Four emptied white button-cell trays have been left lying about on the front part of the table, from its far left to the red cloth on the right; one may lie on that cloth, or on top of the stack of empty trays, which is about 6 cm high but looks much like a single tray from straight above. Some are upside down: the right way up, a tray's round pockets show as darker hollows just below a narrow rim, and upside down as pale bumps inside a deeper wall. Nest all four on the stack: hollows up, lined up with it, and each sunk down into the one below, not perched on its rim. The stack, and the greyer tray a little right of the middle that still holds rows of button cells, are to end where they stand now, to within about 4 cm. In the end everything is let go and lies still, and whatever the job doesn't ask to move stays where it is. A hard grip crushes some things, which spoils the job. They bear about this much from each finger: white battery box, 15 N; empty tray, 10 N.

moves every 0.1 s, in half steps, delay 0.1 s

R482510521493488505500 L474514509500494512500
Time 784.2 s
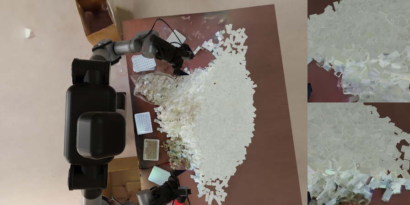C588 R547818159576560523526503404104e434787129 L553815312579556475470499404103e441803327

R463522544484476509500 L448526516499486524500
R452528556482470511500 L442532523502482529500
R451526553482470511500 L446532524502482531500
R451526553484472511500 L455536522502482533500
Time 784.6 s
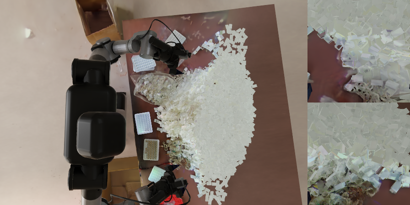C588 R540822166569567528542496409104e434785127 L543821315570569482481494402103e440802328

R452526554484472511500 L467534522502482533500
R454524554482470511500 L469534520501482535500
R454524554482470511500 L467536522501482535500e529468538
R454524554482470509500 L455532520500484531500e507464544
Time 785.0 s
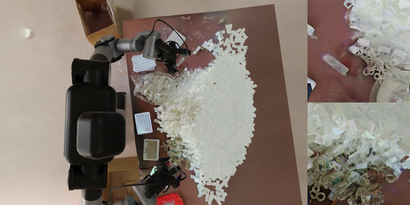C588 R530828177556576532559489420104e437783125 L535828319553585491497492400103e445800332

R454522554482470509500 L441532519500486529500
R454522554482470511500 L434530515501486525500
R456522554482470511500 L432526513502488523500e474474529
R456524554482468509500 L431522511500490520500e468466538
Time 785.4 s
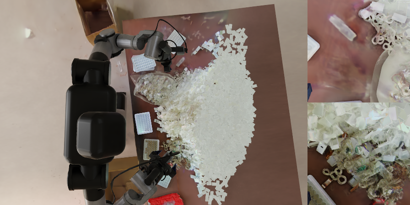C588 R521833187543585531575485436104e445783126 L523834323536593496509492401103e444795337

R454524556484468509500 L428522512502490521500
R454524556484470511500 L427522508500490520500
R454524554482470511500 L429520506500490518500e464472525
R454524554482470509500 L429520508500488518500e465462532
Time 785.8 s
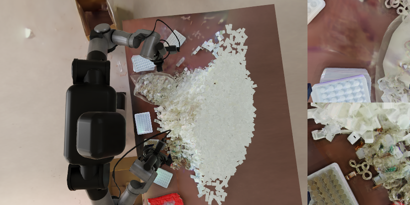C588 R511838197530591528588484456104e455786130 L509838325522597498518494402103e438791342

R454526554484470509500 L427522510502490521500
R455526552484470511500e569502540 L428524504500490522500
R457528551482470511500e577494544 L428524502499488524500e484472519
R458530547480470510500 L431528500500490518500e471462523
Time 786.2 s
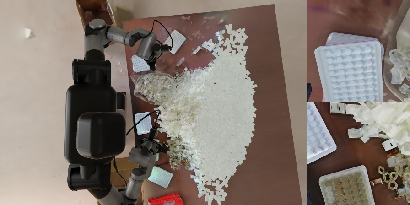C588 R502844208518596521596487477104e467789139 L494843326508600500527498404103e432786346

R458530549482470511500 L432530505502494513500
R458532547482470511500e560498565 L455518499501498506500
R460534545482472509500e562490568 L486506499e494466519
R478520526489482504500 Le507456528
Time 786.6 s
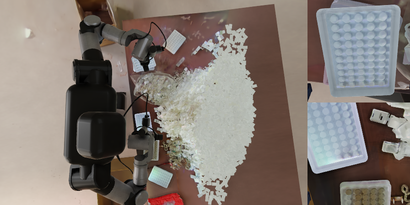C588 R493850218507599511600493499104e479790152 L484847326500600500531500405103e427781348

R480520520489484504500 L495500503
R479526522489484506500e538486546 L496500499
R476528528489484506500e542478547 Le507468518
R493514513491490502500 Le511454525
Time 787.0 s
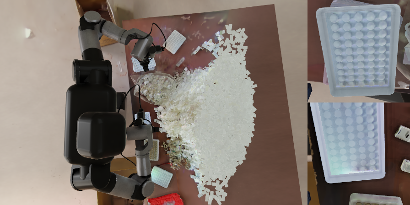C588 R488855223502600504599498511104e485789161 L484847326500600500531500405103e428776351

R491512513498494502500 L495502503
R491514513498496500500
R487514514e527476520
R490512508498498502500e533466517 Le511464516
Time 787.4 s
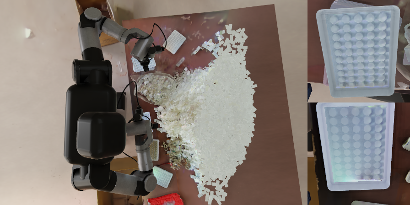C588 R485858226501600502599499515104e488788166 L484847326500600501531500405103e429772354

R499508504 Le511462516
R497508505
R494508509500498500500
R495508507e519480516
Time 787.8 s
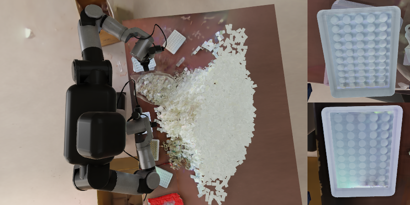C588 R484860228500600501599500517104e492784169 L484847326500600501531501405103e430769355

R493508507498498502500e523474517
Le507480507
Le507482507
hold
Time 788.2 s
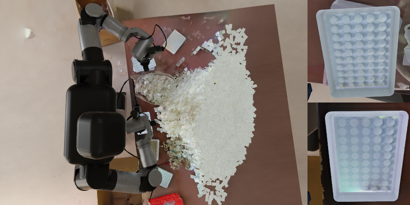C588 R483861229500600500598500518104e495782171 L484847326500600500531500405103e430767356

hold
hold
R506520501 L504528499498498500500
R510540502 L508554500498496500500
R507532497 L506542499
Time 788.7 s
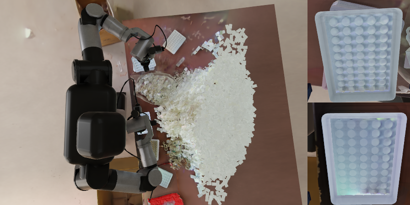C588 R484863229500600500598500518104e494782171 L484851326500600500532500405103e430768356

R500526498500502500500 L504534499
R502528500 L506536501
R500530498 L500538498
R500524498 L502528500
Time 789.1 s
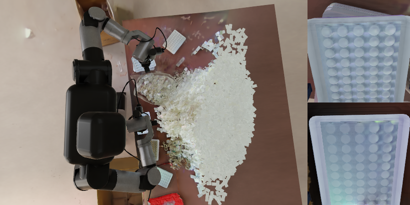C588 R485869229500600500599500517104e493784171 L485859326500600500533500405103e431772354

R498520500 L502514498
R498520500 L504502501
R498518500 L506498501
R498514498 L504500501
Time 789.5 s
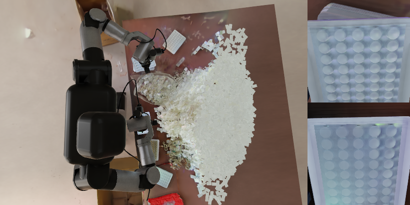C588 R485873229500600500599500517104e492785172 L485862326500600499533500405103e431774353

R498512500 L504500501
R498514500
R498514500
R498512498
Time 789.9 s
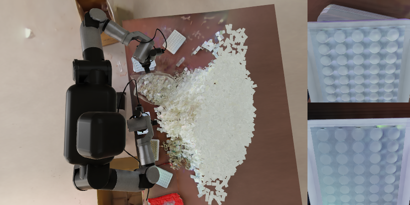C588 R485876229500600500599500517104e491786172 L485862326500600499533499406103e431774353

R498506500
hold
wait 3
R500500500500500500495 L500500500500498500495
R500500500500500500495 L500500500500498500495
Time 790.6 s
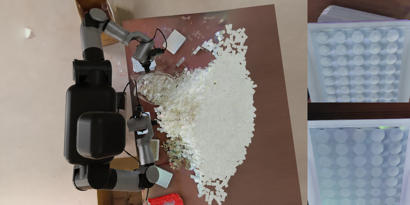C588 R485877229500600500599500517103e491787172 L485862326500600500533500405103e431774353

R500500500500500500494 L500500500500500500494
R500500500500500500494 L500500500500500500494
R500500500500500500494 L500500500500500500494
R500500500500500500494 L500500500500500500494
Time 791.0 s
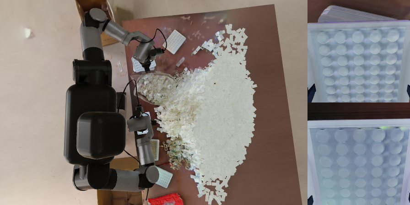C588 R485877229500600500599500517095e491787172 L485862326500600500533500406094e431774353

R500500500500500500494 L500500500500500500494
hold
hold
hold
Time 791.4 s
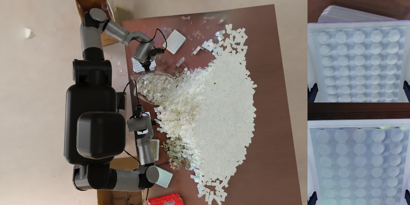C588 R485877229500600500599500517091e491786171 L485862326500600500533500406091e432774353

L500500500500500500507
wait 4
R500462498505506503500 L512454492500496500500
R500424498513512509500 L524410482500492500500
R506432501516514509500 L540412471500486498500
R505460503518514510500 L540440461500480498500
R502474500518514512500 L541450457500478498500
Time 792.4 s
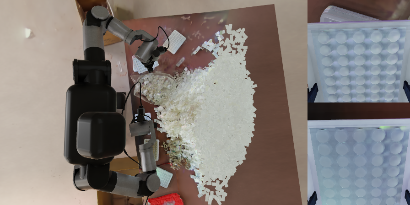C588 R485866228494600508599505509091e492783164 L490848322500600500542500409091e437771355

R500484500513508509500 L527468469500488500500e545478509
R502478498516512511500 L522478462498488500500e549474508
R501466496523520517500 L518480449500480500500
R508460491525526517500 L520480433500478500500
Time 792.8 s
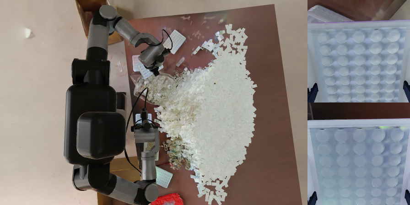C588 R485862228487597521599513501091e490780154 L495841314500600500554500416091e448770355

R505460495527524518500 L519486426500478500500e565512480
R507462493527524518500 L515490425500478500500e565504480
R508462491527524518500 L510494429500478500500
R508462491527524518500 L507496426500478500500
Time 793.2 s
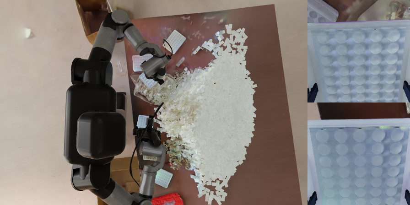C588 R486854226480589542595527488091e483776140 L499839300500600500569500428091e460774350

R510462490527524520500 L505498425500478500500
R513464486527524520500e449494457 L500498427498478500500e556508466
R515466485525526517500e449496461 L498500426498478500500e555498468
R513466486525526517500 L496500430500480500500
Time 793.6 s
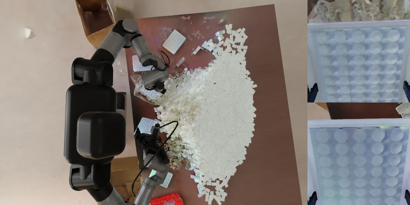C588 R488846225477575562588544480091e473773130 L500838285500600500581500442091e470780342

R515466485525524519500 L492502427500480500500
R516468481525524519500 L490502429502478500500
R518470479525526517500 L488502428502476500500e549504449
R519474477525526519500 L488504428500478500500e548496453
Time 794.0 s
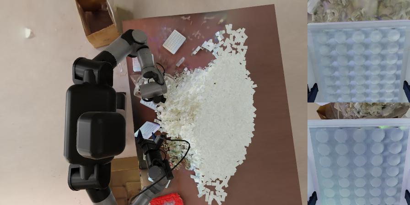C588 R490838222479559578577559476091e464772124 L498839270500600500590500457091e479784331

R519474475525526519500 L485504432500480500500
R520476473525526519500 L484506429500478500500
R520478471525524519500 L483508431500476500500
R522482472525524519500 L481514433500476500500e530502443
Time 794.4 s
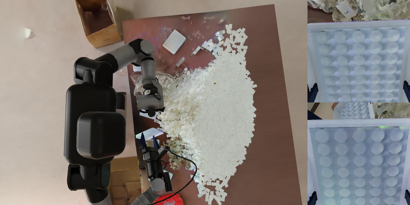C588 R494832218487540591564573476091e456774122 L496840255500600500597500474091e486786319

R522482472527524520500 L480518435502478500500e528500442
R522484470527524520500 L480524437502478500500
R523486468525524519500e460536514 L480532439500478500500
R523486468525524519500e460540518 L475544452500476500500e504510460
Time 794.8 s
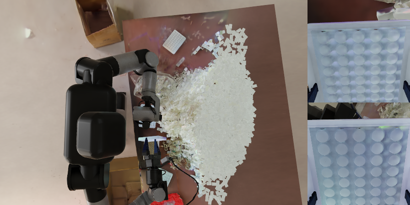C588 R498828212499521598549585482091e449778123 L492844242501600500600499492091e490788308

R525486468527526520500 L473554460500476502500e502506470
R525486468527526520500 L479560471502478500500
R523486468525524519500 L476564475502478500500
R514492480514514511500 L477564483502484502500
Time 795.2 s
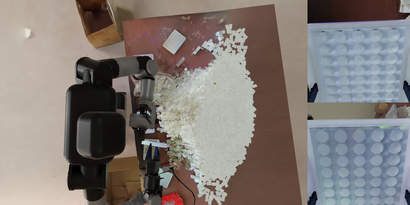C588 R502825206514503599534594492091e443785126 L488854233501600500600499510091e489791301

R505500493503504505500e487516512 L484556491502492502500e502500492
Re492514511 L489546496502494502500e509492496
R504498499 L498524500
R502498500 L498520502
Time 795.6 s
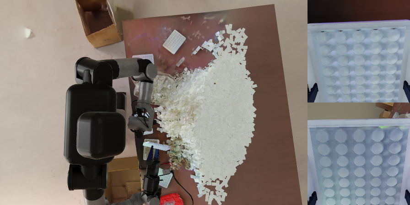C588 R503824204518500598531595495091e440787128 L485864231500600500599500516091e488793299

R500500500 L498522500
L496526501e504496501
L496520501e506494499
Re492510509 L499514504
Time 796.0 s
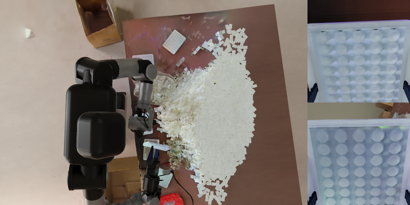C588 R503824204518500598531595495091e440787128 L485869231500600500599500517091e488793298

Re492512511 L499514504
L500514502
L496514501
L496512499
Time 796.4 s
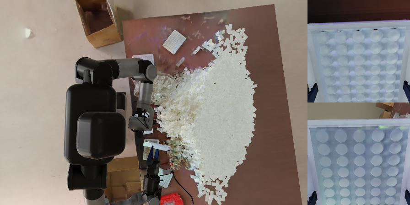C588 R504824204518500598531595495091e440788129 L485871231500600501599500517091e488793298

L496508501
L498504502
hold
hold
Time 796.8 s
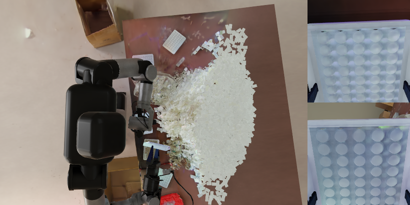C588 R504824204518500598531595495091e439789130 L485872231500600501599500517091e487793298

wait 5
L500506500
L500510500
L500512500
L498508498
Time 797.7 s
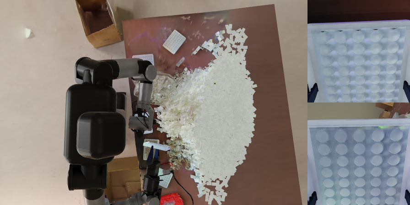C588 R504824204518500598531595495091e439789130 L485874231500600501599500517091e487794298

L498508500
L498510498
L500510500
L500506498
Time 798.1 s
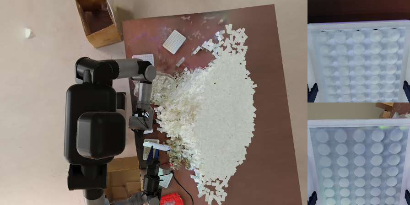C588 R504824204518500598531595495091e439789130 L485876231500600501599500517091e486794298

L500504498
L498504498
L500500500
hold
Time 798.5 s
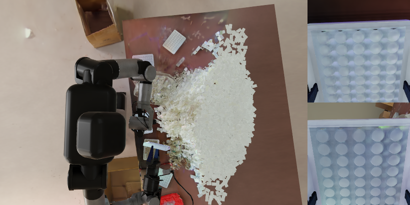C588 R504824204518500598531595495091e439789130 L485876231500600501599500517091e486794298

hold
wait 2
L500500500500500500514
L500500498500500500513
L500500498500500500508
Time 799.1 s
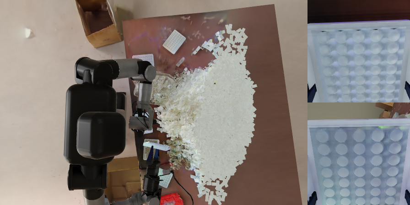C588 R504824204518500598531595495091e439789130 L485876231500600501599500517098e486794298

hold
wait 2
L500476500
L500452500
L505444497490512500500
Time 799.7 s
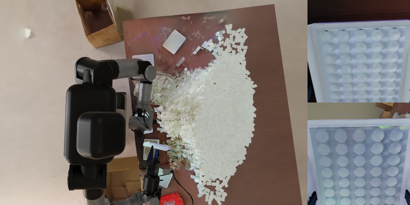C588 R504824204518500598531595495091e439789130 L484874231499600501599501516102e487794299

L503448496479526502500
L504460499477530502500
L505466495478532500500
L509470496476530497500
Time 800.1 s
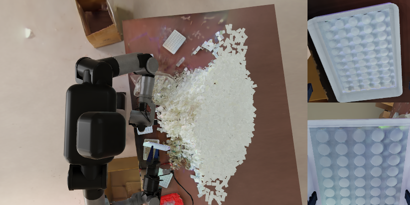C588 R504824204518500598531595495091e439789130 L485864231497599488600503498102e489789307

L511470496476530497500e491484553
L511472498476530497500e490486551
L509472496476528497500
L513472498476528495500
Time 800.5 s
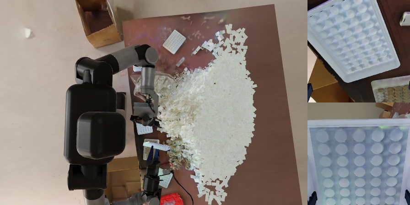C588 R504824204518500598531595495091e439789130 L487859230494596472597498474102e489785317

L513472496475528493500
L515474497475526491500
L513474498475526491500
L513474498475526491500
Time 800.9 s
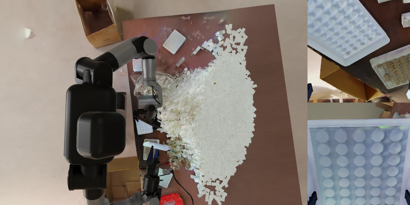C588 R504824204518500598531595495091e439789130 L489853229492590457589487455102e487780326

L515476499476526489500
L517476497476524487500e482492527
L519476498476522487500e481496525
L517476497474522487500
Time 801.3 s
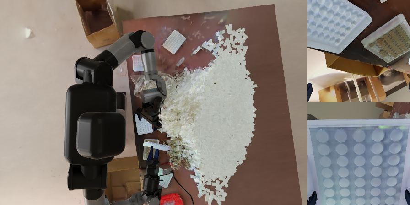C588 R504824204518500598531595495090e439789130 L491847228489581443576470442102e485777332

L518478500475522485500
L519478498475520483500
L521478498475520483500
L519478498475520483500
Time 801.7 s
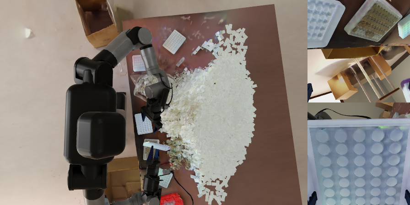C588 R504824204518500598531595495090e439789130 L494842227486570430560450438102e482777336

L521478496475516483500
L522478494473516480500
L520480494473516480500
L522482494473514480500
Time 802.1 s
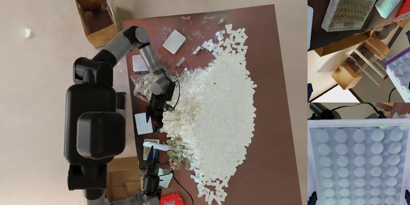C588 R504824204518500598531595495090e439789130 L498837225485558420542430442102e478780336

L522482494473514480500
L522482492474514478500
L522482492474512478500
L522482490474510478500
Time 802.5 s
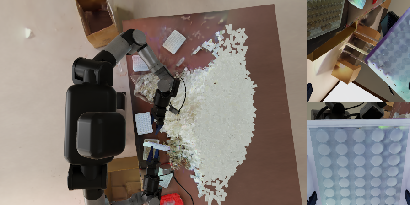C588 R504824204518500598531595495090e439789130 L501832223483543411523414454102e475786333

L524484491474510476500
L524486491472508476500
L524486491472506476500
L521486488474506476500
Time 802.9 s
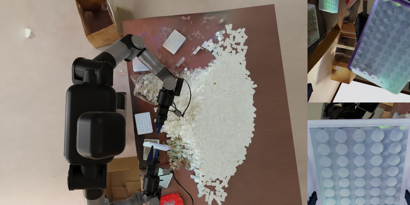C588 R504824204518500598531595495090e439789130 L506829221482528406502404471102e473792328

L521484486472506476500
L519484486472504476500
L519486486474502476500
L511488486481500482500
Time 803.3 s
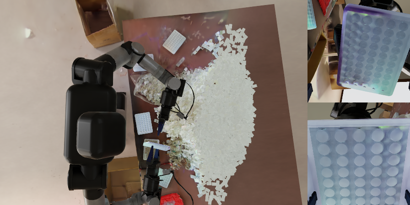C588 R504824204518500598531595495090e439789130 L509825218481512402483402492102e473797320

L505492487488500489500
L500494490491500492500
L500494492491500494500
L500494492491500494500
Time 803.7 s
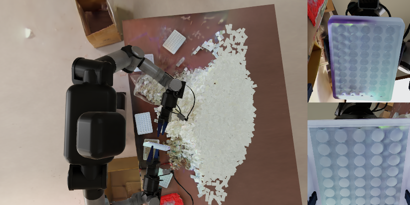C588 R504824204518500598531595495090e439789130 L510823215482504402474403501102e473799316

L500496490493500495500
L500496492495500495500
hold
hold
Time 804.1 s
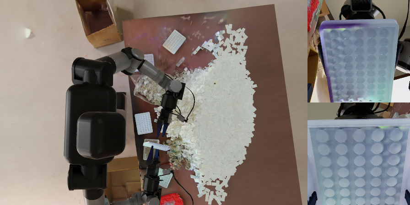C588 R504824204518500598531595495090e439789130 L510822213482500402470405505102e473800313

hold
hold
L497500485
L496502471
L493502466
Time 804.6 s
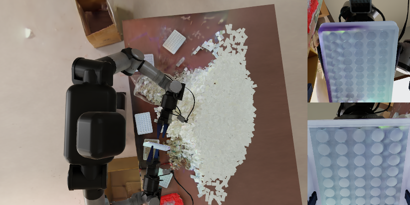C588 R504824204518500598531595495090e439789130 L510822212482500402470405505102e473801313

L496502481
L497500485
L495500483
L493500482
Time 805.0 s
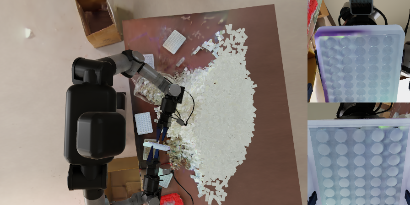C588 R504824204518500598531595495090e439789130 L509822207482500402470405505102e473801310

L495502485
L497500485
L496500487
L496502487
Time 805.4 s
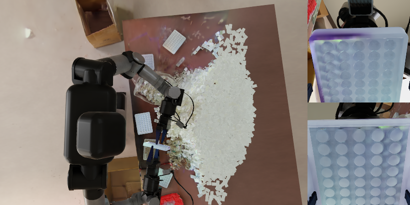C588 R504824204518500598531595495090e439789130 L509822205482500402470405506102e473802309

L496502489
L499502494
hold
hold
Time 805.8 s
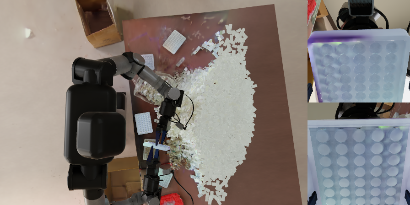C588 R504824204518500598531595495090e439789130 L508822203482500402470405506102e473802308

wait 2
L498500498500498498495
L499500496500498498495
L496500497500500500494
L500500500500500500494
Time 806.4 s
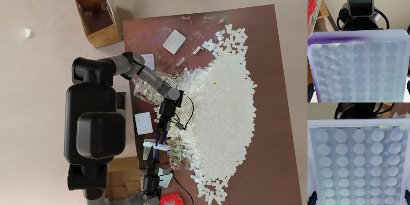C588 R504824204518500598531595495090e439789130 L508822203482500402469405505097e473802308

L500500500500500500494
L500500500500500500494
L500500500500500500495
hold
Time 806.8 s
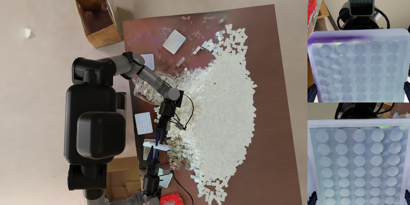C588 R503824204518500598531595495090e439789130 L508822203482500402469405505091e473802308

hold
hold
R500500500500500500513 L500500500500500500507
R500500500500500500513
R498500487500500500509 L502500502
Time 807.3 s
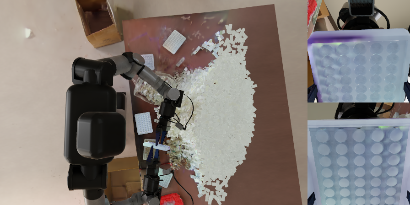C588 R503824204518500598531595495098e439788129 L508822203482500402469405505091e473802308

R496500477 L503500507
R493500456493500495500 L505500536508500502500
R489500443487500491500 L510502563516500503500
R486508458478500485500e471480484 L507506575525500505500
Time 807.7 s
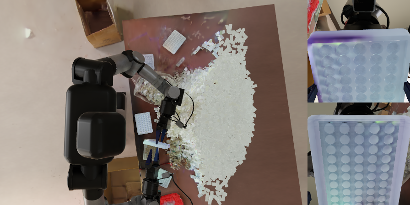C588 R502824198518502598533594492102e438787128 L509822207482504402471404502091e473801312

R483514482471498480500e462482488 L500508571531500506500
R484512507470496478500 L496508571531500506500
R484512521470496478500 L492508570531500506500
R482512529470492478500 L494508570534500505500
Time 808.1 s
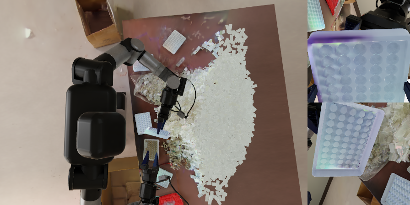C588 R499828195518520596545585474102e432782125 L509824222482524405477405481091e473793326

R484510529470490478500 L494508570534500505500
R488508530472490478500e485484493 L494508570532498504500
R485510532471490480500e489486494 L494510572531498506500
R487508532471488480500 L494508572533496507500
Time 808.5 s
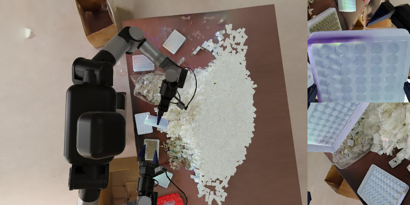C588 R497832201517539591559570459103e429777122 L508826237481545413482411458091e474783337

R485508532471486480500 L494508572534496505500
R485512532471484482500 L492508570532496502500e494460529
R487510534471482482500 L492510572534496505500e493464525
R487510532471482482500 L494508572532496504500
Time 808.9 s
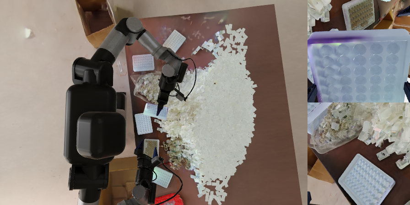C588 R495835206515556581571551451103e431772119 L507828252482564425488423437091e473773345

R487512532473480482500 L496506573532494502500
R487514532473480484500 L494508572534494503500
R485514532472478486500 L492508572534494505500
R485514532472476486500 L490506571532494502500
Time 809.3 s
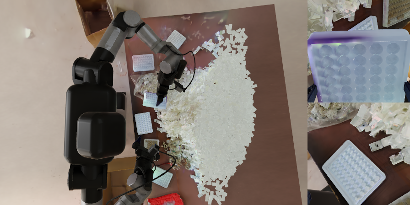C588 R493839210513571569582531452103e439773119 L506830267483579442493440420091e472764349

R488516530472478486500 L489506573532494502500
R490516531474476489500 L487506573532492502500
R488518528474474489500 L487506573533492500500
R491520525473476491500 L485506573533492500500
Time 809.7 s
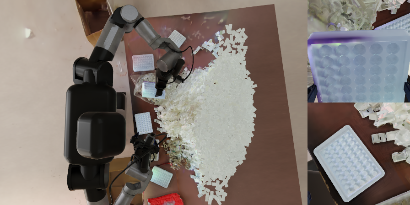C588 R491843215510583554591515461103e450781125 L504832282484591461500460408091e471756352

R489520526473476493500 L485504573533492500500
R493522525473474493500 L483502572533492500500
R492524521473472494500 L482502572533492498500e488484508
R492526519473472494500 L478500569531492498500e484484509
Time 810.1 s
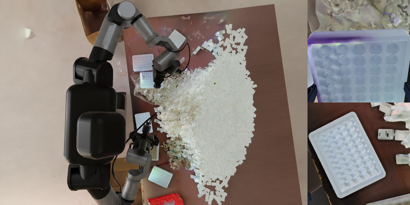C588 R489848220507592538597503476103e463789137 L501832297486597483506483402091e469750354

R494526519473472494500 L476498569527492499500
R493526517472474498500 L474498568516496499500
R495526515472474498500e572492569 L470500567508498500500
R497526514474474499500e571480563 L473498562
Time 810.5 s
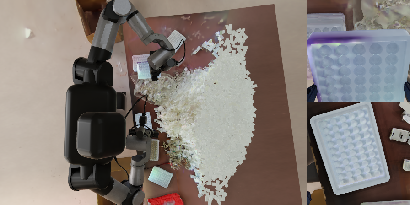C588 R487853224503598520600498494103e474793151 L496832311487599497510499401091e464744356

R498522510478476500500 L477498553
R498516508482482500500 L482498541
R499510504490490500500e538476526 L489498524
R499512506494494501500e537470520 L492500519
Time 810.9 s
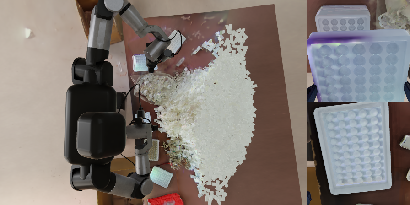C588 R486857226501600507600499509103e484791162 L492832321487599498511500401091e457735358

R501514504492494498500 L492500521
R498514508494494501500 L491500523
R499512506496496501500e523482519 L490500518
R499510504496496499500e527474518 L491500515
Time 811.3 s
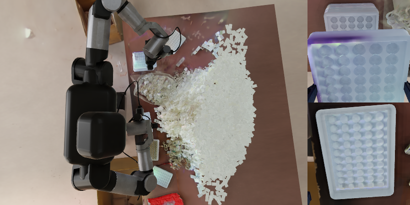C588 R485860227500600503599500512103e488788166 L491832325487599498510499401091e455731358

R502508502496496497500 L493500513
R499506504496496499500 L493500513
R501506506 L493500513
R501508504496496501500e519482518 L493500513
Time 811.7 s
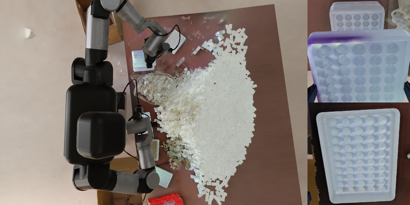C588 R485862229500600501599500514103e492785169 L490831327487599498510499401091e454729358

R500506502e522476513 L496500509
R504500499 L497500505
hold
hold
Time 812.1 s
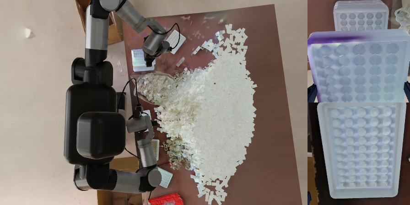C588 R485862229500600499599501516103e494782171 L489831328487599498511500401091e453727357

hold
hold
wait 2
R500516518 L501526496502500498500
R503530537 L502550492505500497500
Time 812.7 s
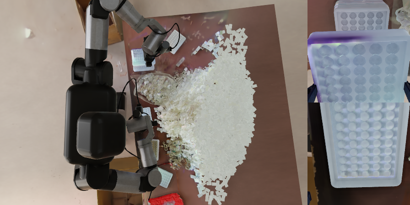C588 R485863230500600499599500516103e494783172 L489832329488599499511500401091e453729358

R503542537500498500500 L498560487505500497500
R502548529 L500560490507500495500
R499554514 L498560489507500495500
R499554504 L496554489505500497500
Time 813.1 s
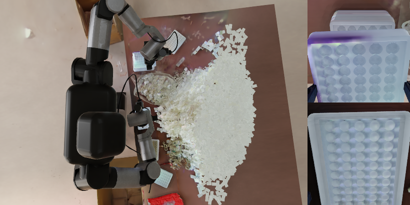C588 R486871237500600500599500517103e492786178 L490844327491600504511505401091e456738359

R499538496 L497534493
R498516498 L496528497502500498500
L496530501
L493530496502498498500
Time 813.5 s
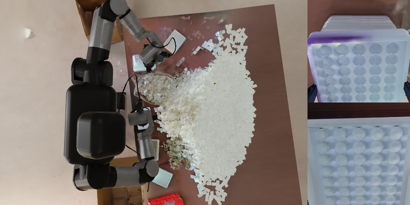C588 R486877236500600500599500517103e491788179 L489852326493600506511507401091e457746359

L496524499
L496516499
L500514500
L502512500
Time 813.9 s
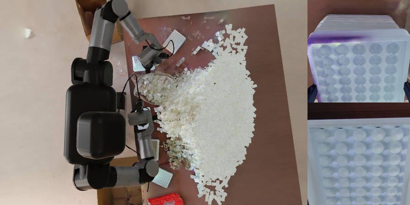C588 R486877236500600499599500517103e490788179 L488856326494600507512507401091e457749358

L500512500
L500512500
L500514500
L502512500
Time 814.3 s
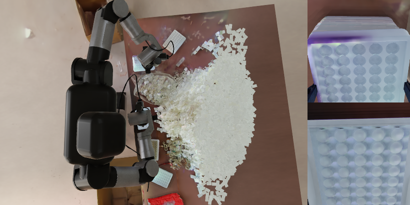C588 R486877236500600499599500517103e490788179 L488858326494600507512507401091e457751358

L502506500
hold
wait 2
L501500504
L502498509
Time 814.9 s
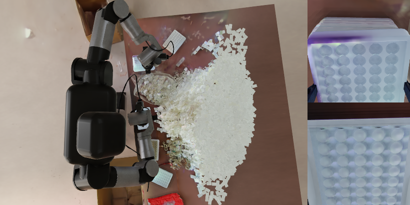C588 R486877236500600499599500517103e490788179 L488859326494600507512507401091e457752358

L498498508
L495500503
L494500499
L492500498500502498500
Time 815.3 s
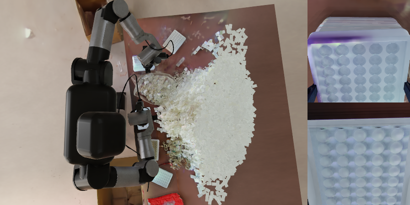C588 R486877236500600499599500517103e490788179 L488859327494600507512507401091e457751358

L496500501
L495502503498504498500
L499502504
L497502505496504497500
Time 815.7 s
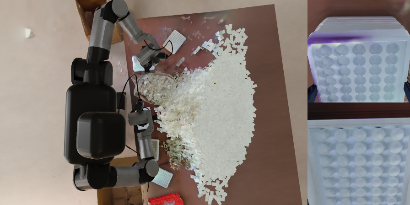C588 R486877236500600499599500517103e490788179 L487860327496600506510507401091e456750359

L497502504495502497500
L495502503496500497500
L498502502496500497500
L500502500
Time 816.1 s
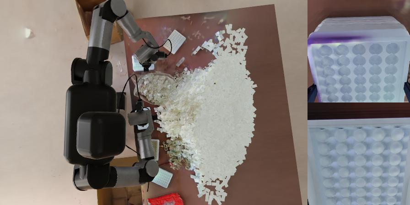C588 R486877236500600499599500517103e490788179 L487860328498600504509504400091e454748359

L500502502
hold
hold
hold
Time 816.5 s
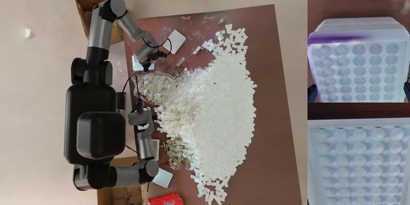C588 R486877236500600499599500517103e490788179 L487860328498600503509503400091e454747359

hold
R500500500500500500495 L498500498498500500514
R500500500500500500495 L498500498498500500513
R500500500500500500494 L500500502500500500509
R500500500500500500494
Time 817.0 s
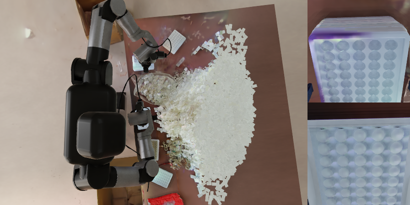C588 R486877236500600499599500517098e490788179 L487860328499600502509503400102e454747359

R500500500500500500494
R500500500500500500494
R500500500500500500495
hold
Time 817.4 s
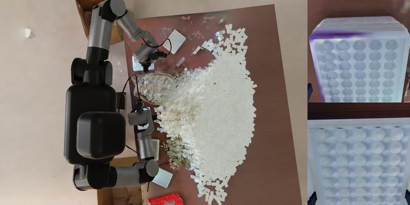C588 R486877236500600499599500517091e490788179 L487860328498600502509503400102e454747359

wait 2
R500490500 L501504496
R500480500 L501510494
R502466500 L506508491
R504458501 L510504492
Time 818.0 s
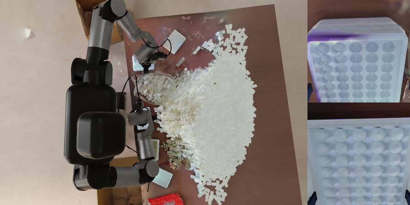C588 R485875236499600499599501517091e491787179 L487862327498600502509502400102e454749359

R504450503 L509500496
R504444503 L504500499
R504438501 L502452500
R504434501 L502406500
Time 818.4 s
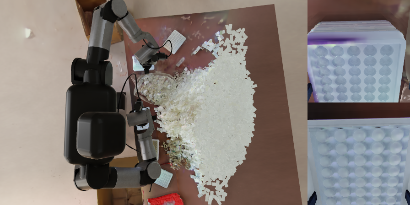C588 R485865236499600499599501517091e494784179 L487860326498600502509502400102e455749359

R504460503e522468502 L508430502
R504486503e516478501 L502478498
R505498497
hold
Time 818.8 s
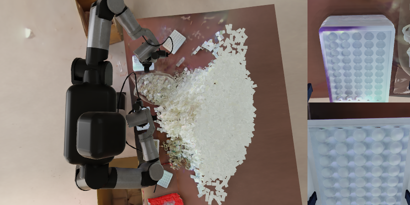C588 R485858237499600500599501517091e497780178 L488850326499600502509503400102e454739359

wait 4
R501490496507506504500 L519480486
R503482495515512509500 L536460473
R504480493518514512500 L554450464
R501488496511508508500 L533468478
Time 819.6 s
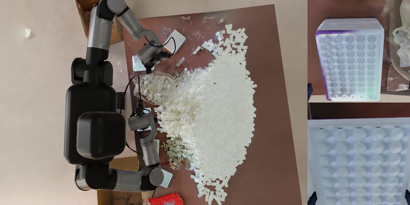C588 R486856236496600506599503512091e497779173 L492845323498600503509503400102e456740359

R501484494512512511500e496488458 L529474467498502498500
R501476494520518514500e490486437 L526472452496502501500
R508480491516514509500 L527474455
R504480493518514512500 L521480455488504500500
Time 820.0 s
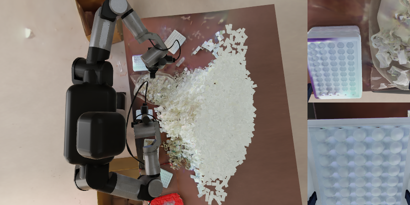C588 R487852234489598517599510503091e495776162 L497839315497600501508501400102e460743358

R504474491523520517500 L520480443477508502500
R507470487525524519500 L524480433471510502500
R506468489525522519500 L522482433469510502500
R509468487525522517500 L518484432469510502500
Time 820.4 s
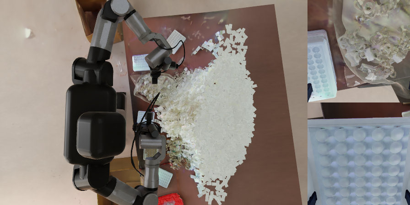C588 R487847232481592535597523492091e490775148 L500835303495599484502484401102e462746357

R509470485525524517500 L517484434469510502500
R509470485525524517500 L516486432467510500500
R511472484525524517500 L518486432467508500500e505544493
R514474480525524519500 L514488431469508502500e506550489
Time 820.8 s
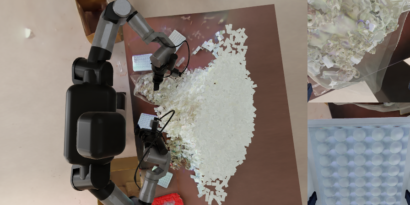C588 R489840230477581554591538483091e481773136 L503832289491592462494462408102e464751356

R515476478525524519500 L514488431469508500500
R515478476525526517500 L511490433467508500500
R515480475525526519500 L511490433467508500500
R516482473523524519500 L511490433468508498500
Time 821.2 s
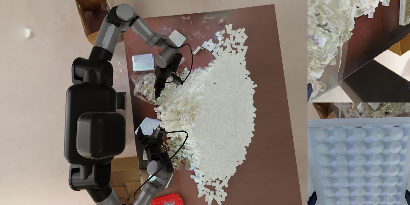C588 R491834226477565572581553477091e470771127 L505830274488581442488441420102e466761353

R518484473523524519500 L512490431468508498500
R518486471525524519500e448516485 L512492431468506498500
R518488469525526519500 L512492431468506498500
R518490469525526519500 L511490433468506498500
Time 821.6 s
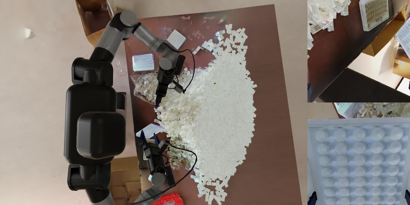C588 R494829222483548586569568476091e460773123 L507828260485565426482424437102e468771348

R517492467523524519500 L511492433468504498500
R517494467523524519500 L509492433468504498500e501566455
R517494467525524519500 L510492431466504497500e500566449
R517496467525524519500 L509492433466504495500
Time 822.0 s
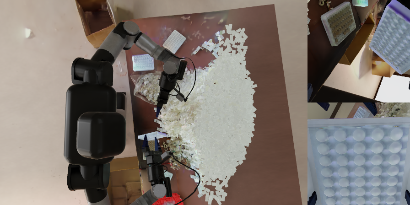C588 R497826216493530595555581479091e452776123 L508825245483546413478412458102e469783340

R519498467525524519500 L509494435468502496500
R517496467525522519500e464536519 L509492433468502498500
R517496467525522519500e463538521 L508492432468502498500
R513498478514516511500 L506496460482502498500
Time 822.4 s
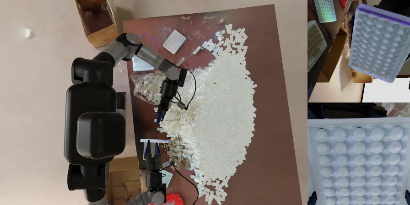C588 R501825210505511599541590487091e445782125 L510824231482525405474405481102e470793329

R510502480512514511500 L505496466484500497500
R510496480516514511500 L506494458478500496500
R508500479514514511500 L503496456478502498500
R505500487507508505500 L504500478490500500500
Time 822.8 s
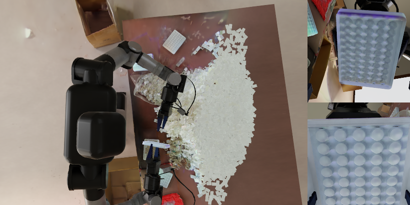C588 R503824206515501599532594494091e442786127 L510823223481511402471404495102e470798321

R501502494e488512510 L502498482494500499500
Re490512510 L500498478492500498500
L498496477492500498500
L499498484494500499500
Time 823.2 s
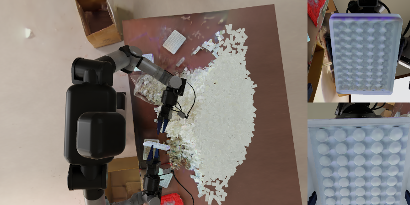C588 R504823205517500599531595495091e440788129 L510822218482505402470404500102e471800316

L499500485
L499500485496500501500
L499498485496500499500
L496498487496500499500
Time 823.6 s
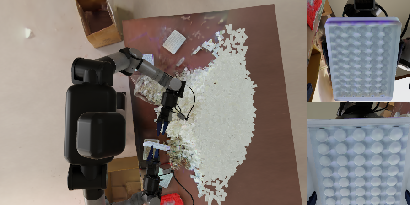C588 R503824205517500598531595495091e440788129 L510822215482502402470405503102e471801313

L498500487496500499500
L500502492
Re495508507
Re495508507
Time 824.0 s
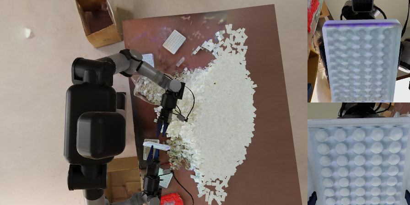C588 R503824205517500599531595495091e440788129 L510822214482500402470405505102e471802312

hold
hold
hold
hold
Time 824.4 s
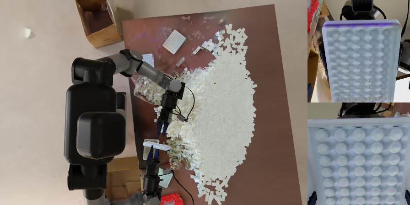C588 R503824205517500598531595495091e439789130 L510822214482500402470405505102e471802312

hold
hold
hold
L495498483
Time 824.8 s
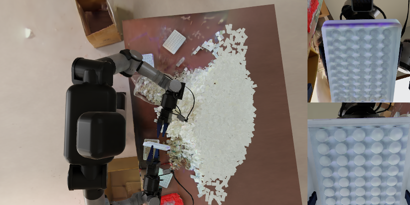C588 R503824205517500598531595495091e439789130 L510822214482500402470405505102e471802311

L494496470
L492494468500500498500
L497498483
L496500487
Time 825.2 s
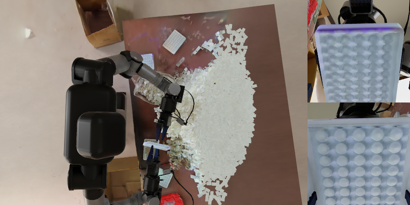C588 R503824205517500598531595495091e439789130 L509821209482500402470405505102e471803310

L497502485
L497500483
L499500485
L498500487
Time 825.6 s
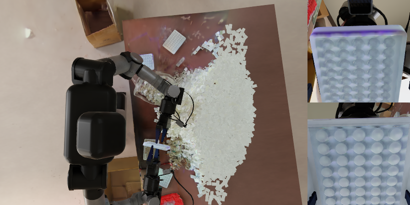C588 R503824205517500598531595495091e439789130 L508821206482500402469405505102e471803308

L498502489
L498500489
L498500489
L499500494
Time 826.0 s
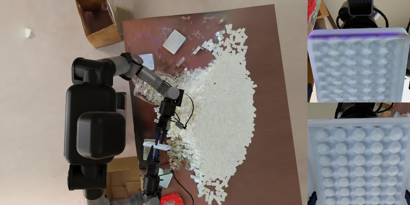C588 R503824205517500598531595495091e439789130 L508821204482500402469405505102e471803307

hold
hold
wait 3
L500502500500500498495
L502504500500500498495
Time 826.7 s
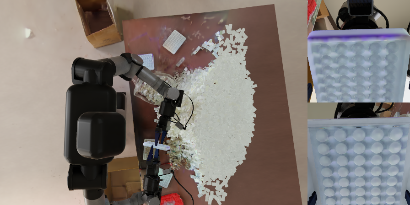C588 R503824205517500598531595495091e439789130 L508821203482500402469405505102e471803307

L502502500500500500494
L500500500500500500494
L500500500500500500494
L500500500500500500494
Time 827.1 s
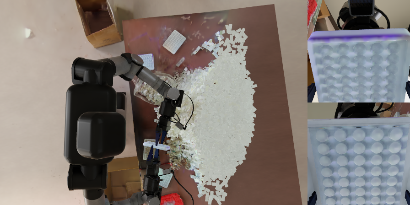C588 R503824205517500598531595495091e439789130 L508822203482501402469405505094e471803307

L500500500500500500495
hold
hold
hold
R500500500500500500513
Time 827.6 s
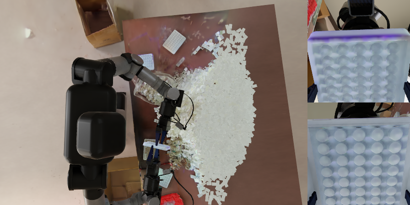C588 R503824205517500598531595495091e439789130 L508822203482501402469405505091e471803307

R500500498500500500513
R498500487500500500509 L501500504
R496500477 L500500508
R493500454495502503500 L505502536508500502500
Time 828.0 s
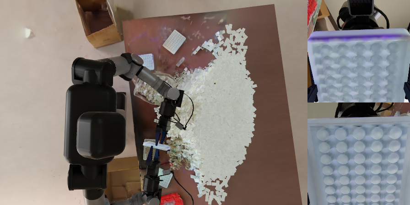C588 R503824204517500599531595495102e439788129 L508822203482501402469405505091e471803308

R490502439488502508500 L510502563515500505500
R496508440477502514500 L507506575525500505500
R500510449470500516500 L500506571531500506500
R503512456466500516500e496448469 L494506568531502506500
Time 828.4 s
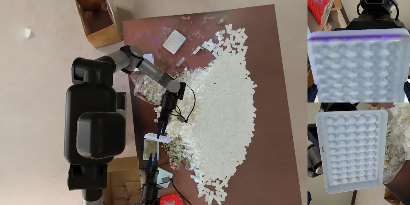C588 R502825192518512598523596484102e438781124 L510823215482514403473404491091e472799318

R505514456466502516500e497450473 L492508568531502506500
R509514457468504516500 L494510570533500507500
R509516457466504516500 L494508570534500505500
R508520459466504516500 L494508570532500504500
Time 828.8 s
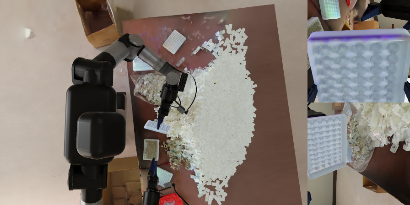C588 R503828183517538591510591460102e438770118 L509825230481536409479407469091e473790330

R508520461468504516500 L492508570531498506500
R512520462468504516500 L492510570533498507500
R514520462466506516500 L492510570534498505500
R514524462467506514500 L494510570534498505500e496464530
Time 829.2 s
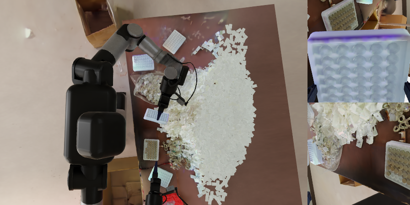C588 R505833174514560578496579439103e442760114 L508827245480555419484417447091e473780340

R511524464467506514500 L492510572534496505500e495466525
R511526465467508514500 L494506570532494504500
R513526466467508512500 L494506572532496504500
R511528467467508512500 L492508572532496504500
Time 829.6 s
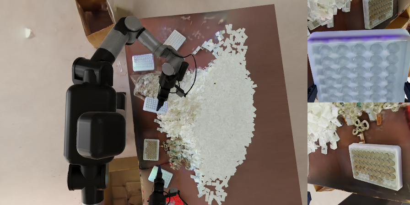C588 R507839165511579560484561422103e447753113 L506829260480572434490431428091e472772345

R513528468467508512500 L492508572532494502500
R512530472467508510500 L490508571534494503500
R509530473467508510500 L490508571534494503500
R507532475467508510500 L488508571532494502500
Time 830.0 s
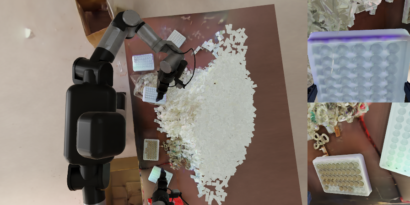C588 R510846157507592538473538412103e453752114 L505831275481586452496450413091e472764349

R509534475465508509500 L486506571532494502500
R509534477465510509500 L484506570532494502500
R511534478468510508500 L484506570533494500500
R512540472475508505500 L482506572535492501500
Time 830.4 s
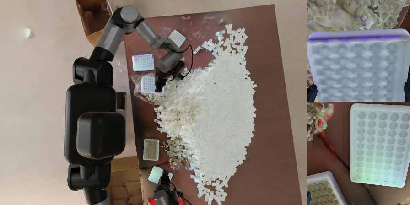C588 R511853151502599512463512408103e459756117 L502832289482594472501472404091e471758351

R511546465479506504500 L480504569533492500500e491486506
R507528477487504504500 L478504569529494500500e486486509
R503508495 L476504569527494499500
R504498499 L472502568516496499500
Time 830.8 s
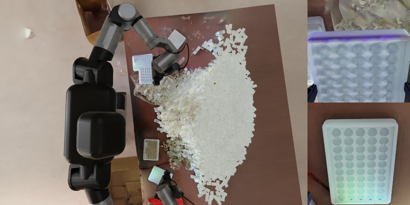C588 R513860146500600500460500409103e464762120 L499833304483598493507494400091e469754353

L469502565508498502500
L480502541
L483502533
L482500537
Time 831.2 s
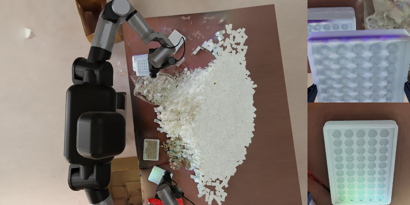C588 R513860146500600500460500409103e464762120 L494834315483599499508500400091e463747357

L481500543
L487500522
L490500518
L490500518
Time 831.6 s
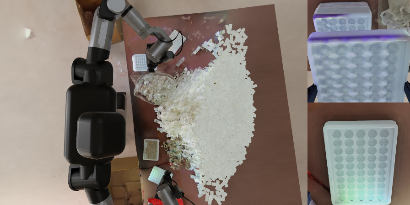C588 R513860146500600500460500409103e464762120 L491834321483599499508500400091e459741358

L490502520
L493502517
L493500515
L493500513
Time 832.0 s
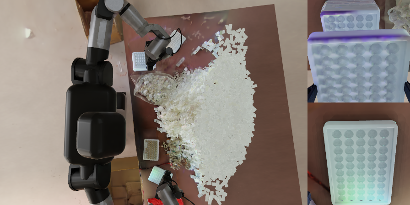C588 R513860146500600500460500409103e464762120 L490834324483599499508500400091e457738358

L496500511
L496500511
L496500511
L496500507
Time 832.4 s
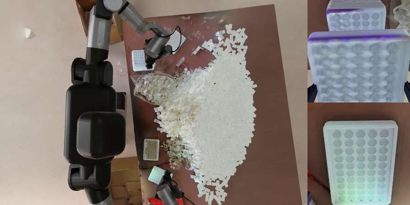C588 R513860146500600500460500409103e464762120 L489834327483599499508500400091e455736358

L497500504
hold
hold
R498530500 L498526498503500495500
R496560499 L499554496506500491500
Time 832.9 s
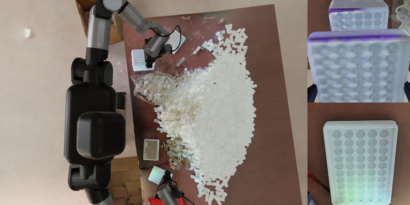C588 R513861146500600500460500409103e464763120 L489835328484599500509501400091e455736359

R489574502 L492568490507500493500
R492566500502502500500 L496562491507498493500
R494544499 L495540493503498495500
R496520497 L493532496503500496500
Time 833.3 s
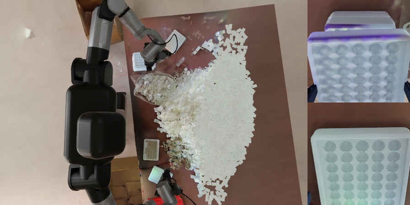C588 R513873146500600500459500409103e465769123 L490847326490599505510506401091e456744359

R498506500 L492534498503500496500
L489532494502500498500
L492526498
L492520498502500498500
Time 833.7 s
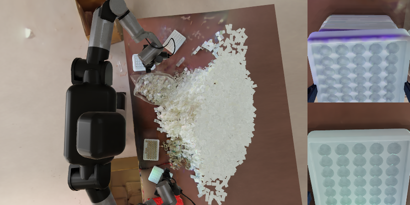C588 R513874146500600500459500409103e465770124 L489853326493600507510507401091e456749359

L496516501
L495514497
L498514500
L498514502
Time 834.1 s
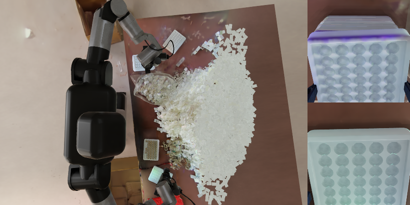C588 R512875146500600501459501409103e464770124 L488856326494600508510508401091e455751358

L498512502
L498510500
L498506500
hold
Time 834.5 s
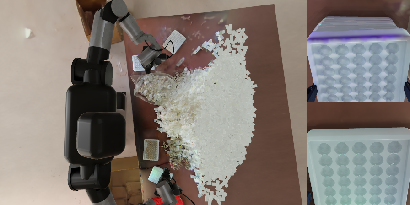C588 R512875146500600501459501409103e464771124 L488858326494600507510508401091e455753358

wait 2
L499502506
L498502510
L498502510
L495500503
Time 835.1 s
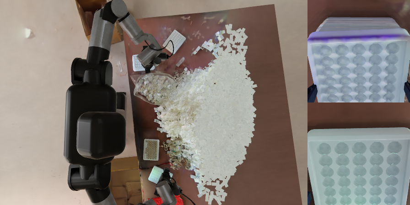C588 R512875146500600501459501409103e464771124 L488858327494600508510508401091e455753358

L492500500
L492500500
L492500500
L496500501498502500500
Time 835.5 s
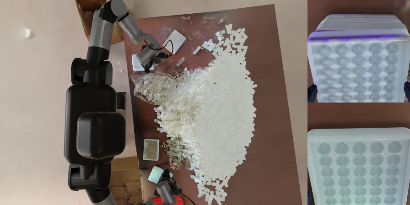C588 R512875146500600501459501409103e464771124 L487859327494600508510508401091e455752359

L495502503498504498500
L497502505498502498500
L497502504496502497500
L497502504496502497500
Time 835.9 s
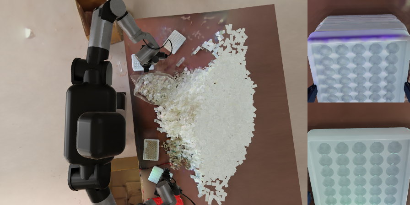C588 R512875146500600501459501409103e464771124 L487859328496600506508506401091e454750359

L497502504496502497500
L498502502496502497500
L498504502496500499500
L498502502
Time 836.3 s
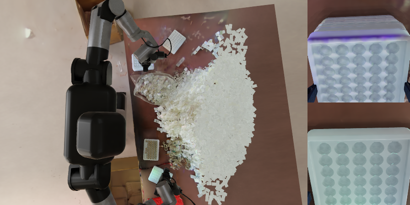C588 R512875146500600501459501409103e464771124 L486859328498600503507503400091e452748359

L500500500
hold
hold
hold
R500500500500500500495 L500500500500500500513
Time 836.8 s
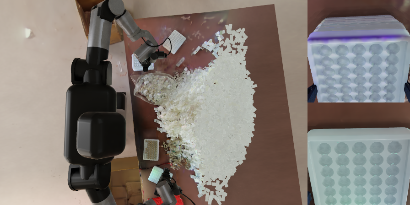C588 R512875146500600501459501409103e464771124 L486859328498600503507503400091e452748359

R500500500500500500495 L500500500500500500513
R500500500500500500494 L500500500500500500508
R500500500500500500494
R500500500500500500494
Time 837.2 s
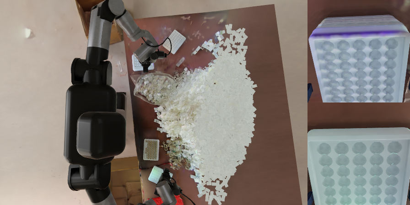C588 R512875146500600501459501409096e464771124 L486859328498600503507503400102e452748359

R500500500500500500494
R500500500500500500495
hold
hold
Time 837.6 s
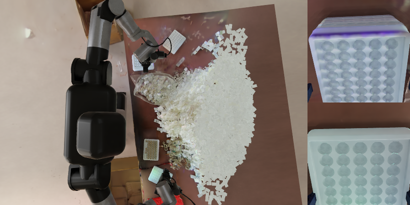C588 R512875146500600501459501409091e464770123 L486859328498600503507503400102e452748359

hold
R500490500 L501506496
R500480500 L501510494
R502468500 L508506491
R502460500 L515502489
R504450501 L512500492
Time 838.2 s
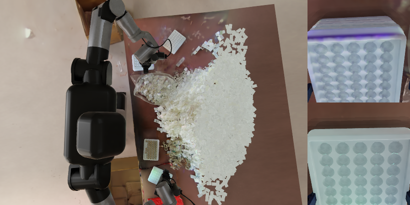C588 R512870146500600501459500409091e464768122 L487861326497600503507503400102e453750359

R504446501 L507500497
R505440503 L502452502
R504434501 L502406502
R506458501 L510430502
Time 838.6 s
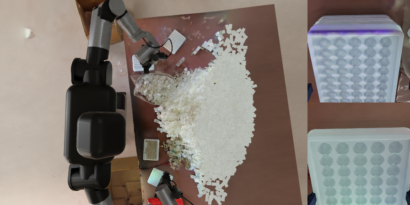C588 R512859146500600501459500409091e463762120 L487855326497600502508503400102e453748359

R504486501 L507478497
hold
hold
hold
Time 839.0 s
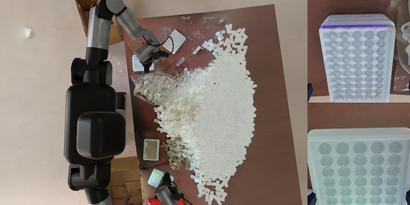C588 R512856146500600501459501409091e463760119 L488849326498600503507503400102e453741359

hold
R493488527500510500500 L519500516500490498500
R483476554500520500500 L538500532501480496500
R488478549500512500500 L537500530503482495500
R489488547500512500500 L538500532503480495500
R484494558500518500500 L545500540501474494500
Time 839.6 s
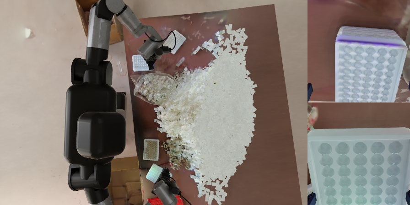C588 R509853154500600500449500414091e463760119 L494849331499600503519504402102e454741359

R480494569500518500500 L556498548502470492500
R480496569500518498500 L556500546501472494500
R478498569500518498500 L556502546503472495500
R476498569500518500500 L556502548503470495500
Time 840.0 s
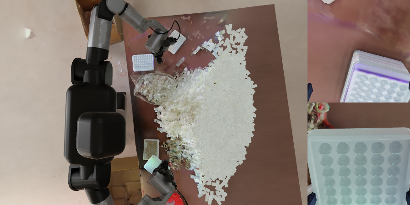C588 R505852167500600500436500423091e465764121 L504849339502600505538503408102e455743359

R478498569502518500500 L554502546502470492500
R480498569502518500500 L554504548504470493500
R478500569500520500500 L552510545503470495500
R478500569500520500500 L554512546501472494500
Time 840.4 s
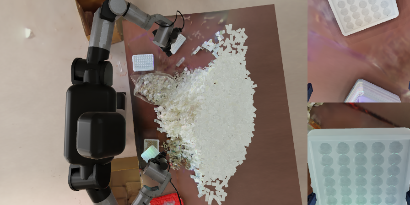C588 R501852181500600500425500434091e468771126 L514850348505600507557503418102e458748358

R476502569500518500500 L552516547501472494500
R478504567500518500500 L552518547503470495500
R478504569502518500500 L548524544503470495500
R478506567500520500500 L546528544503470495500
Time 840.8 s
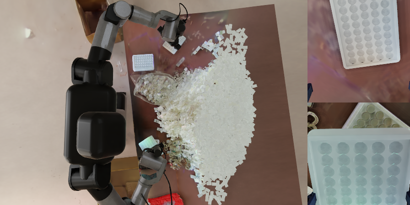C588 R496853195500600500416500446091e472779134 L525854357507599510573501432102e463756355

R478510567500520500500 L544532544503476496500
R478512567500518500500e530518545 L544532544503484496500
R477516565500518500500e530512543 L525518527502492498500
R482520562500518500500 L508504512
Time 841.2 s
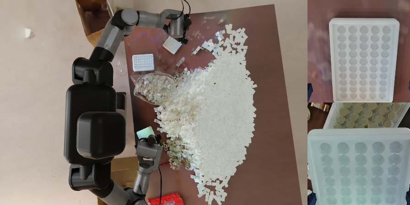C588 R492855209500600500408500460091e476786143 L534860365509599512582500443102e470764351

R480528561500520500500 L499500504
R480532557500520500500
R478536549500518502500e510516543
R482534537500516502500e514506533 L498502502
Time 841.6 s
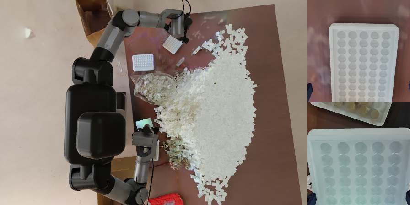C588 R488860221500600501404501474091e478792153 L534860365509599512582500443102e471764350

R492528529498512500500
R494518517498506500500
R495514513
R495516513500502500500e512496513
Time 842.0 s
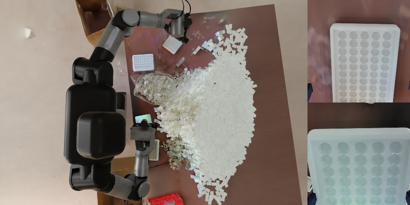C588 R486865227500600500402500480091e479793158 L534860366509599513582500443102e471764350

R494516517e514494513
R498512512
R498508510500502500500
R498508508
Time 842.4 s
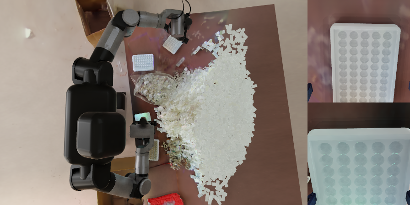C588 R485867230500600500402500481091e481793161 L534860366509599513582500443102e471764350

R498510508
R496510509e510496510
R496510507500502502500e512494511
R499504504
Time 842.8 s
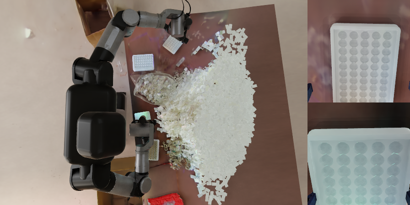C588 R484869232500600501402500483091e481793162 L534860366509599513582500443102e471764350

hold
hold
hold
R500512500 L503524496500504500500
R500520500 L505542493500508500500
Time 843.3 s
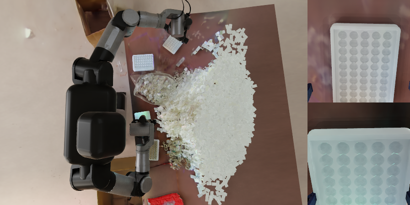C588 R484869232500600501401500483091e482793163 L534861366509599513582500443102e471765349

R500522500 L504542493498506500500
R498516500 L506530501
R498510498 L504524503
R498508500 L504520501
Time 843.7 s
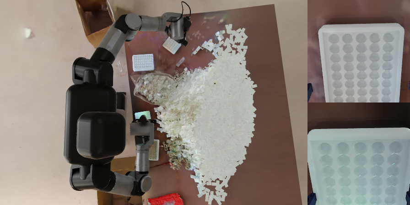C588 R485872232500600500401500483091e481794163 L535869365509599512580500440102e473770346

R498506500 L505516503500502500500
R498506500 L504512503
R500506500 L504510501
R500504500 L504510501
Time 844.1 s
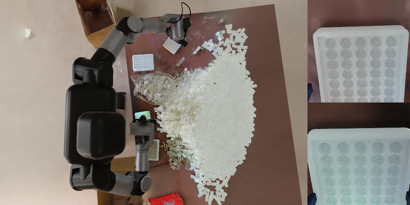C588 R485873232500600500401500483091e481794163 L535872365509599511579500439102e474772344

R498504500 L504510501
R498504500 L504506503
R498506500
R500506500 L504498501
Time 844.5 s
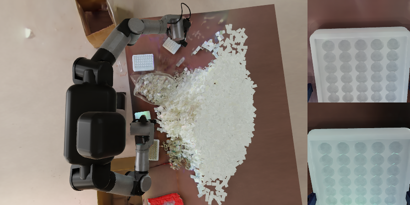C588 R485874232500600500401500483091e481794163 L535874365509599511579500439102e475773343

R500504498 L504496501
L502498500
L502498500
hold
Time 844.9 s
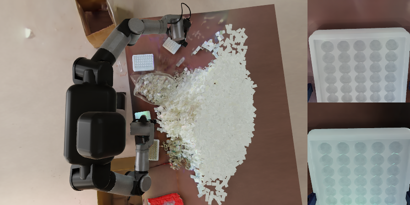C588 R485874232500600500401500483091e481794163 L535874365509599511579500439102e475773343

R498502500498500500513 L500498500502500500495
R500502500498500500513 L500500500502500500495
R500500500500500500509 L500500500500500500494
L498500500500500500494
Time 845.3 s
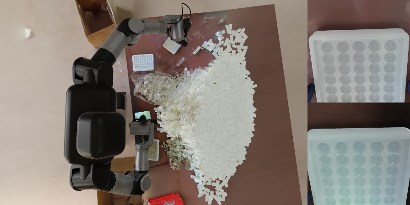C588 R484875232500600500402500483102e480795163 L535874365509599512579500439097e475773343

L500500498500500500494
L500500500500500500494
L500500500500500500495
hold
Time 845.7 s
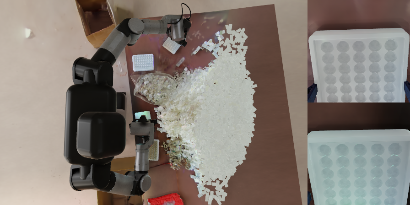C588 R485875232500600500401500483102e481794163 L535874365509599512579500439091e475772343

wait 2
R502454492 L495458497497508504507
R503408484 L491416492497516505500
R517404455 L478406479496526507500
R521424425 L457422459494532511500
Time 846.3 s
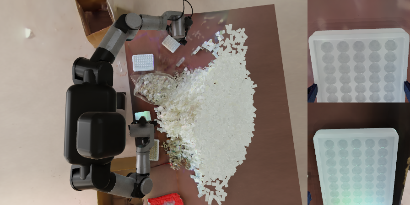C588 R484863229499600500402499483102e483791160 L534863364507599510574501433091e472767348

R521452427 L449440457494530511500
R515470448 L457450461494528509500
R510482459e502462458 L460460463494524509500
R511486457e500460457 L460460465496522509500
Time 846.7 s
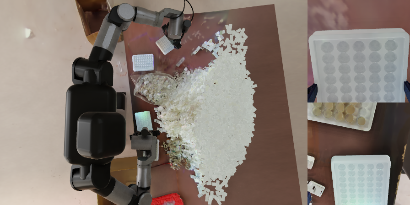C588 R488854216499600500402499483103e483783147 L525851356501600505559503419091e466757354

R513486454 L456460463496524509500
R513488456 L458464463496522507500
R511490453 L456466465496522507500
R513490447 L451466460494524509500
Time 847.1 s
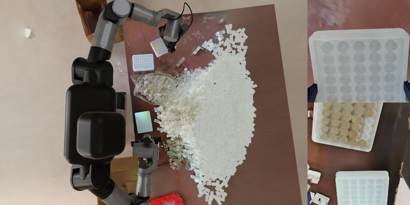C588 R490852207500600500402500482103e481776139 L516843349496600502545504411091e462750357

R511492455 L460472465495520507500e482482507
R512494451 L462476468496520507500e485486505
R514492440 L456478465496522507500
R518492428 L451480460496522507500
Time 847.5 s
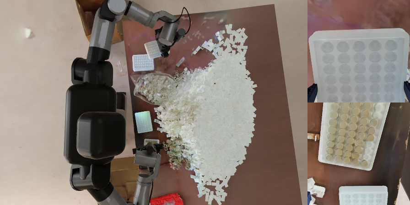C588 R492850197500600500402500482103e476770131 L507837342490600500531503405091e459745358

R520494431 L449484459496522509500
R520496429 L449488457494522509500
R520496429 L449490457495522507500
R517496434 L453490460497518505500
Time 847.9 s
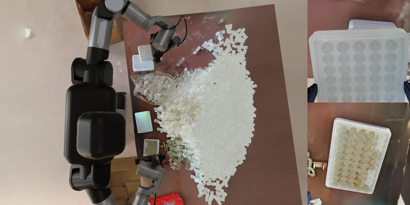C588 R496848183500600501402500482103e470760122 L497834333484599499516502401091e457741358

R515498444 L460492465497514505500
R513498454 L469494473497510504500
R508500471 L482496486
R507500477 L493498495
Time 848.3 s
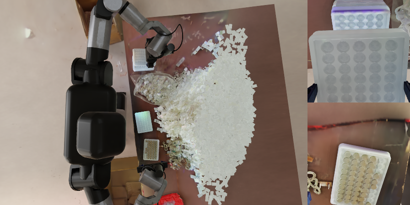C588 R499847173500600500402500482103e465754119 L490833327481598499507500400091e456738359

R505500476
R507498475
R506500479
R506500483e489500496
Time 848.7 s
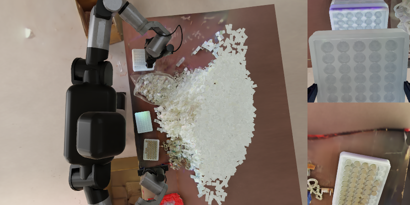C588 R500847169500600500402500482103e463752117 L490833327481598499507500400091e456738359

R503500484e489502496
R503500486
R503500484
R503500484
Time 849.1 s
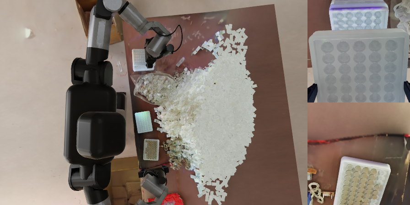C588 R500847167500600500402500482103e462752117 L489833327481598499507500400091e456737359

R502500488
R501500494
R501502496
R501502496
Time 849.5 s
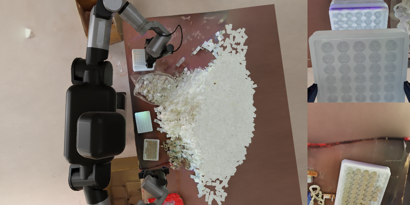C588 R501847166500600500402500482103e462751117 L489833327481598499507500400091e455737359

R501500496
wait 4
L500530498504498489500
L501558496509498477500
L487570491509500475500
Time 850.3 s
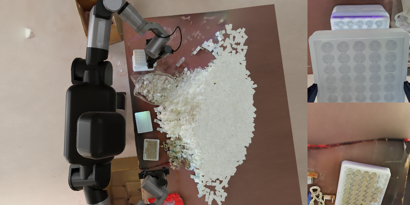C588 R501847165500600500402500483103e461751117 L491836327488599501508502400091e455738359

L487562491509500477500
L485542491504500489500
L487534493502500492500
L492534498504500491500
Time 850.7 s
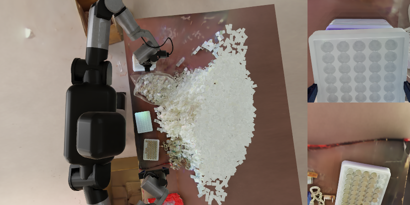C588 R501847165500600500402500483103e461751117 L490847326502600507510506401091e452741359

L487532495503500495500
L491526496501500494500
L492522498
L492514498
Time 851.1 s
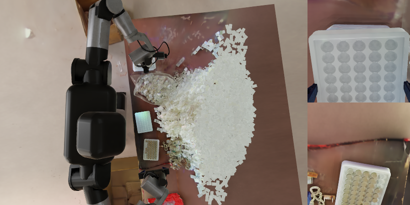C588 R501847165500600500402500483103e461751117 L489853326508599509511508401091e451744360

L498510500
L500512502
L498514502
L498514502
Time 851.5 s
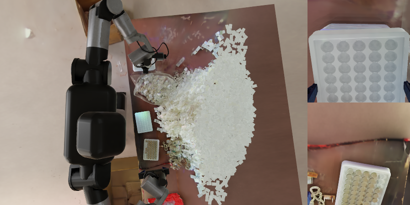C588 R501847165500600500402500483103e461751117 L489855325508599508511507401091e451747360

L498514502
L497512504
L497506504
hold
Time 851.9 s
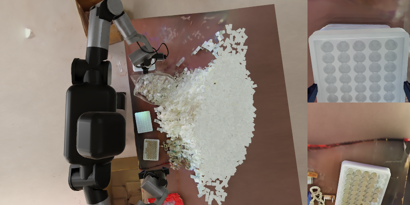C588 R501847165500600500402500483103e461751117 L488857325508599508511507401091e451749360

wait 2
L499502504
L498502508502502498500
L496502507
L491502502
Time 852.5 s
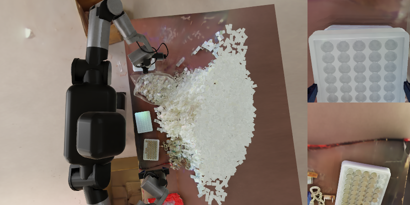C588 R501847165500600500402500483103e461751117 L488857326509599509510508401091e450748360

L492500500
L492500500
L493500503498502500500
L495502505
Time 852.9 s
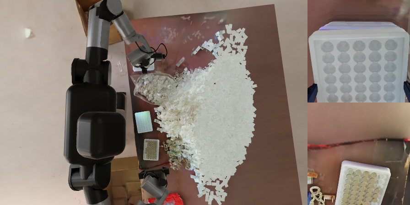C588 R501847165500600500402500483103e461751117 L487857326509599509510508401091e450748360

L497502505498504498500
L499502506497504495500
L497504505
L497504504496502497500
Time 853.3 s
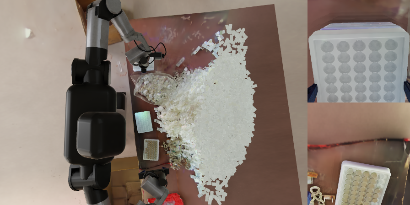C588 R501847165500600500402500483103e461751117 L487858327511599507508506400091e449745360

L500504502
L497504505496500499500
hold
L497500505
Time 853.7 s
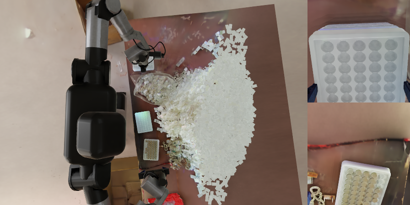C588 R501847165500600500402500483103e461751117 L487858327513599503507503400091e448743360

hold
hold
hold
hold
L500500500500500500514
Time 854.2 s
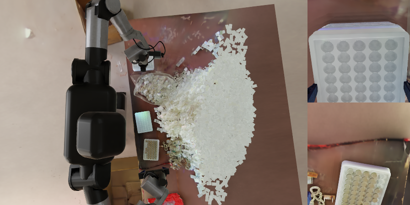C588 R501847165500600500402500483103e461751117 L487858328513599503507502400091e448743360

L500500500500500500513
L500500500500500500509
hold
hold
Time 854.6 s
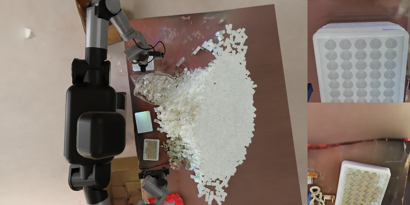C588 R501847165500600500402500483103e461751117 L487858328513599503507503400102e448743360

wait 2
L501506496
L501512494
L509508487
L517502487
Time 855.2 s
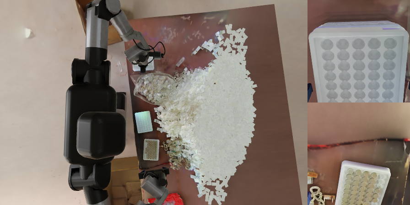C588 R501847165500600500402500483103e461751117 L486860327512599504507503400102e448745360

L514498491
L507498495
L503452496497500514500
L503404496493500527500
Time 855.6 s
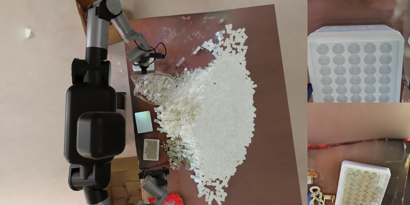C588 R501847165500600500402500483103e461751117 L486859325509600503507502400102e449746360

L520428502495502513500
L516478503
hold
hold
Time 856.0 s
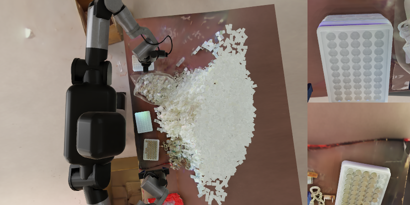C588 R501847165500600500402500483103e461751117 L488848326500600500507500400102e452738359

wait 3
L517486477500484500500
L533472458500470500500
L534476464498480498500
L528480461500480498500
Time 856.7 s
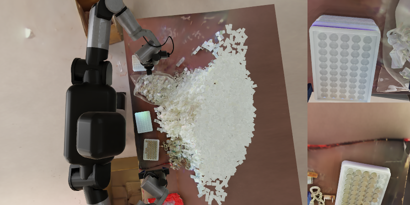C588 R501847165500600500402500483103e461751117 L491845321499600500519500402102e454742359

L526478450500470498500
L532478433499468496500
L524484433500468498500
L518490428498468500500
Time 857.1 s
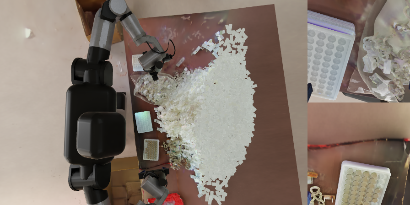C588 R501847165500600500402500483103e461751117 L496841310500600501541501409102e459750357

L514492429498468500500
L512494431500468498500
L508496430500468498500
L504500427500468500500
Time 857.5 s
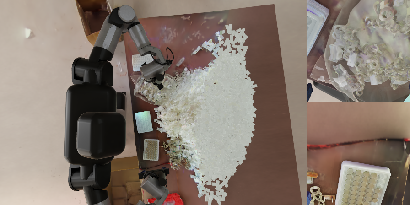C588 R501847165500600500402500483103e461751117 L498840296500600501563501422102e468762352

L502500429500468500500
L500502429500468498500
L498502430500466498500
L492504429498468500500e544518456
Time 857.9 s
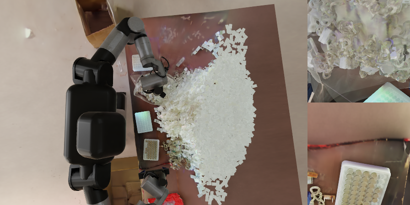C588 R501847165500600500402500483103e461751117 L498840281500600501581501441102e476772342

L491504431498468500500e546508456
L489506433500468500500
L487508432500468500500
L485510434500466500500
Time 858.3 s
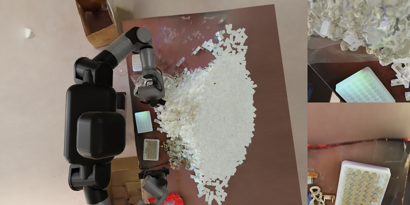C588 R501847165500600500402500483103e461751117 L496841267500600500593500463102e484777332

L482512435500466500500e536510442
L480518435500468500500e536502444
L482524439502468498500
L479532441500468500500
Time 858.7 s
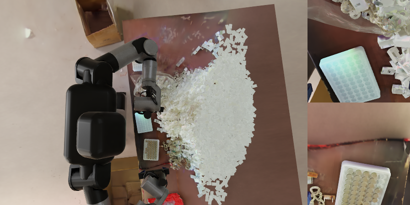C588 R501847165500600500402500483103e461751117 L493844253500600500599500488102e490781320

L478536447500468500500e508520449
L476540458502470500500e510510459
L482538468502478500500
L484534476500484500500
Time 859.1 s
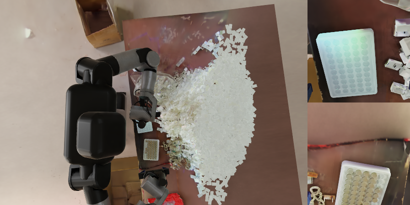C588 R501847165500600500402500483103e461751117 L488851243500600500599500511102e491786310

L490520488500490500500e510492490
L490516490e516484489
L498516489
L494518489
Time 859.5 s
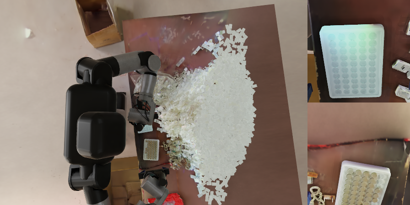C588 R501847165500600500402500483103e461751117 L486856239500600500599500517102e492786307

L496514491
L495512493e510490492
L495510493e514486493
L499510496500498500500
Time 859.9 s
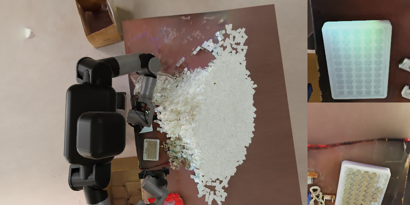C588 R501847165500600500402500483103e461751117 L485858237500600500599500517102e493786305

L495510495
L495510493
L497506495
Le507494497
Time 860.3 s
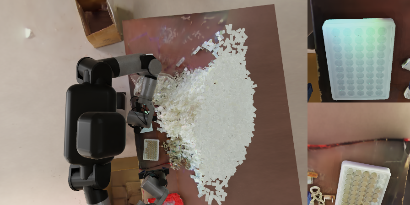C588 R501847165500600500402500483103e461751117 L484860236500600500598500518102e494785303

Le507492497
hold
hold
hold
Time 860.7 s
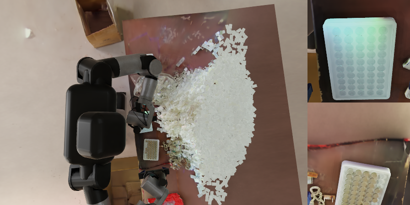C588 R501847165500600500402500483103e461751117 L484860236500600500598500518102e494785303

L502524500
L500542500
L497546504
L498526502
L500520500500502500500
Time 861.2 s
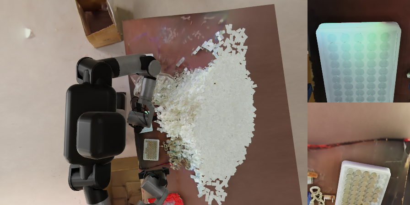C588 R501847165500600500402500483103e461751117 L484867236500600500598500518102e492787303

L498522498
L498522500
L498518500
L500514500
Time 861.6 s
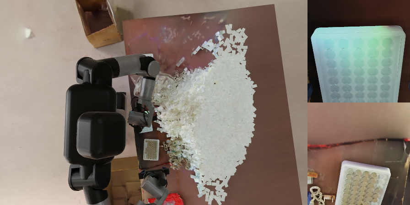C588 R501847165500600500402500483103e461751117 L485871236500600500599500517102e491788303

L498514500
L498512498
L498512500
L498512500
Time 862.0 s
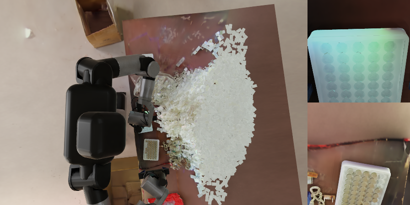C588 R501847165500600500402500483103e461751117 L485873236500600500599500517102e491789303

L498508500e490510500
Le492508498
hold
hold
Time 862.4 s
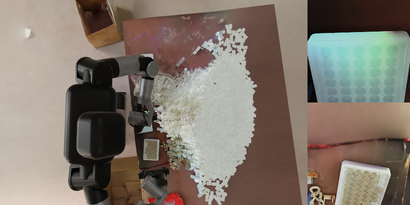C588 R501847165500600500402500483103e461751117 L484874237500600500599500517102e490790303

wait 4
L500500500500500500495
L500500500500500500495
L500500500500500500494
L500500500500500500494
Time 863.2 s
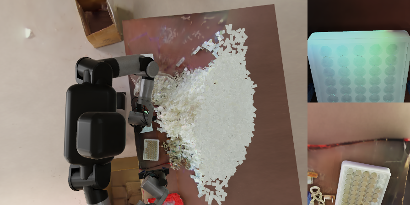C588 R501847165500600500402500483103e461751117 L484874236500600500599500517098e490790303

L500500500500500500494
L500500500500500500494
L500500500500500500495
hold
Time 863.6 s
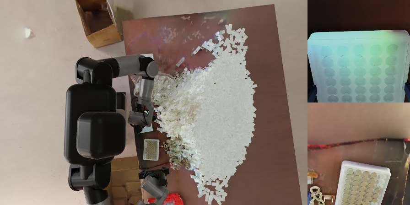C588 R501847165500600500402500483103e461751117 L484874236500600500599500517091e490790303

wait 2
L502452500500506500507
L504404503500510500500
L513394507496524499500
L517412518496536501500
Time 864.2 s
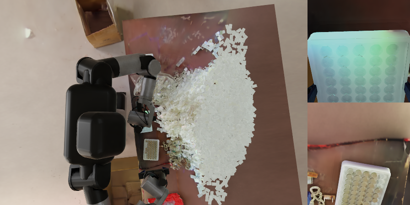C588 R501847165500600500402500483103e461751117 L484863237499600500599501511091e493785304

L523424529496538501500e522450541
L526426532496538501500e518448544
L526434544495538503500
L528442553496538501500
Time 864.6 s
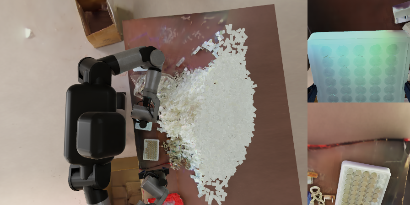C588 R501847165500600500402500483103e461751117 L488847243496600498598503482091e497775313

L525456560496534501500
L521466559496534501500
L520476565498532502500
L517480567497532504500
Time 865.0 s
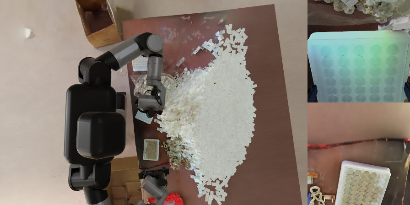C588 R501847165500600500402500483103e461751117 L493839256494600497590504457091e496765326

L515486568497532504500
L515490568495530503500
L511494569497530504500
L510496571498530502500e460480547
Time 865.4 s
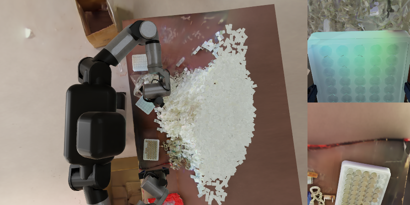C588 R501847165500600500402500483103e461751117 L496836270491600496576504436091e489757337

L504496570497532504500e456482544
L502498572497530504500
L500500571497530504500
L496500573497530504500
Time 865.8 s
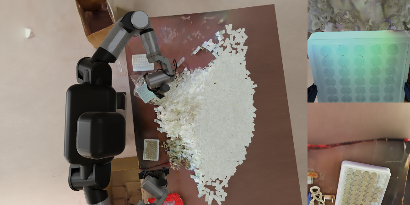C588 R501847165500600500402500483103e461751117 L497836284488599496558504419091e481752346

L490500571497530504500
L488502571497530504500
L484502568497532504500
L482504570498532502500
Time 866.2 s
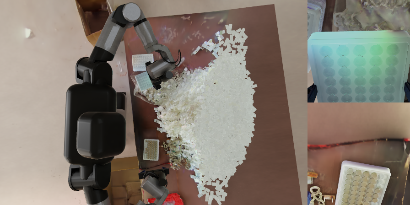C588 R501847165500600500402500483103e461751117 L496836299485599497536503407091e473746352

L480504569498530502500
L476504569497530504500
L475506562499524504500
L479506553499514504500
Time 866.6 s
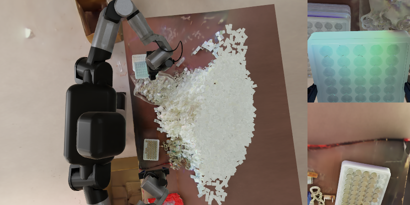C588 R501847165500600500402500483103e461751117 L492836313484599498514501401091e465740356

L483504544499510504500
L489502526
L490502518
L490502520
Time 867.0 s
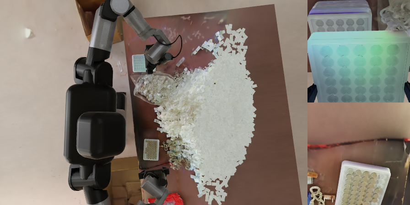C588 R501847165500600500402500483103e461751117 L490837320483598499507501400091e461736357

L489502522
L490502518
L491502515
L491502513
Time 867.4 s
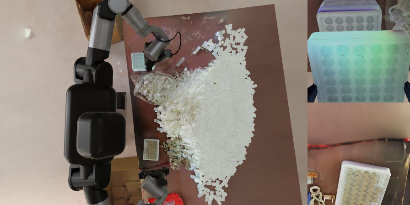C588 R501847165500600500402500483103e461751117 L489837324483598499507501400091e459734357

L494502511
L494502511
L493500513
L494500509
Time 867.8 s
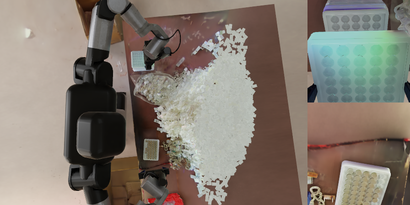C588 R501847165500600500402500483103e461751117 L488838326482598499507501400091e458733357

L495500503
L496502499
L496502499
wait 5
L503520496503500495500
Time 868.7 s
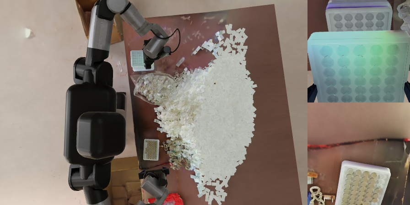C588 R501847165500600500402500483103e461751117 L487838327482598499507501400091e458733357

L507540495506498489500
L504550493508498489500
L503548495508498489500
L499530494503498495500
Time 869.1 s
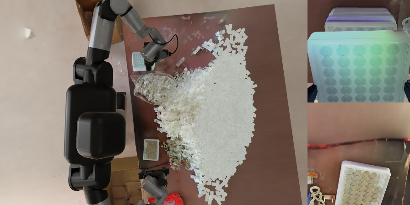C588 R501847165500600500402500483103e461751117 L489845326490599504510505401091e459737358

L495524497503500496500
L498526500505500495500
L493526496
L496520499500500498500
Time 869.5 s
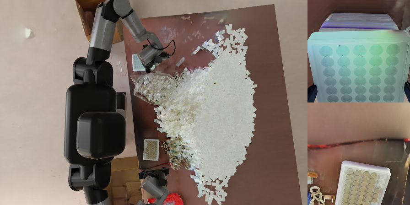C588 R501847165500600500402500483103e461751117 L488851326493600507510508401091e460741358

L500510502
L500510502
L502512500
L500512500
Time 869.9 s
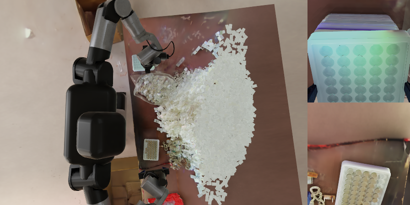C588 R501847165500600500402500483103e461751117 L488854325494600507510508401091e460742357

L502512502
L502512502
L502510502
L502506502
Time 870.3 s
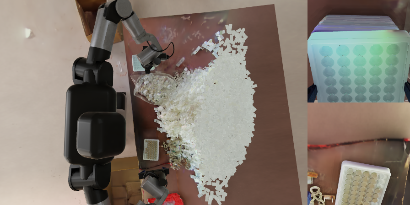C588 R501847165500600500402500483103e461751117 L488856325494600507511508401091e461744357

hold
hold
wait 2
L501500504
L500498508
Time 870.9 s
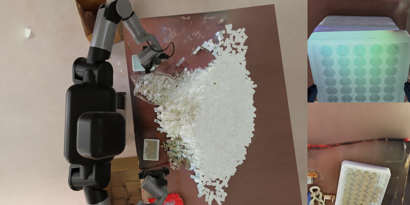C588 R501847165500600500402500483103e461751117 L488857326494600507511508401091e461745357

L496498507
L493500505
L492500500
L494500501
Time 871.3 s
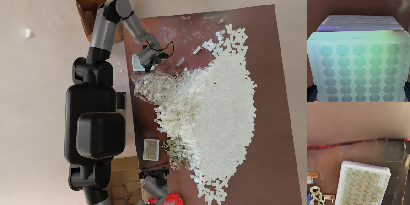C588 R501847165500600500402500483103e461751117 L487857327494600507511508401091e460744358

L495500503500502498500
L497500505
L497500505498502498500
L499502504496504497500
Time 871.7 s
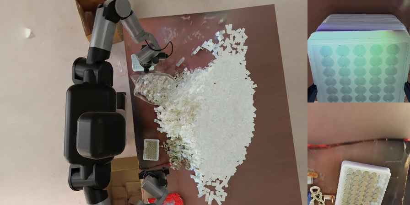C588 R501847165500600500402500483103e461751117 L487857327495600507510507401091e460743358

L497502504496504497500
L499502504496502497500
L497502504496500497500
L497504504496500497500
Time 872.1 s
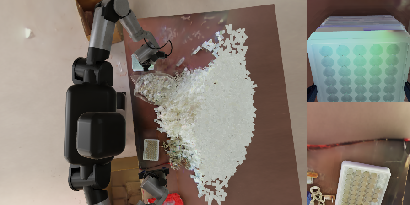C588 R501847165500600500402500483103e461751117 L487857327497600504508504400091e458742358

L499502504
hold
hold
hold
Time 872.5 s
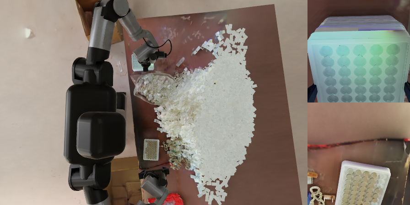C588 R501847165500600500402500483103e461751117 L487858327498600503507503400091e458741358

L500500502500498500514
L500500502500498500513
L498500502500500500508
L498500500
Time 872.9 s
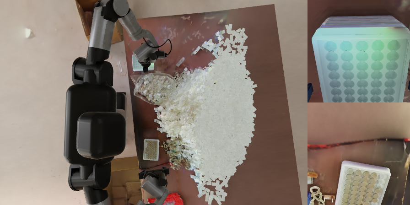C588 R501847165500600500402500483103e461751117 L487858328498600503508503400102e457741358

hold
hold
L501504496
L502510492
L506508489
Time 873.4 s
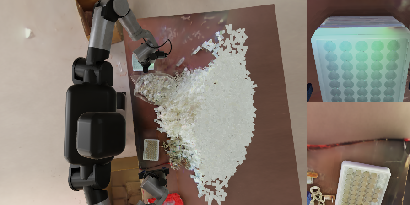C588 R501847165500600500402500483103e461751117 L487858327499600503508503400102e458741358

L513502488
L514500493
L509498496
L504452499
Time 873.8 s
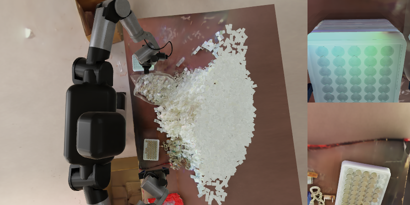C588 R501847165500600500402500483103e461751117 L488859326498600503508503400102e459742358

L502404498
L510430500
L507478497
hold
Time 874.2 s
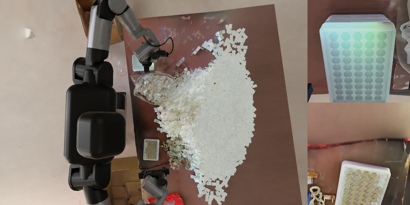C588 R501847165500600500402500483103e461751117 L488847326498600503508503400102e456734358

hold
hold
hold
hold
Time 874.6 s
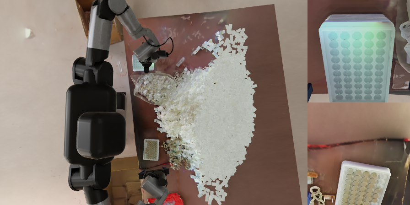C588 R501847165500600500402500483103e461751117 L488847326498600503508503400102e456734358

hold
hold
hold
hold
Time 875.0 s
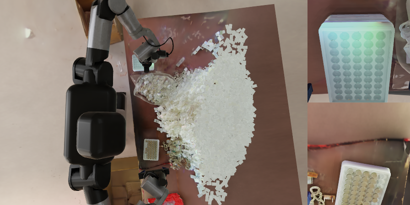C588 R501847165500600500402500483103e461751117 L488847326498600503508503400102e456734358

hold
hold
hold
hold
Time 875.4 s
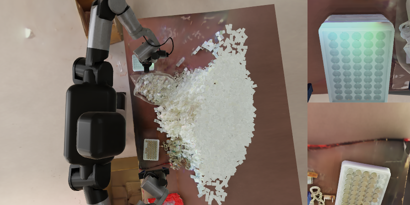C588 R501847165500600500402500483103e461751117 L488847326498600503508503400102e456734358

done
